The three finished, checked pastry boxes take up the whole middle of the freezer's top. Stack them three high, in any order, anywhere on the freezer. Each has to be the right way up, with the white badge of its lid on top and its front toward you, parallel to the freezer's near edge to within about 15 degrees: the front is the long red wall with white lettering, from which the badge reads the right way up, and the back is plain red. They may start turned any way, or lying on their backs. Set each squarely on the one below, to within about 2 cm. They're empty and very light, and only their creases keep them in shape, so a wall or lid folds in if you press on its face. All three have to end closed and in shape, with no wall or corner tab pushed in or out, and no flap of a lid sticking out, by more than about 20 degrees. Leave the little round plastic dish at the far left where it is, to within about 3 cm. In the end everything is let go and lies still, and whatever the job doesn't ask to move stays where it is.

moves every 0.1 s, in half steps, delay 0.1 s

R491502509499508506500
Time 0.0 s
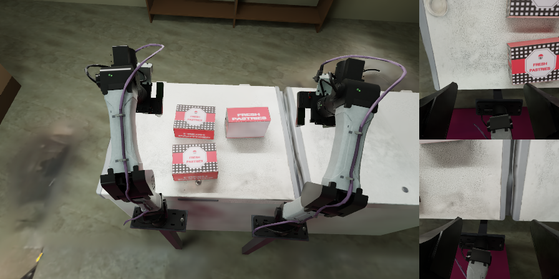C560 R588661360501588547600501496087 L450659369500589545600503493087

R482504518498514512500
R470508534495526521500 L500502500
R458510546494534529500
R452506549494540533500
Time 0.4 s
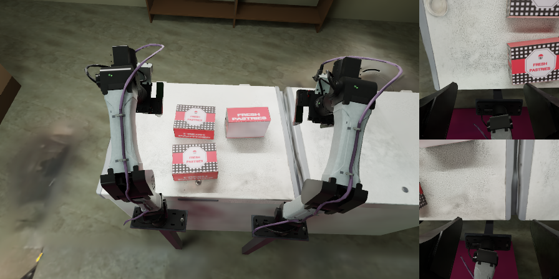C560 R585664363499590544599507488087 L450659369500589545600503493087

R450504547494544533500
R447502545494546535500
R445504545492548535500
R445506545490548536500
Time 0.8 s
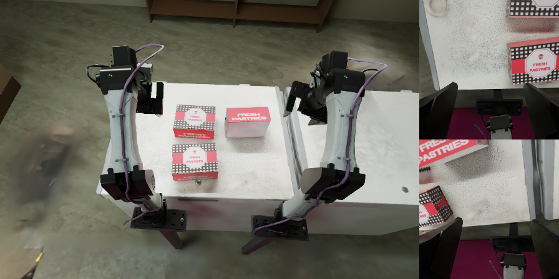C560 R579666370495591541593519467087 L450659369500590544600503493087

R444506548490548536500
R441508546489548536500
R439508544487548536500
R439508544487548536500
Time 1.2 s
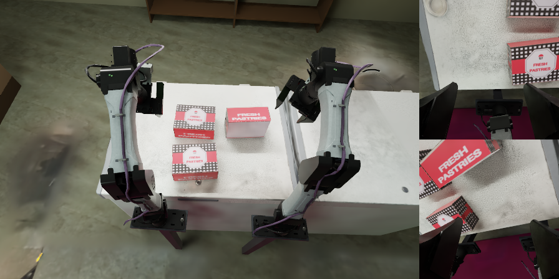C560 R572669377492593537580528446087 L450659369500590544600503493087

R437510542485548536500
R437512540483550537500
R437514540482550535500
R439516540480550535500
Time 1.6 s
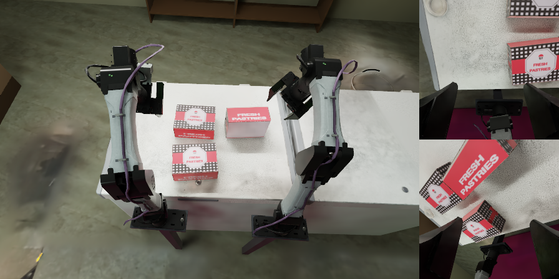C560 R565672384488594533561533428087 L450659369500590544600503493087

R439518540480550533500
R439522540478550531500
R438526538478550531500
R438532538478550531500
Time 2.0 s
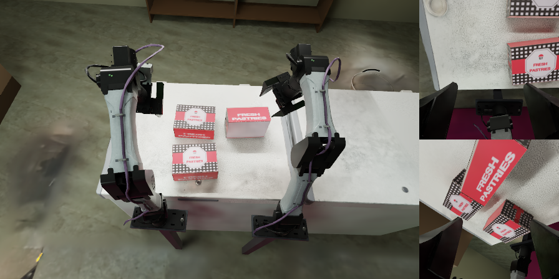C560 R557677391485595528539532414087 L450659369500590544600503493087

R439534540478550529500
R445544539481544525500
R452552534483536522500
R461550527486530518500
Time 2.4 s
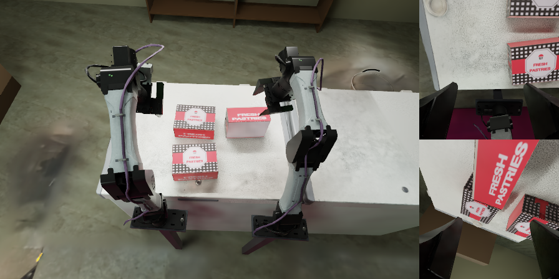C560 R550683397482595524517527405087 L450659369500590544600503493087

R466550520488524516500
R472544516490516513500
R475542509491510511500
R480534505493504509500
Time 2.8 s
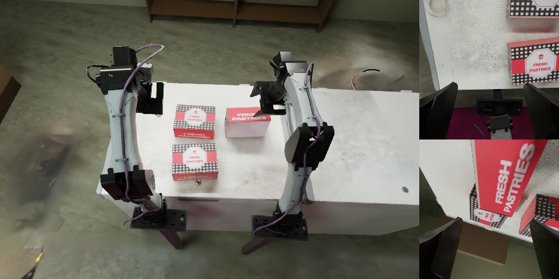C560 R548689399481595523507525403087 L450659369500590544600503493087

R482532500495502509500
R482526498495502509500
R481524496497502508500
R481514496499500508500
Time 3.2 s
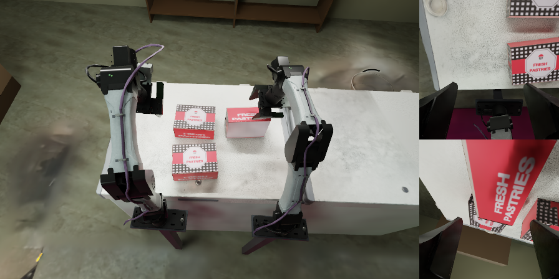C560 R548695400481596521506523403087 L450659369500590544600503493087

R481508496499500508500
R481494496501500508500
R481490494501500508500
R483490490499500508500
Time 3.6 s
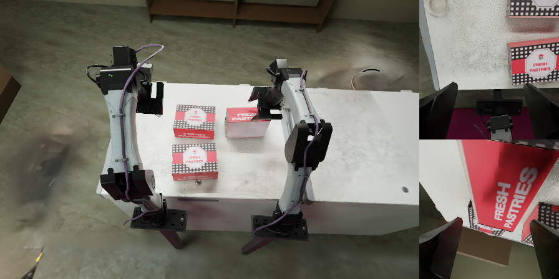C560 R548697401481596522506523403087 L450659369500590545600503493087

R482490488497500508500
R482488488497500508500
R482488488497500508500
R484488488499500506500
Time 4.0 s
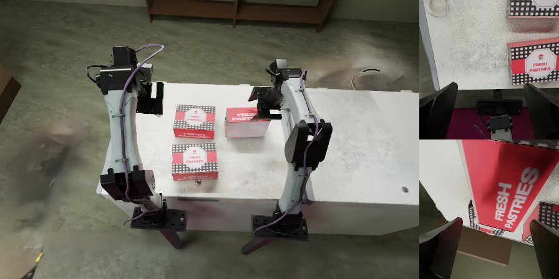C560 R547697400479595522505523403087 L450659369500589545600503493087

R489490489
R495490491
R499490494
R502492498
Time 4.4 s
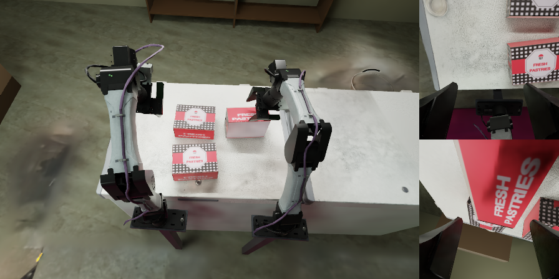C560 R546696400477595521505523403087 L450659369500589545600503493087

R502496498
hold
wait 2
R502512498
R501522496
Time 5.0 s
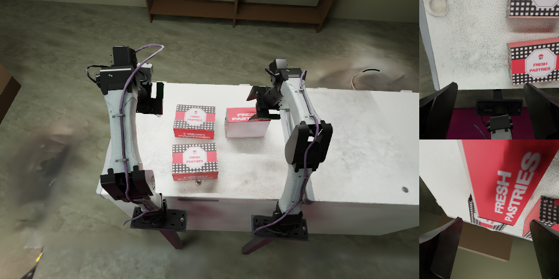C560 R546696399477595522505523403087 L450659369500589545600503493087

R500530498
R501530506
R500524516506500499500
R499520522508500499500
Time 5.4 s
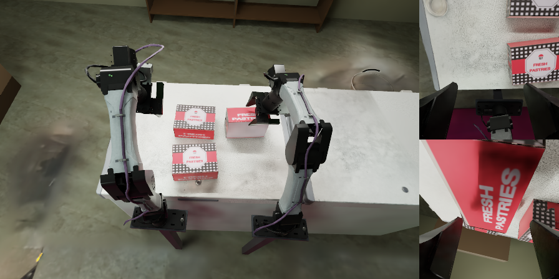C560 R546702396477596517505519402087 L450659369500589545600503493087

R498512529508500499500
R498512531506500499500
R499514526496500499500
R499520524488500498500
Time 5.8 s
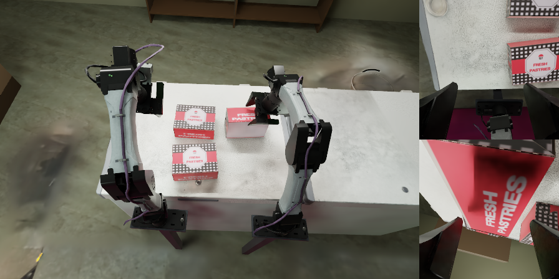C560 R546702398477595520505521402087 L450659369500589545600503493087

R499524522480498499500
R501538508469498498500
R501546494463500497500
R502548486461500497500
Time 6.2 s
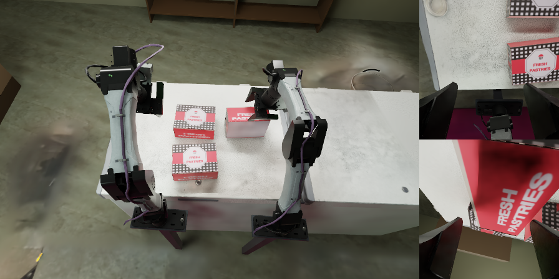C560 R545701403478596515505517402087 L450659369500589545600503493087

R502548482463498497500
R502550482465498496500
R502546482471500498500
R502544484475498497500
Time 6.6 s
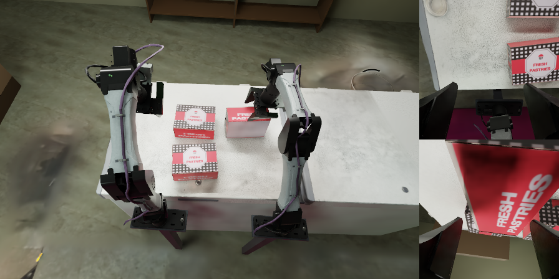C560 R545702402478597507505508400087 L450659369500589545600503493087

R502544486480498499495
R503542492484498498495
R501540496486498498495
R501540496486500498495
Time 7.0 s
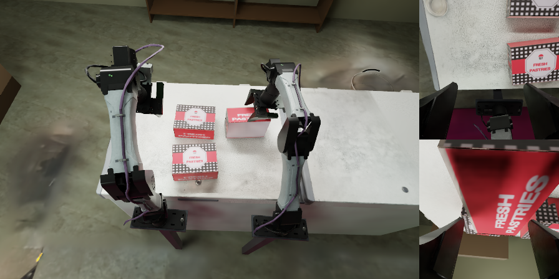C560 R545702400478597503505505400082 L450659369500589545600503493087

R502540498488500498495
R502538500490498497495
R502536502492498497495
R502536502492500497495
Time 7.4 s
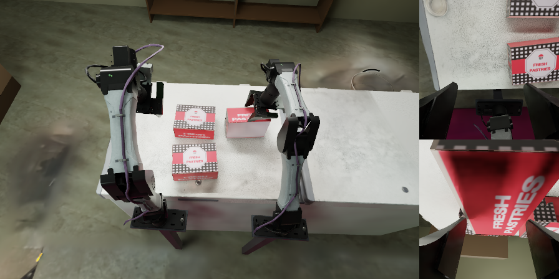C560 R545703400478597501505502400075 L450659369500589545600503493087

R502536502492498497495
R502536504492498497500
R502536504494500497500
R502536504494498497500
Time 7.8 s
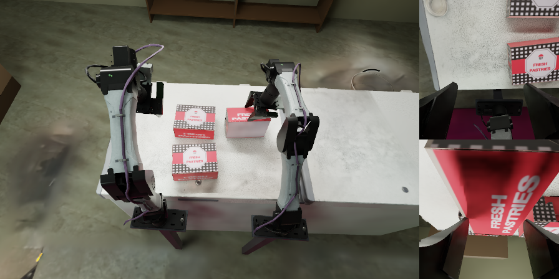C560 R545703400478597501505502400070 L450659369500589545600503493087

R502536502494500497500
R502536502494500497500
R502536502494500497500
R502536502494498497500
R502536502494498497500
R502536502494500497500
R502536502494500497500
R502536502494498497500
R502536502494498497500
R502536502494500497500
R502528500496500499500
R504518499500500498500
R503498494512500498500
R505478491526500499500
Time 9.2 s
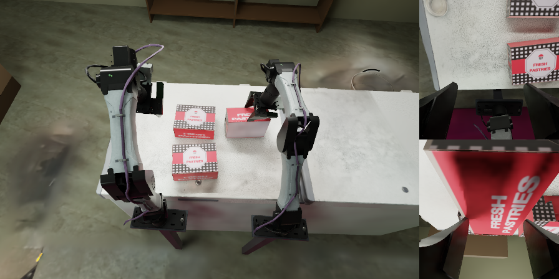C560 R545703398477597500505501400070 L450659369500589545600503493087

R504478501526500499500
R504478518526500499500
R503482526520500497500
R504484518516500498500
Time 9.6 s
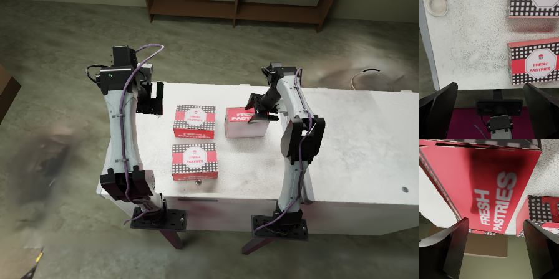C560 R545703397477597505505507400070 L450659369500589545600503493087

R504480514514500498500
R504480512514500496500
R505480507512500496500
R504482503508500497500
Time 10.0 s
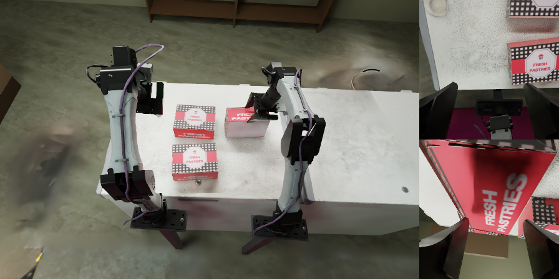C560 R545701398476597509505511401070 L450659369500589545600503493087

R502490502
hold
R502504502
hold
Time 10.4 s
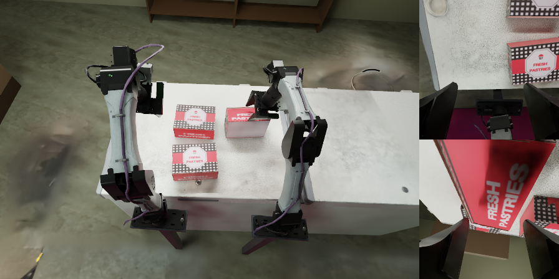C560 R545700398477597511505513401070 L450659369500589545600503493087

hold
hold
R499498508496498501517
R498492518494498499517
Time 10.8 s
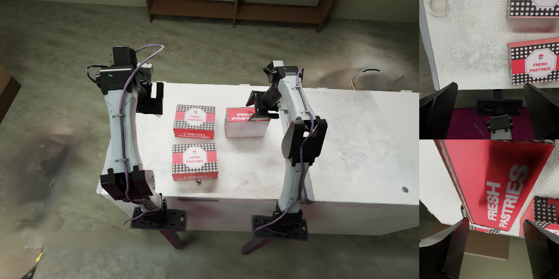C560 R546699399478597512505513401076 L450659369500589545600503493087

R498494516490500499511
R498516502482500498500
R500536482474500499500
R500538482474498499500
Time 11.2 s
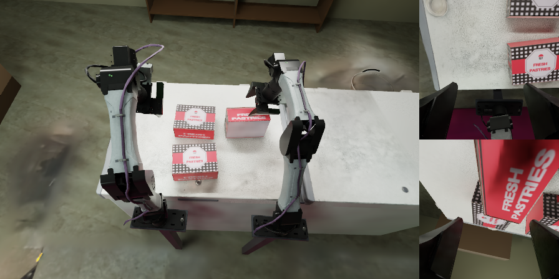C560 R545695403478596514505515401086 L450659369500589545600503493087

R500536484478498499500
R500536488482500498500
R500538486482500498500
R500540488482500500500
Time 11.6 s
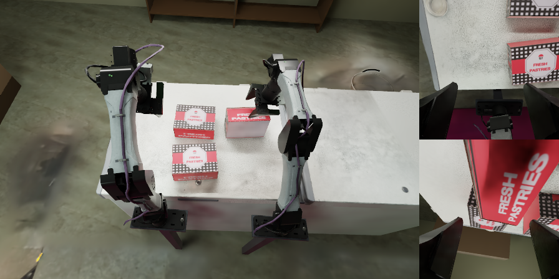C560 R545696402478597510505512401086 L450659369500589545600503493087

R500540488482498500500
R498538488484498500500
R501536490484500500500
R501532490486500500500
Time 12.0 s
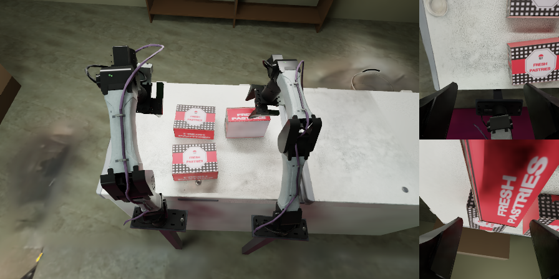C560 R545697402478597509505510401086 L450659369500589545600503493087

R501532490486500500500
R501532490486498500500
R501530490486500500500
R501520492490500499500
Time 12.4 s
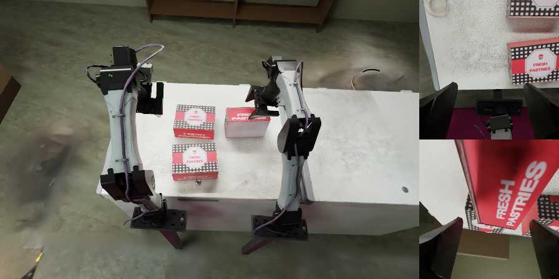C560 R545701401478597505505506400086 L450659369500589545600503493087

R499506494
R500494498
R500494500
R500494500
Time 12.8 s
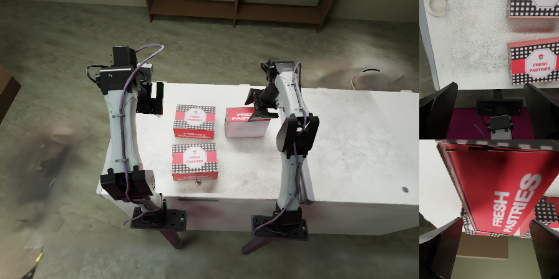C560 R545702400478598502505503400086 L450659369500589545600503493087

R500494502
R500494502
R500494502
R500494502
R500494502
R500494502
R500494502
R500494502
R500494502
R500496500
hold
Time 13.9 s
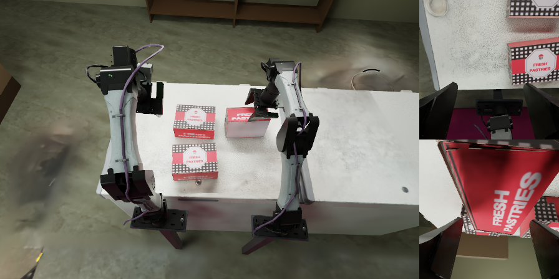C560 R545702401478598503505504400086 L450659369500589545600503493087

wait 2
R500504500
R500508500498500500500
R500516500
R500522500496500499500
R500522500
R500526500494500499500
R500532500494500499500
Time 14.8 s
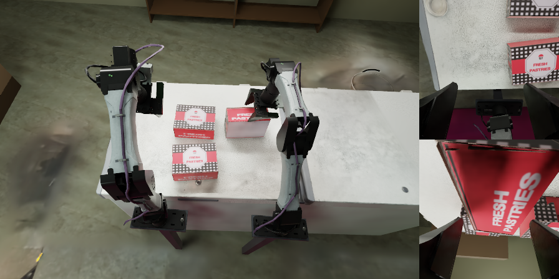C560 R545702400478598502505503400086 L450659369500589545600503493087

R500532500492500499500
R500538500492500499500
R500544502490500499500
R500544502490500499500
R500544502490500499500
R500542502492500499500
R500538500492500499500
R500534500494500499500
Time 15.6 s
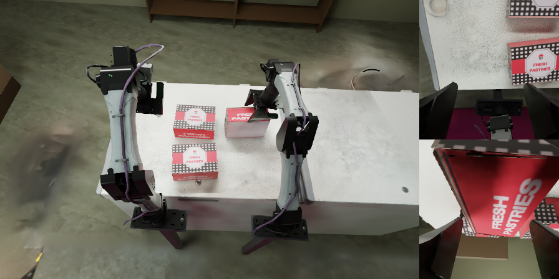C560 R546705400478598500505501400086 L450659369500589545600503493087

R500524502
R501510504
hold
hold
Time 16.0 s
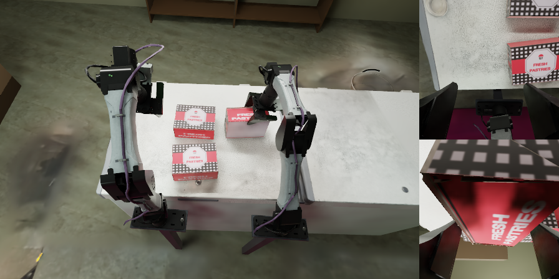C560 R546708400479598498505499400086 L450659369500589545600503493087

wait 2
R498498500500500500495
R498498500500500500495
R498498500500500500495
R498498500500500500495
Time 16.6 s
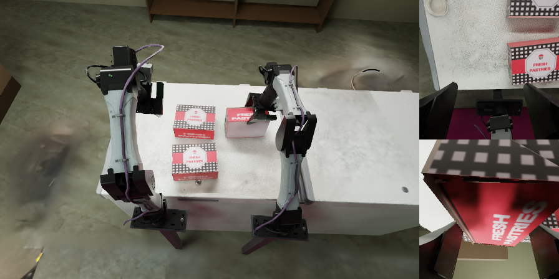C560 R546708400479598498505499400082 L450659369500589545600503493087

R498498500500500500495
R500498500500500500495
R500498500500500500508
hold
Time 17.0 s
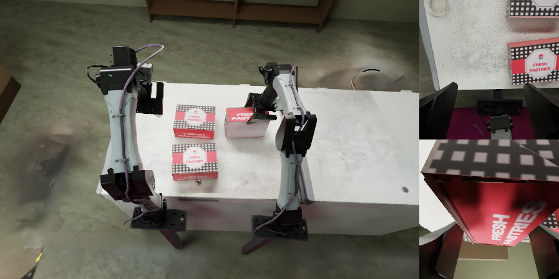C560 R546708400479598498505499400081 L450659369500589545600503493087

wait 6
R500490498502500502500
R500480498504500501500
R500468498508500501500
R500456498512500500500
R500440498516500502500
R500424498522500501500
R500424498522500501500
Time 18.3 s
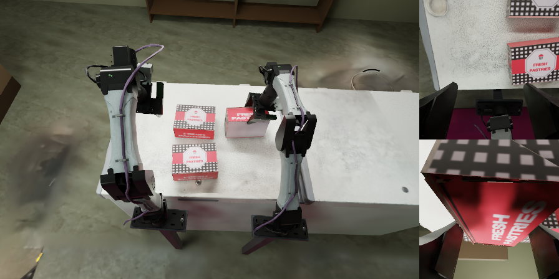C560 R545707401479598499505500400081 L450659369500589545600503493087

R500430498522500501500
R500444498518500502500
R502460498514500500500
R502468498510500501500
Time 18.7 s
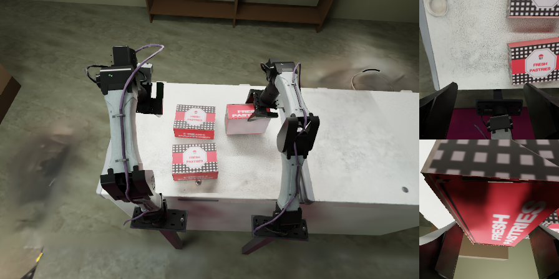C560 R545702401478598503505504400081 L450659369500589545600503493087

R500468498510500501500
R500470500510500501500
R500474500508500501500
R500488502
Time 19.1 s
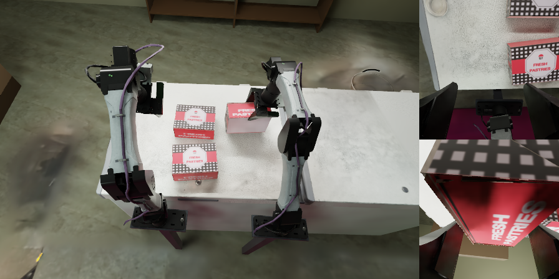C560 R545698400478597507505509400081 L450659369500589545600503493087

hold
R500508502
R500508502
R500508500
R500508500
R500508500
R500506500
R500506500
R500506500
R500506500
R500506500
R500506500
R500504500
hold
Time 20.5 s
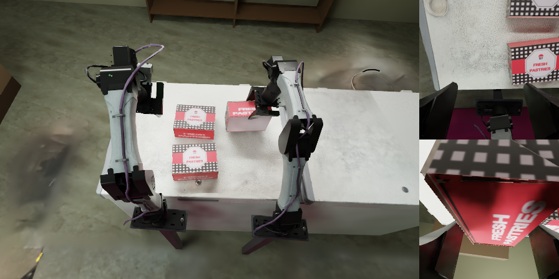C560 R545698401478597508505509401081 L450659369500589545600503493087

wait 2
R500476498508500501500
R499448496514500502500
R507420495525502503500
R513388494535502504500
R519396489549504504500
R521420487557504505500
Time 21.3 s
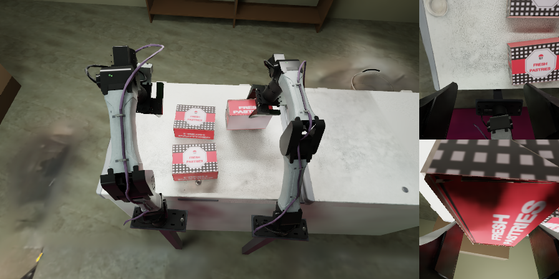C560 R546691400478596517505518402081 L450659369500589545600503493087

R525452491561504504500
R526460517571506505500
R525462535577504506500
R523458539579504506500
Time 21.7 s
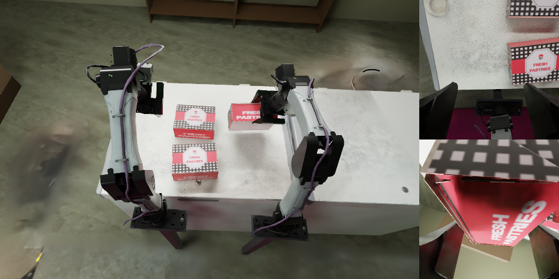C560 R549693392478591534502536407081 L450659369500589545600503493087

R522450544583504503500
R520444542585502503500
R518440542585502503500
R520438544585502503500
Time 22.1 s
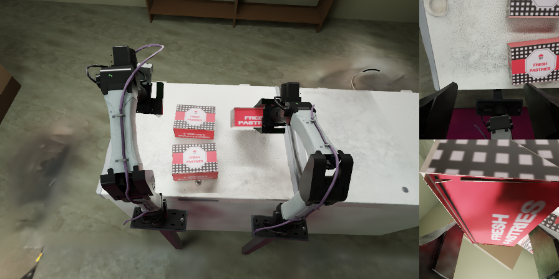C560 R552697392478579557499559419081 L450659369500589545600503493087

R520436544587502501500
R520434542587500501500
R519430540589500501500
R520426542591500498500
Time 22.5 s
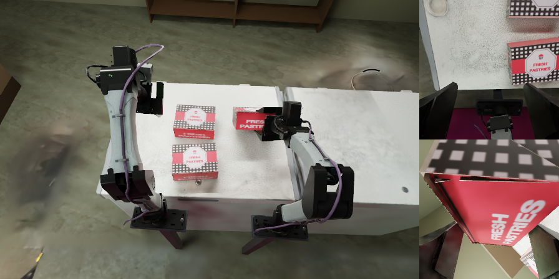C560 R554703393479562575498577436081 L450659369500589545600503493087

R519434540592500496500
R519440540594500496500
R515462538578500496500
R511476535562500496500
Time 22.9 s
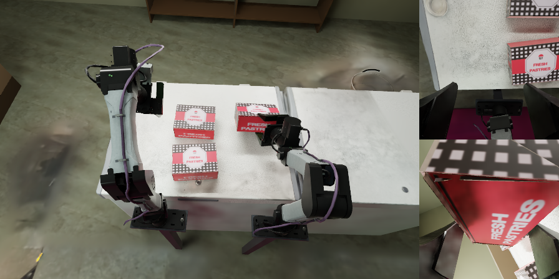C560 R557710395481542589497590457081 L450659369500589545600503493087

R506468529554498497500
R506458528548498498500
R507450523542498497500
R507452519536500497500
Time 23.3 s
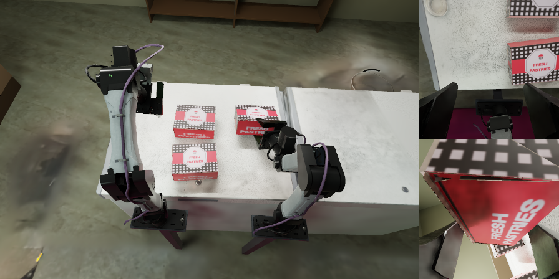C560 R557716397481534592498594465081 L450659369500589545600503493087

R506458515532500498500
R506470511528500498500
R506474511524500499500
R506470511524500499500
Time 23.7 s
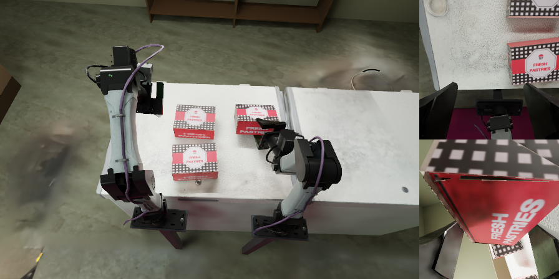C560 R557717398481530594498595469081 L450659369500589545600503493087

R506468511524500499500
R505472509522500497500
R505474507520500497500
R505472507518500498500
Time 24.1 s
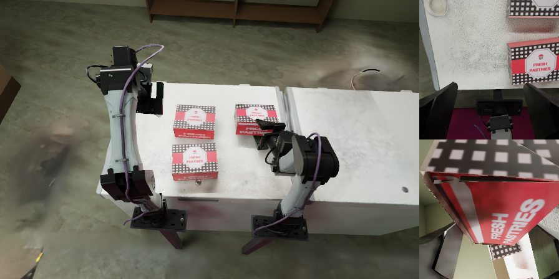C560 R557718398481527594498596472081 L450659369500589545600503493087

R505470507518500498500
R505468507516500500500
R505468507516500498500
R505468507516500498500
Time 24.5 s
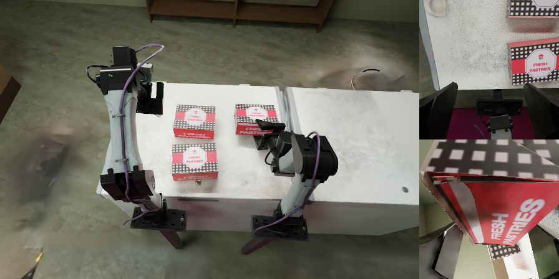C560 R557719398481527594498596472081 L450659369500589545600503493087

R505468505516500498500
R505470505516500498500
R505474505512500498500
R504482503510500499500
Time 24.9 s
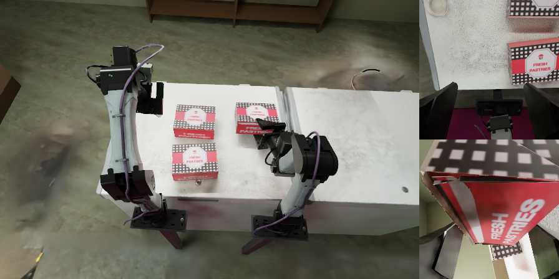C560 R557716399482523596499597477081 L450659369500589545600503493087

R502488502
R500494502
hold
hold
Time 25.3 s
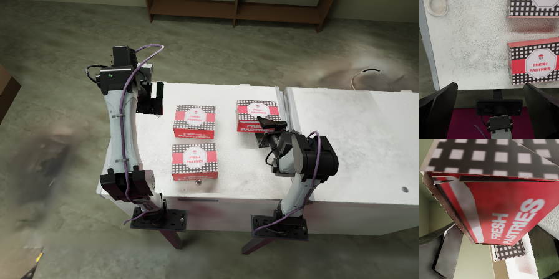C560 R558714399481520596499598480081 L450659369500589545600503493087

hold
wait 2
R500508500496500501490
R500512498
R500518498494500501490
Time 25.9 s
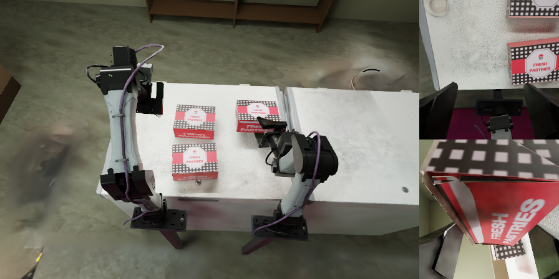C560 R558715399481520596499598479081 L450659369500589545600503493087

R500522498492500501490
R500520498494500501490
R500520498494500501490
R500512498494500501514
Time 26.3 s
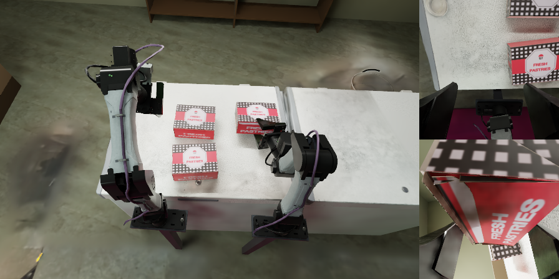C560 R557718399481523595499597476081 L450659369500589545600503493087

R500502500496500501507
R500498500498500500506
hold
R500502498494500501500
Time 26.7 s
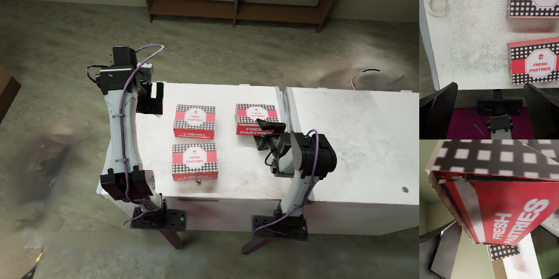C560 R557719399481524595499597476086 L450659369500589545600503493087

R499508496490500501500
R499512490486500502500
R500514486482500502500
R500512484480500501500
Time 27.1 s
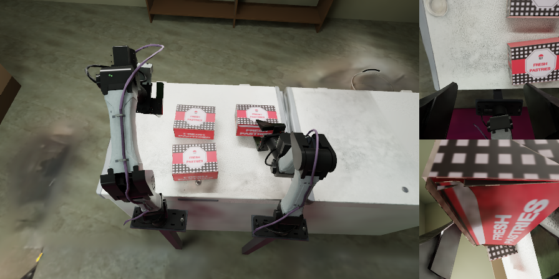C560 R557721398481528594499596471086 L450659369500589545600503493087

R499510480480500501500
R498508470482500500500
R499508464484500500500
R500506466486500502500
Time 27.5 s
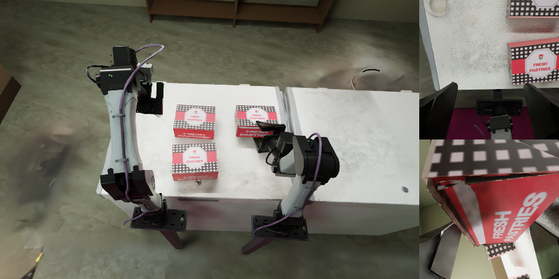C560 R557722395481534592499594465086 L450659369500589545600503493087

R500502470490500501500
R499498474492500501500
R497498474492500501500
R497496474494500501500
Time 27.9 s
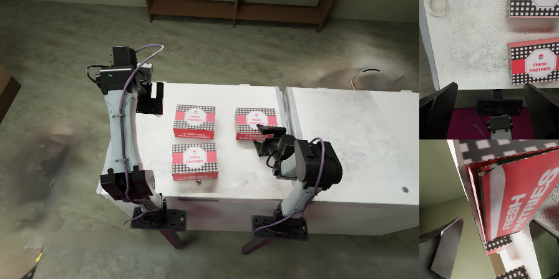C560 R557722391481536591498593463086 L450659369500589545600503493087

R499498474492500501500
R499500474492500501500
R498500482494500501500
R498502488494500501500
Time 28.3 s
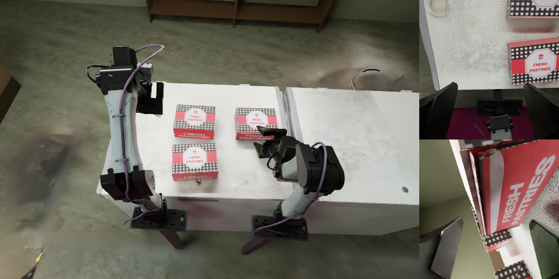C560 R557721389481536591498593463086 L450659369500589545600503493087

R499504490494500501500
R499502490494500501500
R499502490
R499502492
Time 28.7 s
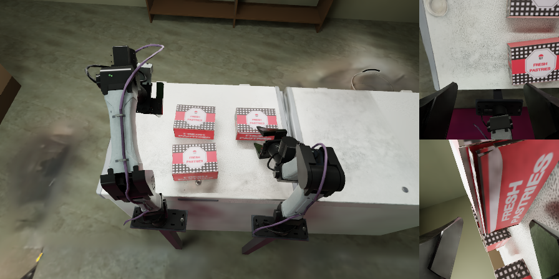C560 R557721388481537591498592462086 L450659369500589545600503493087

R499504494
R499504496
hold
hold
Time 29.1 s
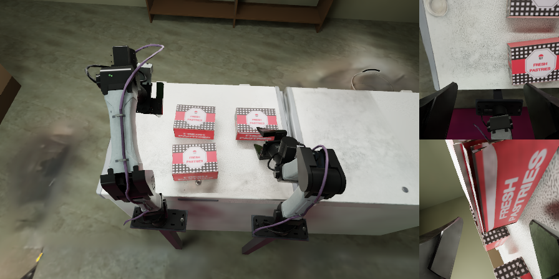C560 R557722387481539590498592460086 L450659369500589545600503493087

hold
hold
hold
R504478483500500500460 L522512511500500500460
R508456465500500498460 L545522520500500500460
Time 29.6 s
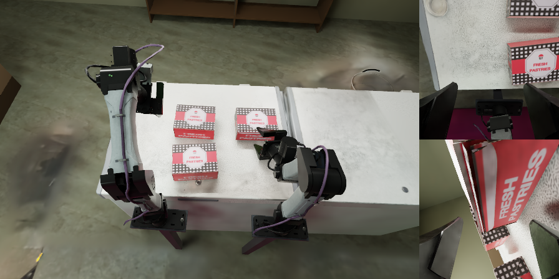C560 R557721387481539590498592460072 L450659369500590544600503493072

R513446458499498494460 L564532530500500498460
R515454462493494489460 L571534537503496496460
R515482462482492486460 L568532546505492495460
R508504471478492489478 L548524540506490497476
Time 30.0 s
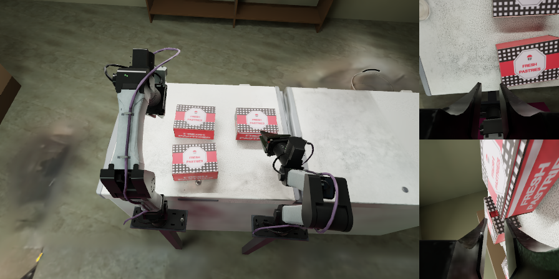C560 R560709381482536592501593464001 L462665372505591542599501488003

R509496489479488480500 L550524544505492495500
R514486502480482470500 L555534547503492496500
R515480508484484472500 L552538544501494496500
R518480512483480466500 L554540543499494494500
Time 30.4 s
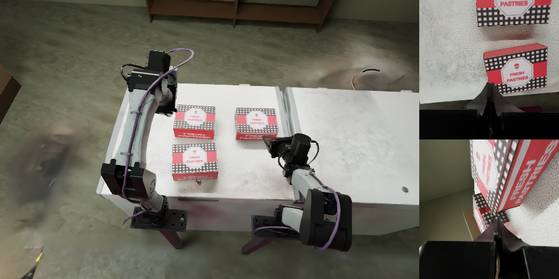C560 R563707380482545587513589457000 L471668375507590544599499487000

R517490510479476462500 L550536546501494494500
R522492517476470459500 L556534545501494492500
R525498523476468457500 L558538545501496492500
R523510521473464459500 L556536541499496492500
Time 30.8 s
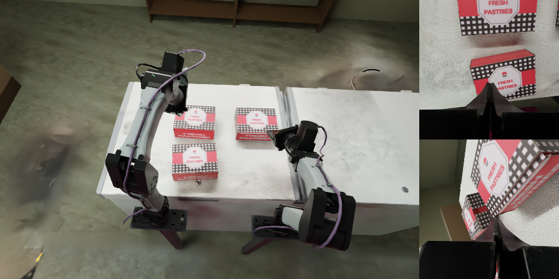C560 R567703383481554582534582454000 L479672380510590543599495487000

R521514520473462459500 L554536539499496492500
R523512521473460461500 L554534539499496492500
R523510521475458461500 L553534537501496492500
R523512521475458463500 L555534537499498492500
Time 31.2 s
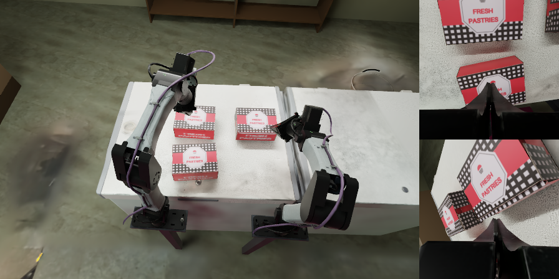C560 R571702388480566572557568454000 L487676384513589543599492487000

R523514521473456465500 L555536537499498492500
R523516521474454467500 L555538537499498492500
R525516523474452469500 L557534537499498492500
R525518519474452471500 L561532538499498490500
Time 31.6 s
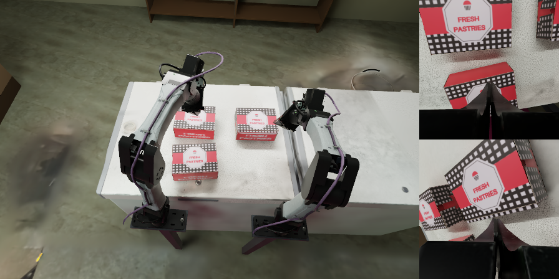C560 R575702393478575562576553463000 L494681387516590542598489486000

R524518517472450473500 L563534538499500490500
R524520517473448475500 L570532541500500488500
R524522515471448478500 L574526545502500486500
R524526513471448482500 L585526547502502484500
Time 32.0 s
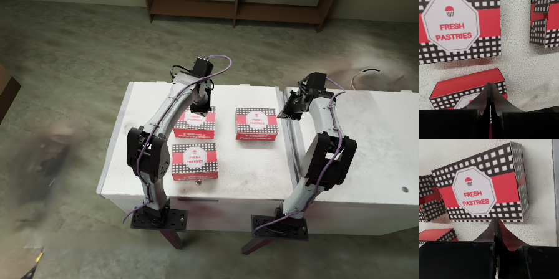C560 R580701400475583551589540479000 L501687390518590539598487486000

R521528509472448484500 L591532551500502484500
R514528496474460489500 L574526541500500486500
R509530489477466493500 L574530539500500488500
R506530485477470497500 L578530540500500488500
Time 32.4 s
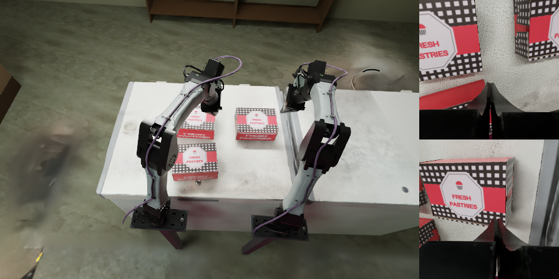C560 R583701404473588540595531496000 L511692395522590537597483484000

R510528497479470497500 L591534547500500486500
R508528497482478498500 L574532539500500488500
R502534488482484502500 L571536533499500490500
R498534482482490502500 L567532534501498492500
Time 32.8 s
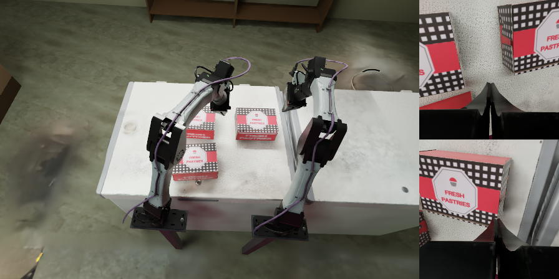C560 R585702406472590535596528505000 L521697399525590536597480484000

R498532488484492504500 L574530539501498492500
R499532492486494504500 L569534533501500494500
R499532494488494504500 L552532528
R497538494488496504500 L533532520
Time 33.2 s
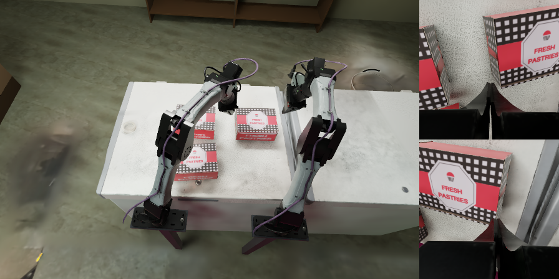C560 R585703405472590533596528507000 L529701403527589536596478483000

R497546494488496504500 L520532518
R497552492486498504500 L516532516
R497558492486498504500 L513540510
R498554496490498503500 L511546507
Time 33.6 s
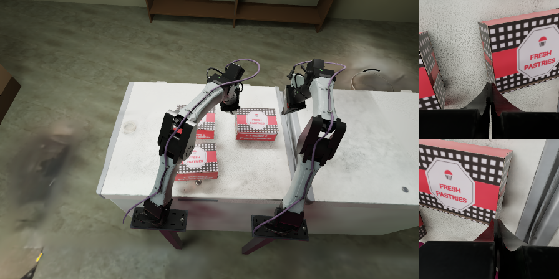C560 R585705404471591530596528507000 L531703404528588538596477482000

R498552500492498503500 L511544507
R498550500492498503500 L511540507
R498540502494498503500 L511538507
R498534502494498503500 L511534505
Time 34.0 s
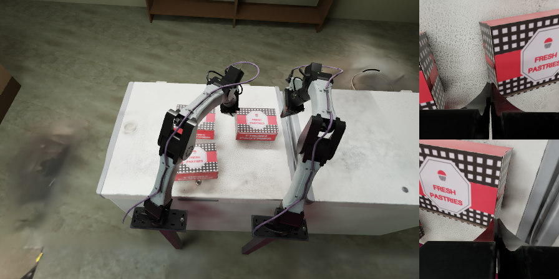C560 R585709404471591529596528507000 L531706404528588537596477483000

R498530500494498503500 L511526505
R498528498492498503500 L511524505
R498528496492498503500 L509524505
R498528496492498503500 L508526503
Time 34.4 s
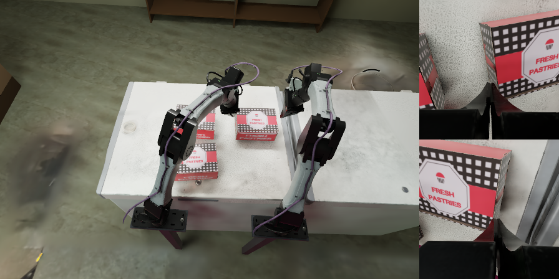C560 R585709404471591530596528507000 L531706405528588538596477483000

R498528496492498503500 L506524503
R498526496492500503500 L504524499
R499518496494500503500 L502514500
R499508496 L500504500
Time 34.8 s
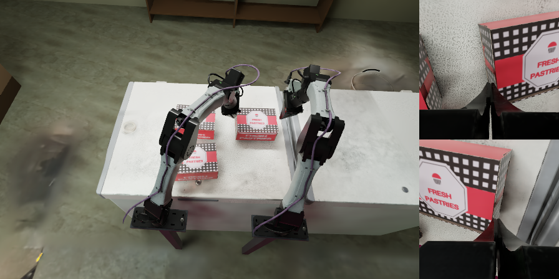C560 R585713404470591527595529507000 L532709404528589537596477483000

hold
hold
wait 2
R500518500 L502516502
R501540504 L502536504
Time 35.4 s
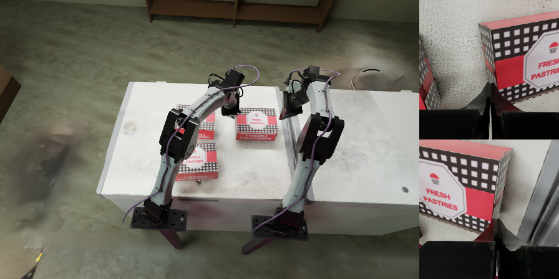C560 R585713403469591527595530507000 L532710405528588537596476483000

R503548508 L502548504
R504546516 L505550505
R500534518506500497500 L511538507
R494528517506500497500 L515526506
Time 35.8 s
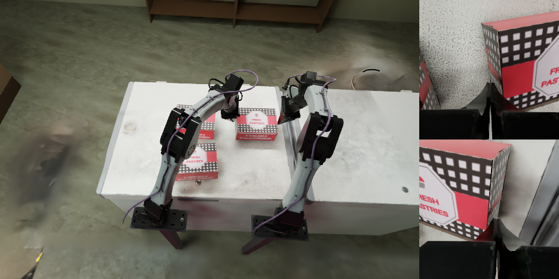C560 R584721402469592524595531506000 L532717405528589536596477484000

R494516515506500497500 L513514504
R494508513 L508508503
R498502512 L502506502
R497498510 L500506502
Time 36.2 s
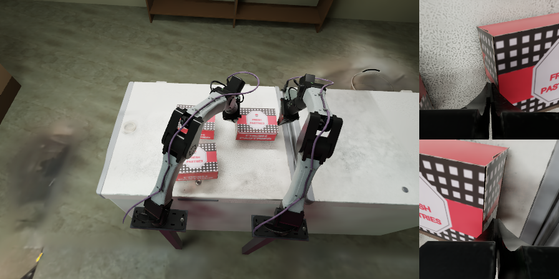C560 R585723403469592526595530507000 L534718405529588537596476483000

R495498509 L498506500
R495498509 L498506500
R497498506 L498506500
R499498504 L498504500
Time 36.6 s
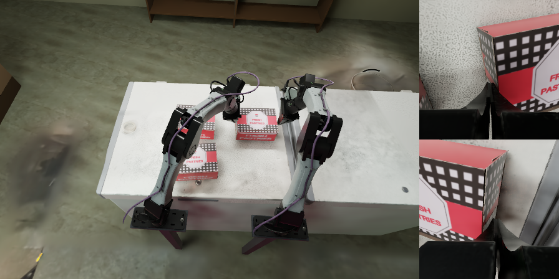C560 R585723404469591527595530507000 L534718405529588537596476483000

hold
hold
R492500501 L504500499
R486500502 L510502499
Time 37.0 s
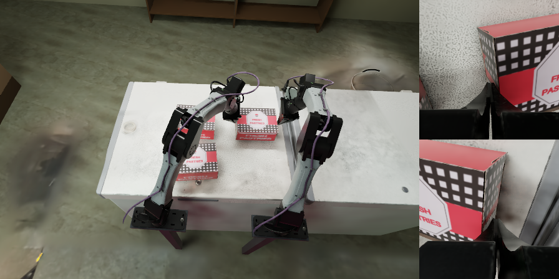C560 R585723404469591527595530507000 L534719405528588537596476483000

R466498498499498506500 L534492498501504492500
R449494495498496512500 L558480495502508484500
R444492491496494517500 L566468497505510479500
R440488490497494521500 L572458499507512475500
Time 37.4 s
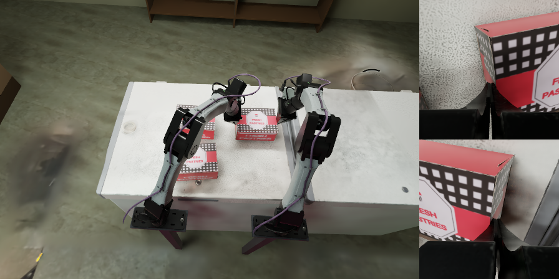C560 R582723404469591527595530507000 L535721404528589536596477484000

R442484489497494521500 L570454499507512475500
R442482489496494519500 L570452499507512475500
R444466491496494519500 L568436499507512477500
R444452491498494518500 L568422499507512477500
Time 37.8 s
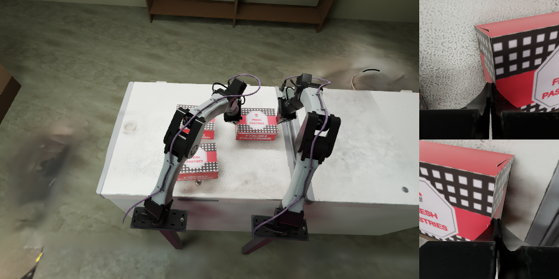C560 R582723404469591527595531507000 L535721404527589536596477484000

R444426491498492518500 L568398497507512477500
R444404489496492519500 L568384493507512475500
R442416485496492519500 L567402489505514475500
R441444477493492521500 L564428484503514477500
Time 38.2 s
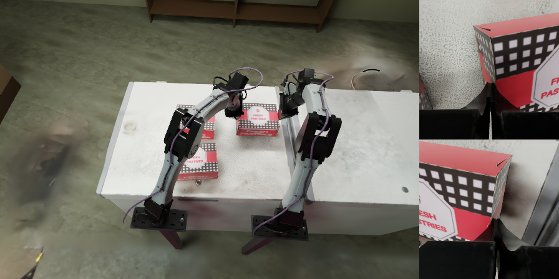C560 R583714408470590531595529507000 L536711407528588539596477484000

R437472468489492522500 L562448478499514478500
R438474472489492522500 L562454478501514478500
R439474478493492521500 L564452482501516478500
R439474480493492521500 L564454482501516478500
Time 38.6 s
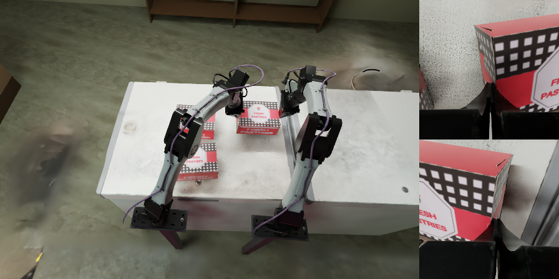C560 R583714406470591528595530506000 L536710406527589538596477485000

R441474483495492521500 L562456484503514477500
R441474483495492521500 L562462484503514477500
R441474483495492521500 L563464486503514477500
R441474483495492521500 L563464486503514477500
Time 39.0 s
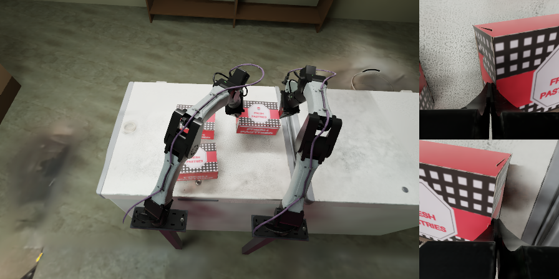C560 R582714406470591528595530506000 L536709406527589538596477485000

R439452482495492521500 L560446482503514477500
R437432480497490521500 L556428481503514475500
R419408468497490521500 L538402469503514475500
R403396454495490521500 L521384457503514477500
R385398438495490521500 L499380444503514477500
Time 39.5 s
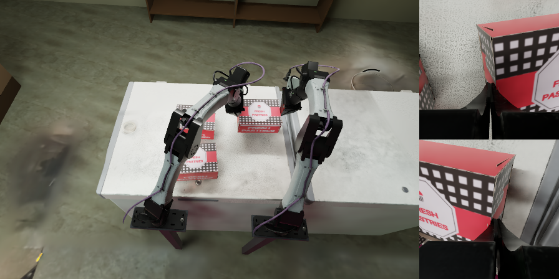C560 R581708405470591527595530506000 L535707405526590536597478486000

R394408447499490520500 L508380455507514473500
R390404442501490520500 L502380451511514472500
R396420441499492520500 L506398451511516472500
R384434430495490521500 L494416440507516475500
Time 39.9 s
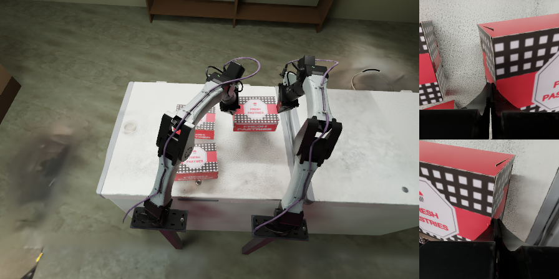C560 R574698401470591528595529508000 L527697400525589537597478488000

R377438425495492521500 L484418438507516475500
R380440429496492519500 L486416441507516473500
R382440429499492520500 L484416442509518473500
R382444431501492520500 L484420442508518471500
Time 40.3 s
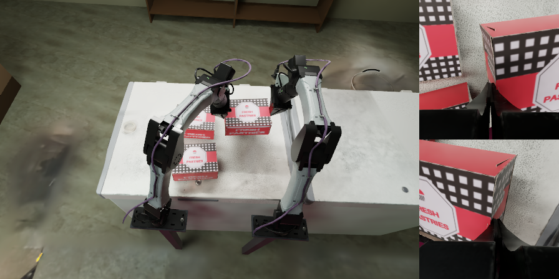C560 R563694393469592526595529509000 L517693392523590537597480489000

R386450432501494520500 L489428443508518471500
R385454436503494520500 L485432444508516471500
R385456438505494520500 L483434446510516470500
R387458440505492520500 L485440447510516468500
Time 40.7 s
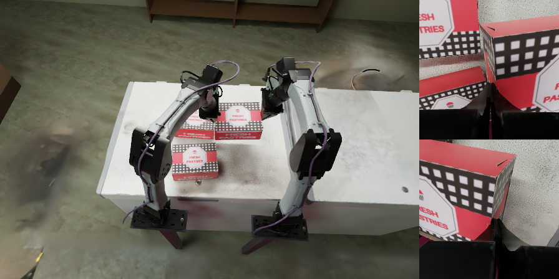C560 R553691384470592524595529509000 L506690383522591536597480489000

R388460442505492520500 L483442448510516470500
R388460442505492522500 L481446446510514470500
R390464444505494522500 L483450448510514470500
R388466444507494523500 L481456446508514471500
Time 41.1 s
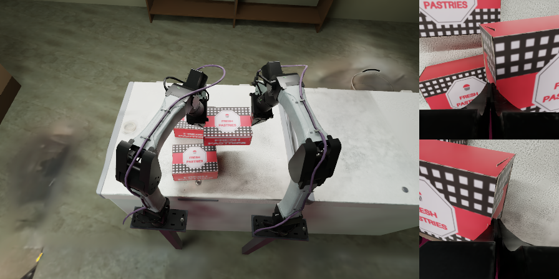C560 R542690376470593523595528510000 L495687375522591536597480490000

R388466446507494523500 L479460446508516471500
R390468448509494523500 L481466446508516471500
R389468450509494525500 L479472444509514473500
R387472450509494525500 L478474442507514473500
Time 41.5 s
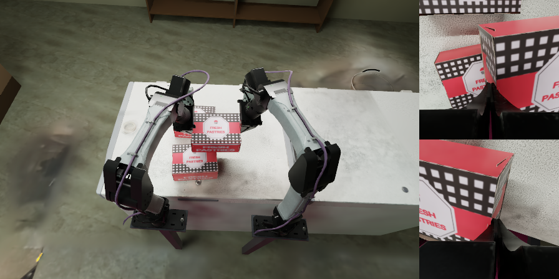C560 R531690368471593523596527511000 L484687368523590537597479491000

R389472456509496525500 L479478444507514473500
R392476462512496527500 L485484445507514473500
R401476470512496527500 L493490448505514473500
R409474480514496528500 L504492451505516473500
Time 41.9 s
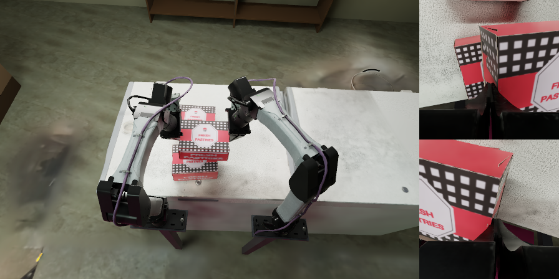C560 R522693360472594520596526511000 L474688361522590538597479492000

R416470489516496530500 L510490456503514473500
R423466496516496530500 L519490461503514473500
R430466501518496530500 L524492465503514473500
R432466507518496530500 L528494468501514474500
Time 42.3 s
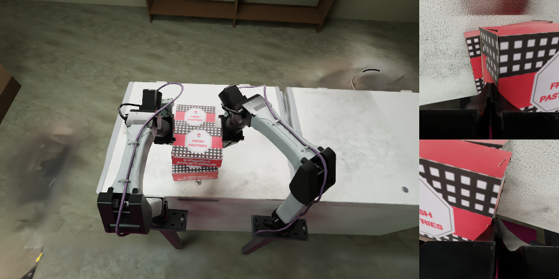C560 R517695356473594520596526510000 L469690358523589538597479491000

R435470508518496530500 L530496470500512472500
R437470510518494530500 L533494472503512473500
R437468510520494532500 L533494472503510473500
R437468510520494532500 L531492476505510473500
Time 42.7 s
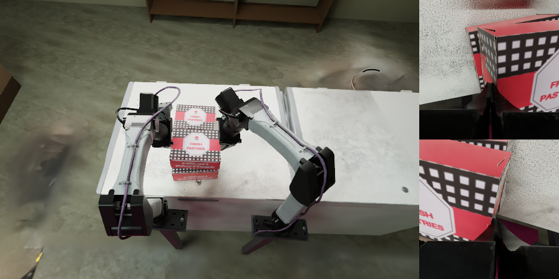C560 R516697355473594519596526510000 L468692356524590536597478490000

R437462512520494532500 L532488482505508473500
R440458516520494530500 L534486485505508473500
R444454517520494530500 L537480487507510475500
R445454515518492530500 L537480489507510475500
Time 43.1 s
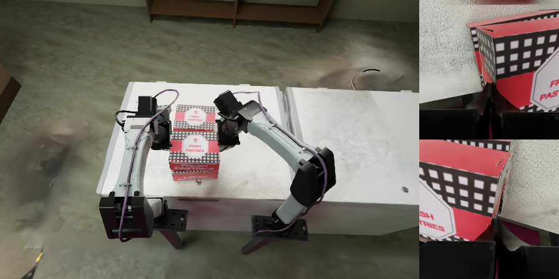C560 R515698354473594520596526509000 L467694355524590536597478490000

R445454515518492530500 L537478489507508475500
R445454515518492530500 L537478489507508473500
R445454515518492530500 L537478489507508473500
R445456515518492530500 L537480489507508475500
R445454515518492530500 L537480489507508475500
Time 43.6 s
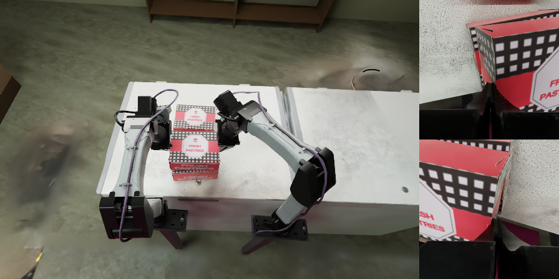C560 R515698354473594521596526509000 L467694355525590536597477490000

R445456515518492530500 L537480489507508475500
R442468518518488530500 L535490487507504475500
R440482522516484530500 L533502488507500475500
R440492522516484530500 L533510488507500475500
R440496522518484530500 L533510490507502475500
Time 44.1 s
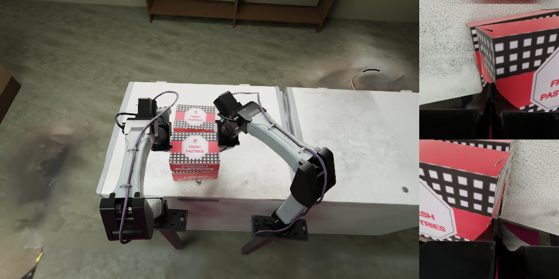C560 R515700355473594521596526510000 L467697354525590536597477491000

R458496520515486524500 L520504495506500483500
R474490517514490518500 L508496499507498489500
R478482517516490516500 L506490499507498489500
R488482516514492514500 L498492498507498491500
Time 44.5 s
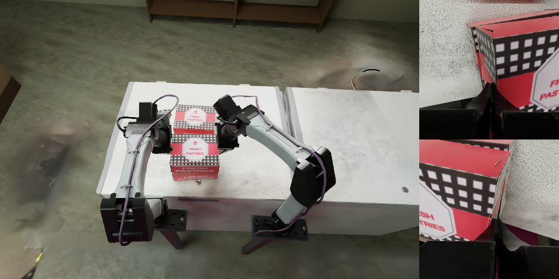C560 R515704354473594520596526511000 L467699354524590537597477491000

R496482515514494512500 L492494497505498493500
R504480514513494510500 L489494495505498495500
R512480513513496506500 L487496494
R518480514513498504500 L485498492504500499500
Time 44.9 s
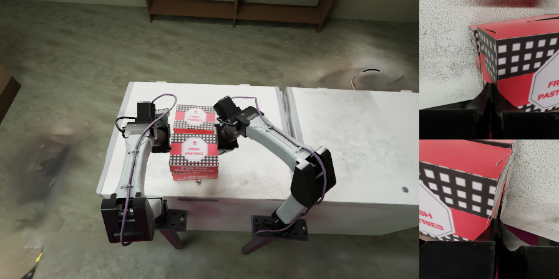C560 R514704354470594519595527513000 L466699355525589539597476493000

R524482515514498502500 L481500490
R526484513512498500500 L481500490502500502500
R526482515512498502500 L480500488
R526480517513500504500 L482500488500502498500
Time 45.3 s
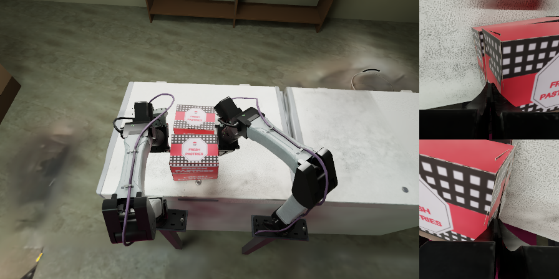C560 R515704353470594519595527514000 L465699355524589540597477493000

R524480517513500504500 L486500488
R520480518513500504500 L490500487
R516482518513500504500 L494500487
R516482518513500504500 L494500487
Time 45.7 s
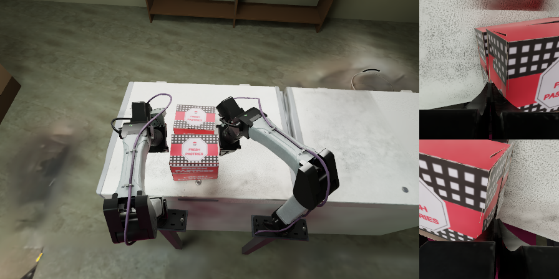C560 R516704353470593519595528514000 L464699356524588540597477493000

R516482518513500504500 L494500487
R512482517513500504500 L496500486
R506488511508498503500 L500500486
R501498506 L502500486
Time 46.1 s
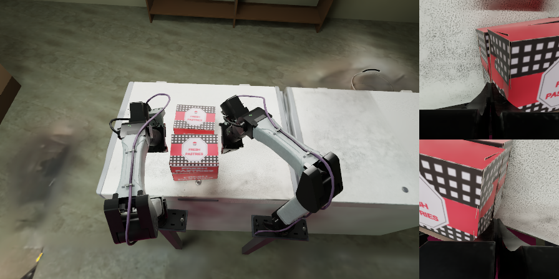C560 R518702355468591524594529515000 L463699356525588540597476492000

R501504504 L500500488
R500504502 L501500490
R500504502 L499500494
R500504500
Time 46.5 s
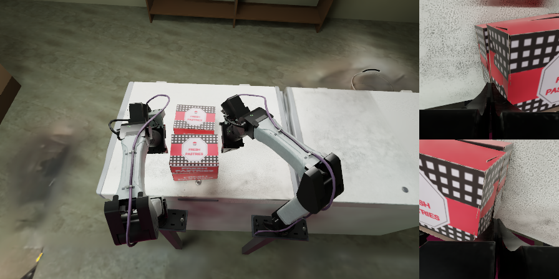C560 R518702355467591525594529517000 L463699354525588539597476492000

R500504500
R500504500
R500504500
R500504500
R500504500
R500504500
R500504500
R500504500
R500504500
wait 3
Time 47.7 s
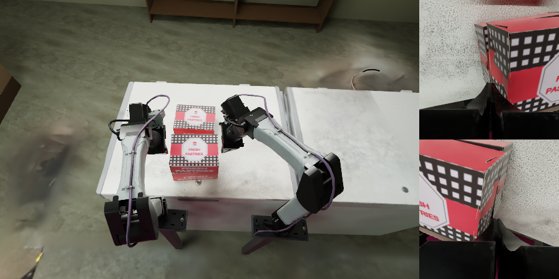C560 R518702355468591524594529516000 L463699354525588539597476492000

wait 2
R521500505502502500500 L477502511
R542502511504502499500 L452504520502502500500
R552502532510502501500 L441504546504504499500
R546494546516500502500 L448500569506510501500
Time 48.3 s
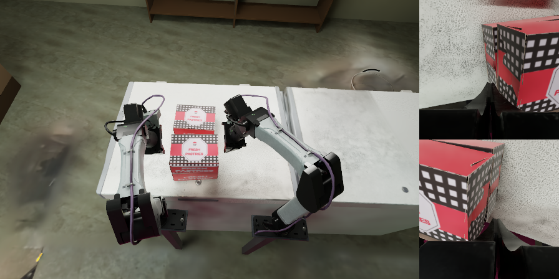C560 R523705357471593524596527512000 L456701355524589538597475497000

R534482556523496505500 L460490582512516500500
R519480566527496507500 L468486597516516502500
R512482575527496507500 L473486606518514502500
R506486578527496505500 L482486607518512502500
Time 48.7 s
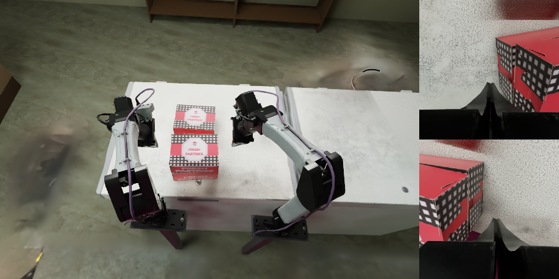C560 R529704367470590533596527512000 L451701366527589537596474492000

R499490587527498503500 L488486608518512502500
R492486596529498502500 L494486612518512502500
R489476600531500504500 L500488611518512502500
R484470609535502504500 L508492612516514502500
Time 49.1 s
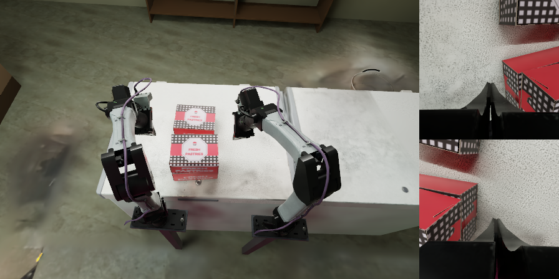C560 R530707377470587538596527513000 L448701380527587541596475489000

R482468613536504501500 L518492611516514502500
R480470611536504499500 L520492608516512502500
R474472612534506500500 L530494607516510500500
R468472613536508499500 L538498608514510500500
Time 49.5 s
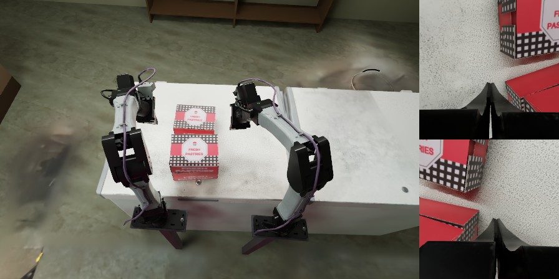C560 R527708390470583547595527514000 L449701393529585543596477482000

R464472610534508500500 L542498604512508498500
R454476593532508500500 L552504588512506498500
R445476576528506500500 L553508568510502499500
R437476561524504501500 L553510554508502501500
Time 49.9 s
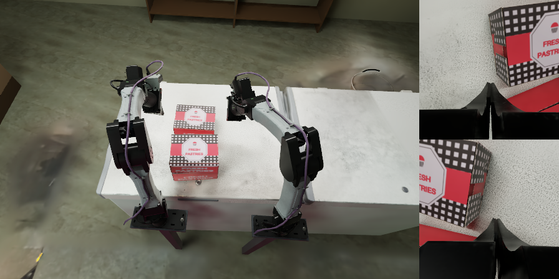C560 R524710402473579555596524514000 L456702404532584544594476477000

R440474552520504501500 L547510550508500501500
R456472546518506502500 L532508544506498503500
R472480536516506502500 L517514540506496503500
R481484527515506504500 L507518535506496503500
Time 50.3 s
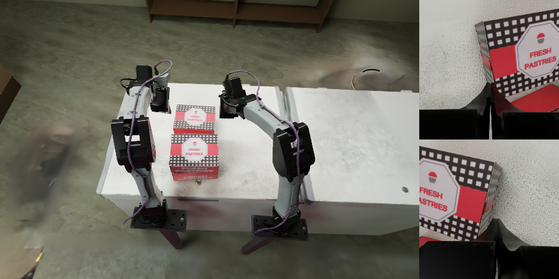C560 R518711406473577558596522515000 L461703406533583545594476476000

R483490522515506504500 L504522532506498503500
R484498518512504502500 L505528526
R486508514508504501500 L507536521
R487512510506504501500 L506540517
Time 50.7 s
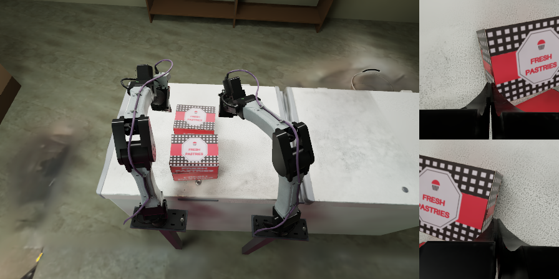C560 R518711408473575561596523514000 L461704408533582547594476476000

R487514510506502501500 L506540517
R487512508506502499500 L506532517
R487506508506502499500 L506526517
R487500508506502501500 L506522517
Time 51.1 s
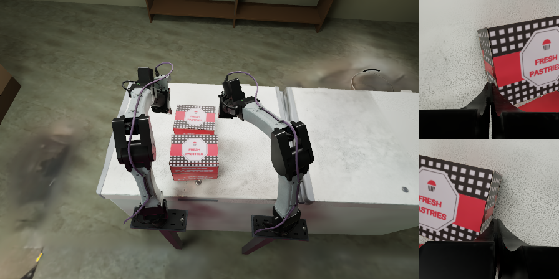C560 R517713408473575561596523514000 L461707408533582547594476476000

R487498508506502501500 L506520517
R487498506506502499500 L506522515
R487498506506502499500 L506520515
R489500506 L506518513
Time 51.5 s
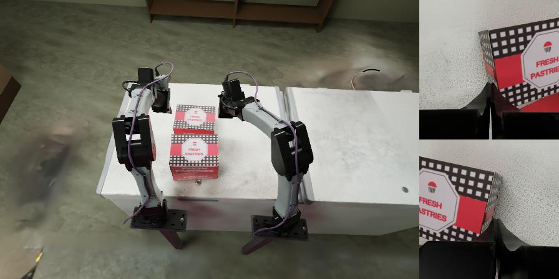C560 R517712409473574562596523514000 L461708409532582547594477476000

R495500505 L507510507
L503502506
hold
hold
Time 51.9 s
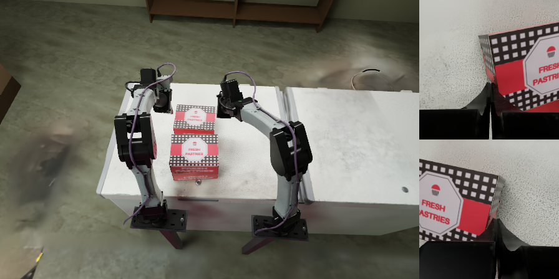C560 R516712410474573563596523514000 L462709410532582547594478476000

hold
hold
R498516498 L502514500
R498530498 L502530500
R496542499 L504542499
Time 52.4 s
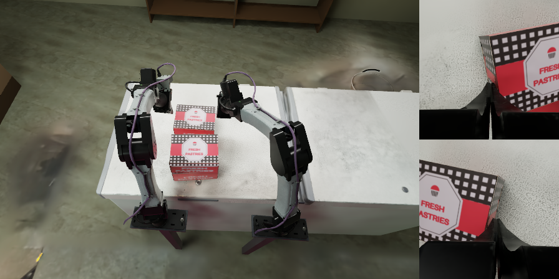C560 R516714409474573563596522514000 L462711410531582547594478476000

R494542501 L504546503
R488528504 L509534505
R483514506 L513522508
R483502506 L511508509
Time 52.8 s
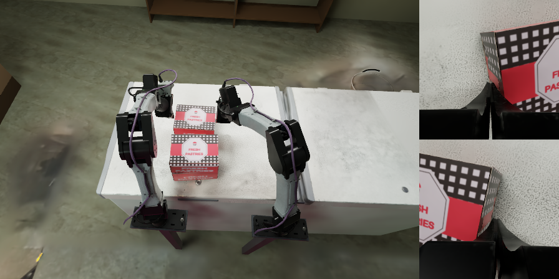C560 R516721409475574562597522513000 L463717409532583546594477476000

R489496506 L507502507
R495496505 L502502504
R498496502
hold
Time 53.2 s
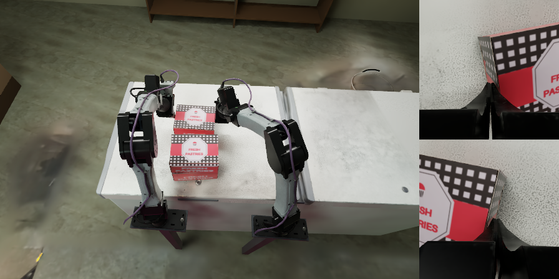C560 R514721409474573563596522514000 L464718410532582547594478476000

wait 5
R492498501 L506500501
R486498502 L512500500
R464490501503496508500 L532498496499504494500
R443480499504490514500 L547496490498508488500
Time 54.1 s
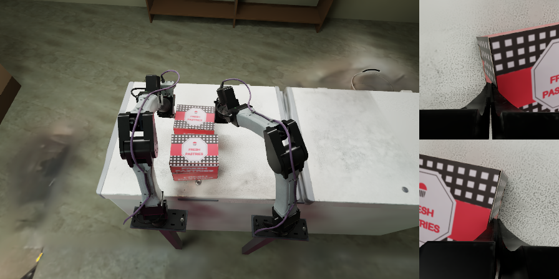C560 R513722409474573563596522514000 L465718410532582547594478476000

R436472500506486517500 L553494487496510484500
R425464500507484521500 L560490484495512480500
R427462499507484521500 L558486484495514480500
R428458501507484521500 L558484484495514480500
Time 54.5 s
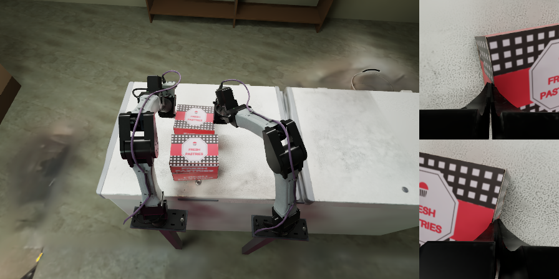C560 R513722409475573563597522513000 L466718410531582547595478476000

R428444501507482521500 L558468484496514482500
R429428499507482521500 L558454484496514482500
R429404499507482521500 L558428484495514480500
R429384499507482521500 L558404484495514480500
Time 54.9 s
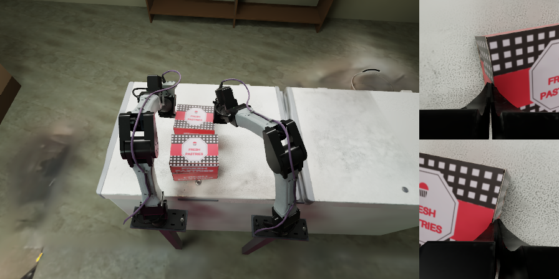C560 R513720409475574563597522513000 L466717410531583547595478477000

R429394497507482521500 L558414482497514480500
R432412493507482521500 L561434476497514480500
R434430486507482521500 L562452468495516478500
R434434486507482523500 L563454470495516480500
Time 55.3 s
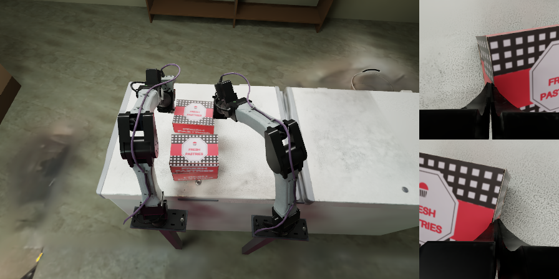C560 R513716410476574562597521512000 L465712411530583547595478478000

R432432489509482523500 L561452474497516480500
R432430491509482523500 L561450476499516480500
R430430491509480523500 L560450478501516480500
R430430491509480523500 L560450480501516480500
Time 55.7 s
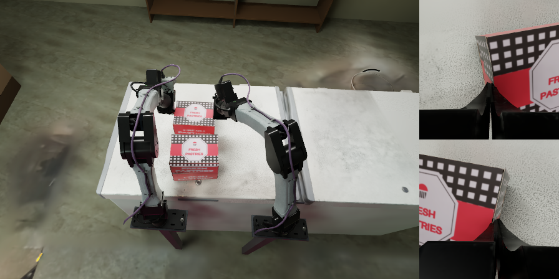C560 R513716410476575562597521512000 L465712411530584546595478478000

R430430491509482523500 L560450480501516480500
R432432493511482523500 L560450482501516480500
R432432493511482525500 L558452484501516480500
R432432493511482525500 L558452484503516479500
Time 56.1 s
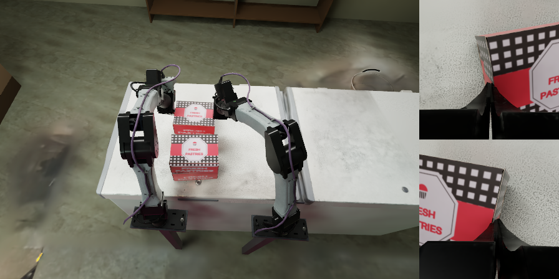C560 R513716409476575562597521512000 L465712410530584545595477478000

R432432493511482525500 L558454484503516479500
R433432495511482525500 L558454484503516479500
R432432493511482525500 L560454484503516479500
R432412493511482523500 L560434484503516479500
R432392493511482523500 L558414484503516479500
R432358493511482523500 L558378484503516479500
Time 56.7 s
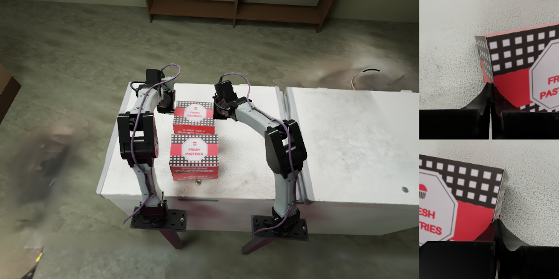C560 R513714410477575561597521512000 L465710410530584545595477478000

R434370490511482525500 L560390482503516479500
R435360484509480523500 L561378474501516480500
R438352472505480522500 L563370460497516478500
R438372470505480522500 L563392460495516478500
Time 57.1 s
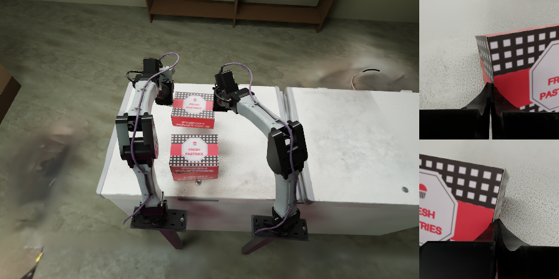C560 R512700412477573564597521511000 L465696413529583548595479478000

R439366466505478522500 L563384456495516478500
R441372447501478520500 L564384433491516477500
R441352435499478520500 L563366423491516477500
R440384443501478520500 L561400430491516477500
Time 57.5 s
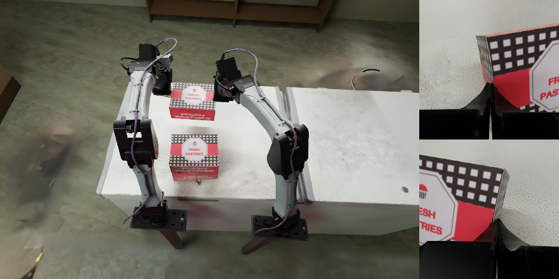C560 R512683411475571566597522512000 L465680412529581551595480478000

R443406419498478518500 L560414403489514477500
R444420396494476517500 L559422379487514477500
R444420380496476519500 L557422364491512477500
R444422406501478522500 L558432390495512476500
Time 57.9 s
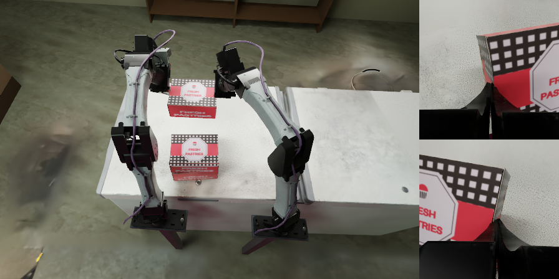C560 R512674402476574563597521513000 L465670402528583549596480479000

R446430408503478524500 L557446392495512476500
R445452416501480522500 L556464404493512477500
R445470404499480520500 L554478390491512475500
R446470396499480520500 L553474382493510477500
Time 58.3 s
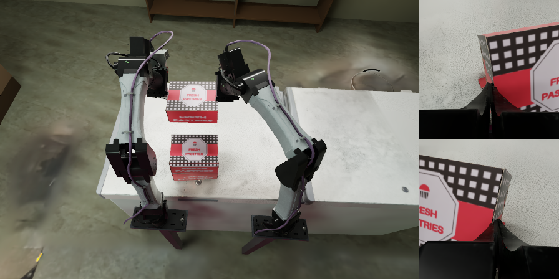C560 R512668391474572564596521515000 L465666390527583549596480481000

R447468400501480522500 L554468384497510476500
R447466402501480522500 L552466384499510476500
R447474402501480522500 L552476384499510474500
R448482408499480522500 L550484391497512474500
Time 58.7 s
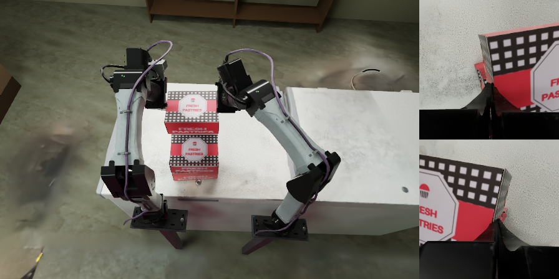C560 R513665377473572564596521518000 L465663375525583550597481483000

R448490414499482522500 L551492399497512474500
R446494424499482524500 L551494411497512474500
R445496435499482524500 L549500423497510474500
R445492449499484526500 L548498433497510474500
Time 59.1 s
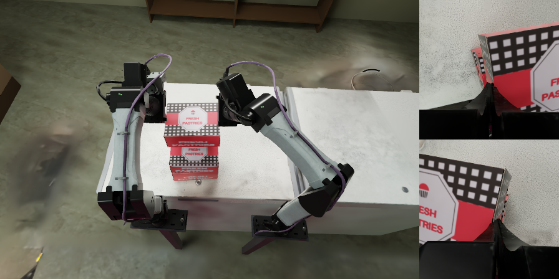C560 R513668365472573562596520520000 L466665363525583550597481484000

R445486463501486526500 L548494447499512474500
R444488475502486528500 L547496460499512474500
R443488483504486528500 L546500468499512474500
R442490489504486528500 L545504472499512476500
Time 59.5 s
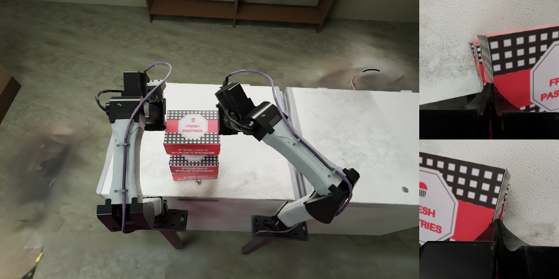C560 R514671361473575560596519520000 L466667359525584549597480485000

R441486494506486529500 L546502478501512476500
R441480494508486531500 L544498482505512475500
R441476494508486531500 L545496486505512475500
R441470496510486531500 L543492490507514475500
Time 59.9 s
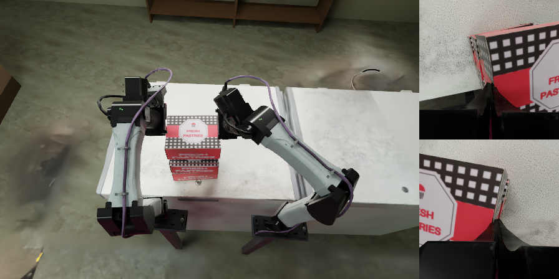C560 R514675359473576559596519520000 L466671356525585547597480486000

R439466500510486531500 L543486492507514475500
R439462500510486531500 L544482494507514477500
R440460502510488531500 L543480492507514477500
R439460500508486531500 L543480492507514475500
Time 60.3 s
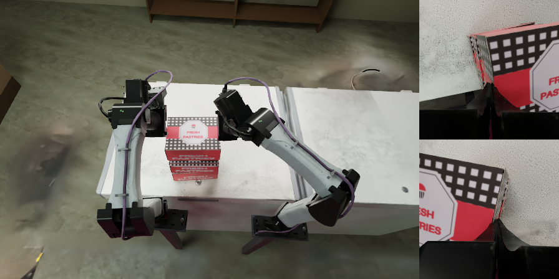C560 R514675359473576559596519520000 L466671356525585547597480486000

R439460500508486531500 L543480492507514475500
R439460500508486531500 L543480490507514477500
R439460500508486531500 L543480490507514477500
R439460500508486531500 L543480490507514475500
R439460500508486531500 L543480492505514475500
R439460500508486531500 L543480492505514475500
R439460500508486531500 L543480492505514475500
R441472498508486533500 L545490488505514475500
R441482494508488533500 L545500486505514475500
R441490494508488533500 L545508486505514475500
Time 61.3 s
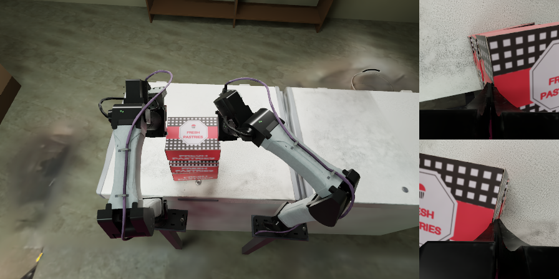C560 R514677359473576560596519520000 L466673356525585547597480486000

R441488498510486531500 L545506488507514475500
R460484503509490525500 L530498496508510483500
R474480505511494519500 L518492502510508487500
R478478505510494517500 L514488502509506489500
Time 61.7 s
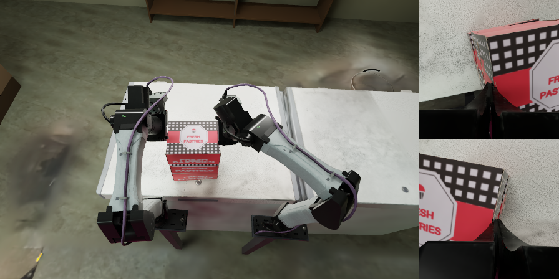C560 R514681358473576559596519520000 L466676355525585547597480486000

R490482503508496513500 L506490503509506491500
R499484504507498509500 L500490502509504493500
R506484503507498507500 L494490503509504495500
R512488502507498505500 L492492503509504495500
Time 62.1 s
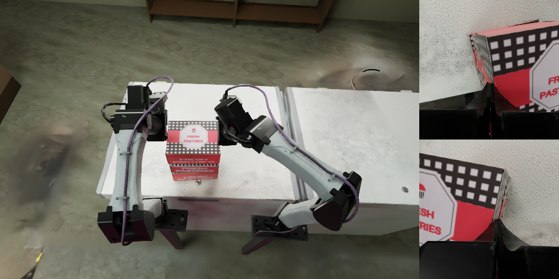C560 R514681358472575560596520520000 L466676355525585547597479486000

R518490502504500503500 L488492504508504497500
R524494501 L484494504508502499500
R528496500502502498500 L482496502508500503500
R528496498502500500500 L480496503506502501500
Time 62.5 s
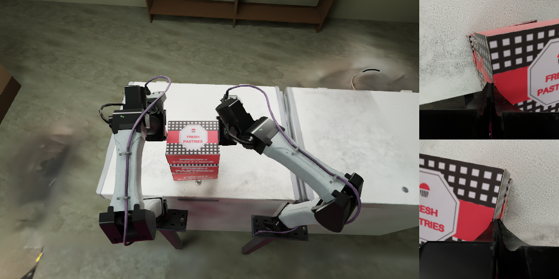C560 R513680358470573561595522520000 L466676356527584548596478485000

R530496498502498502500 L478496501506502499500
R528496498 L480496501506502499500
R526496501 L486496500
R522496501 L490498497
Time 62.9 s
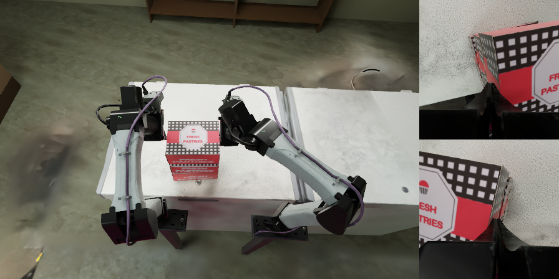C560 R514679358468572561595524521000 L464676356528583549596477484000

R522500501 L490498497
R524500501 L488498498
R520498501 L488498498
R512498500 L492498497
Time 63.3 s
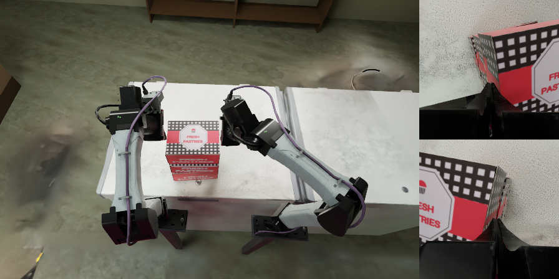C560 R516679358469572562595523521000 L464675356528582549596477483000

R508502499 L496498497
R504506498
R504504498
R502502498
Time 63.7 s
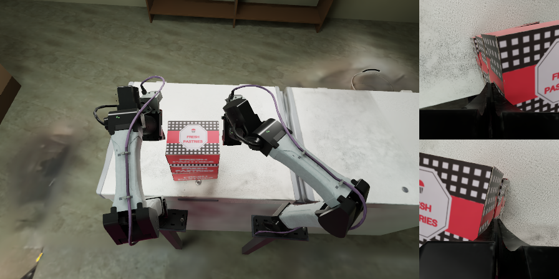C560 R517679358469572562595523522000 L463675356528582550596478483000

hold
hold
hold
hold
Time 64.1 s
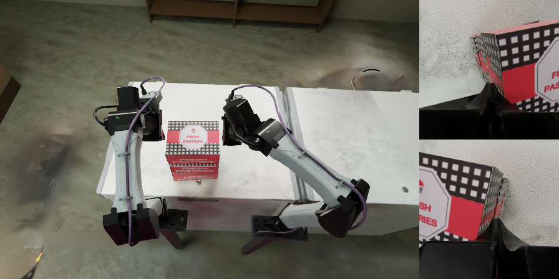C560 R517679358469572562595523522000 L463675356528582549596478483000

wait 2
R516486498498502496500 L486488504
R532472498498504496500 L472474506501498504500
R557462501495506495500 L449468513499498506500
R573454503497506492500 L434470521497500510500
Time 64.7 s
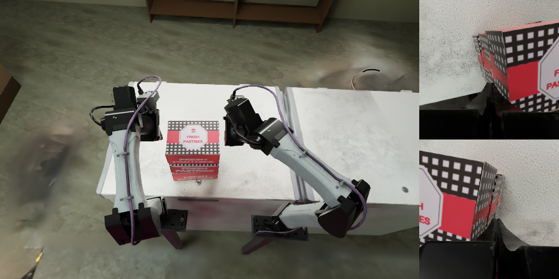C560 R521678358472575561596521518000 L459672356525582551597479485000

R568460499497504492500 L438486518495502509500
R566472493495500493540 L441494514495504509540
R562480494495498493540 L447496513495506507540
R558484495495500493540 L447494515497506506540
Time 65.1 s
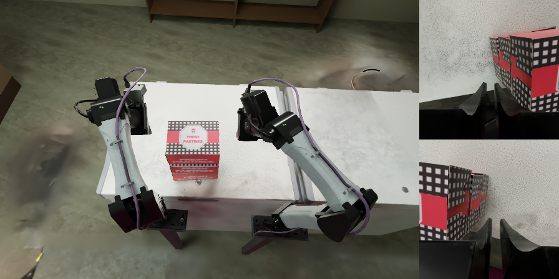C560 R533675359478577560598518513039 L448670358520584550598483489038

R542480495497498494540 L458496516497506506540
R532480496500496498540 L467500512497506504540
R526482499500496498526 L473500512496506502526
R524482499500496500507 L475500511498504502507
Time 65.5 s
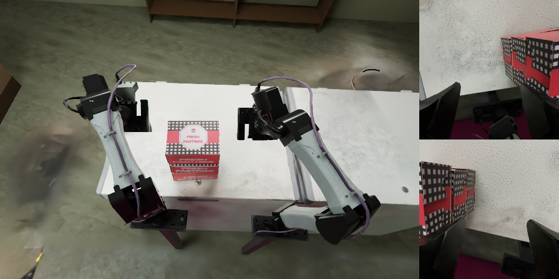C560 R541675358482579558598515510085 L442669360518585549598486488084

R518482500500496500500 L477500511
R514482500 L481500511
R514480500502498500500 L481500511498502500500
R514480500 L481500511
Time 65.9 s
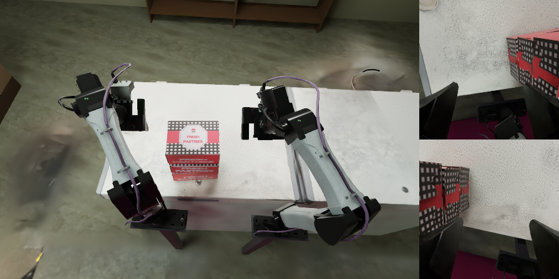C560 R544675358483581556598514510086 L438669361517585550598487488085

R514480502 L483502510496502501500
R508482503 L487502510
R502480502 L493502509
R496482502 L495502507
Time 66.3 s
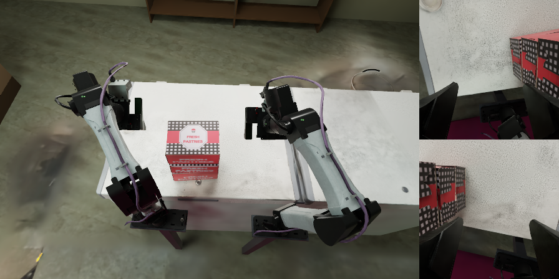C560 R546675358483581556599514509086 L437669362517586549598487488085

R496482502 L495502507
R496482502 L497502506
R496482502 L497502506
R496484502 L497502504
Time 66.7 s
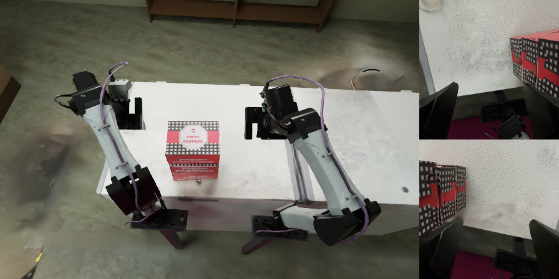C560 R546673358483581556598514510086 L436669362517586549598487488085

R498490502
R500496500
hold
hold
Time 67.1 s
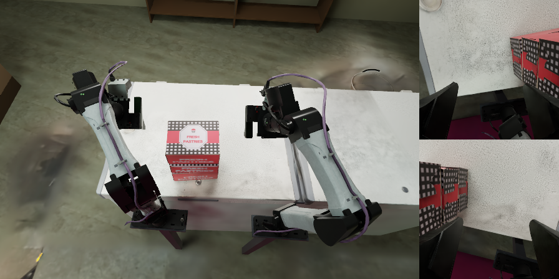C560 R546672358482580557598514511086 L436669362518586548598487487085

hold
hold
hold
hold
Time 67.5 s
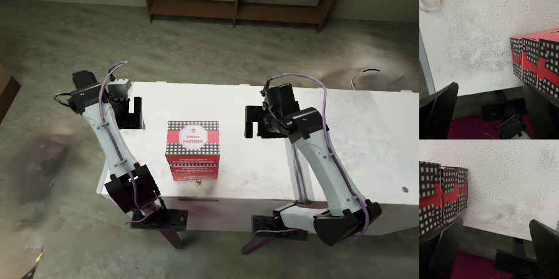C560 R546672358482580557598514511086 L436669362518586548598487487085

hold
hold
hold
hold
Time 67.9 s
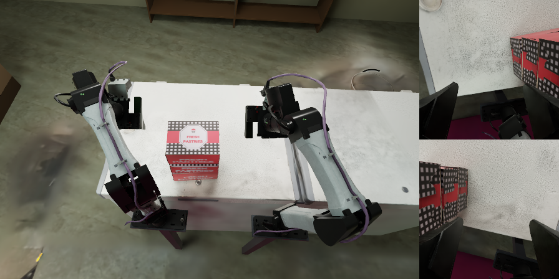C560 R546672358482580557598514511086 L436669362518586548598487487085

hold
hold
hold
hold
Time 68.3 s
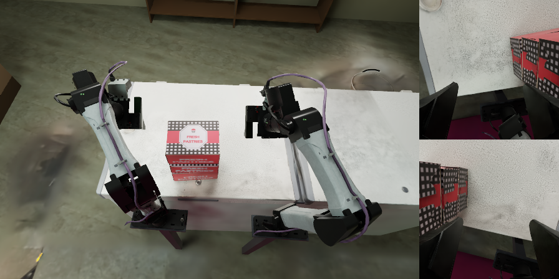C560 R546672358482580557598514511086 L436669362518586548598487487085

done
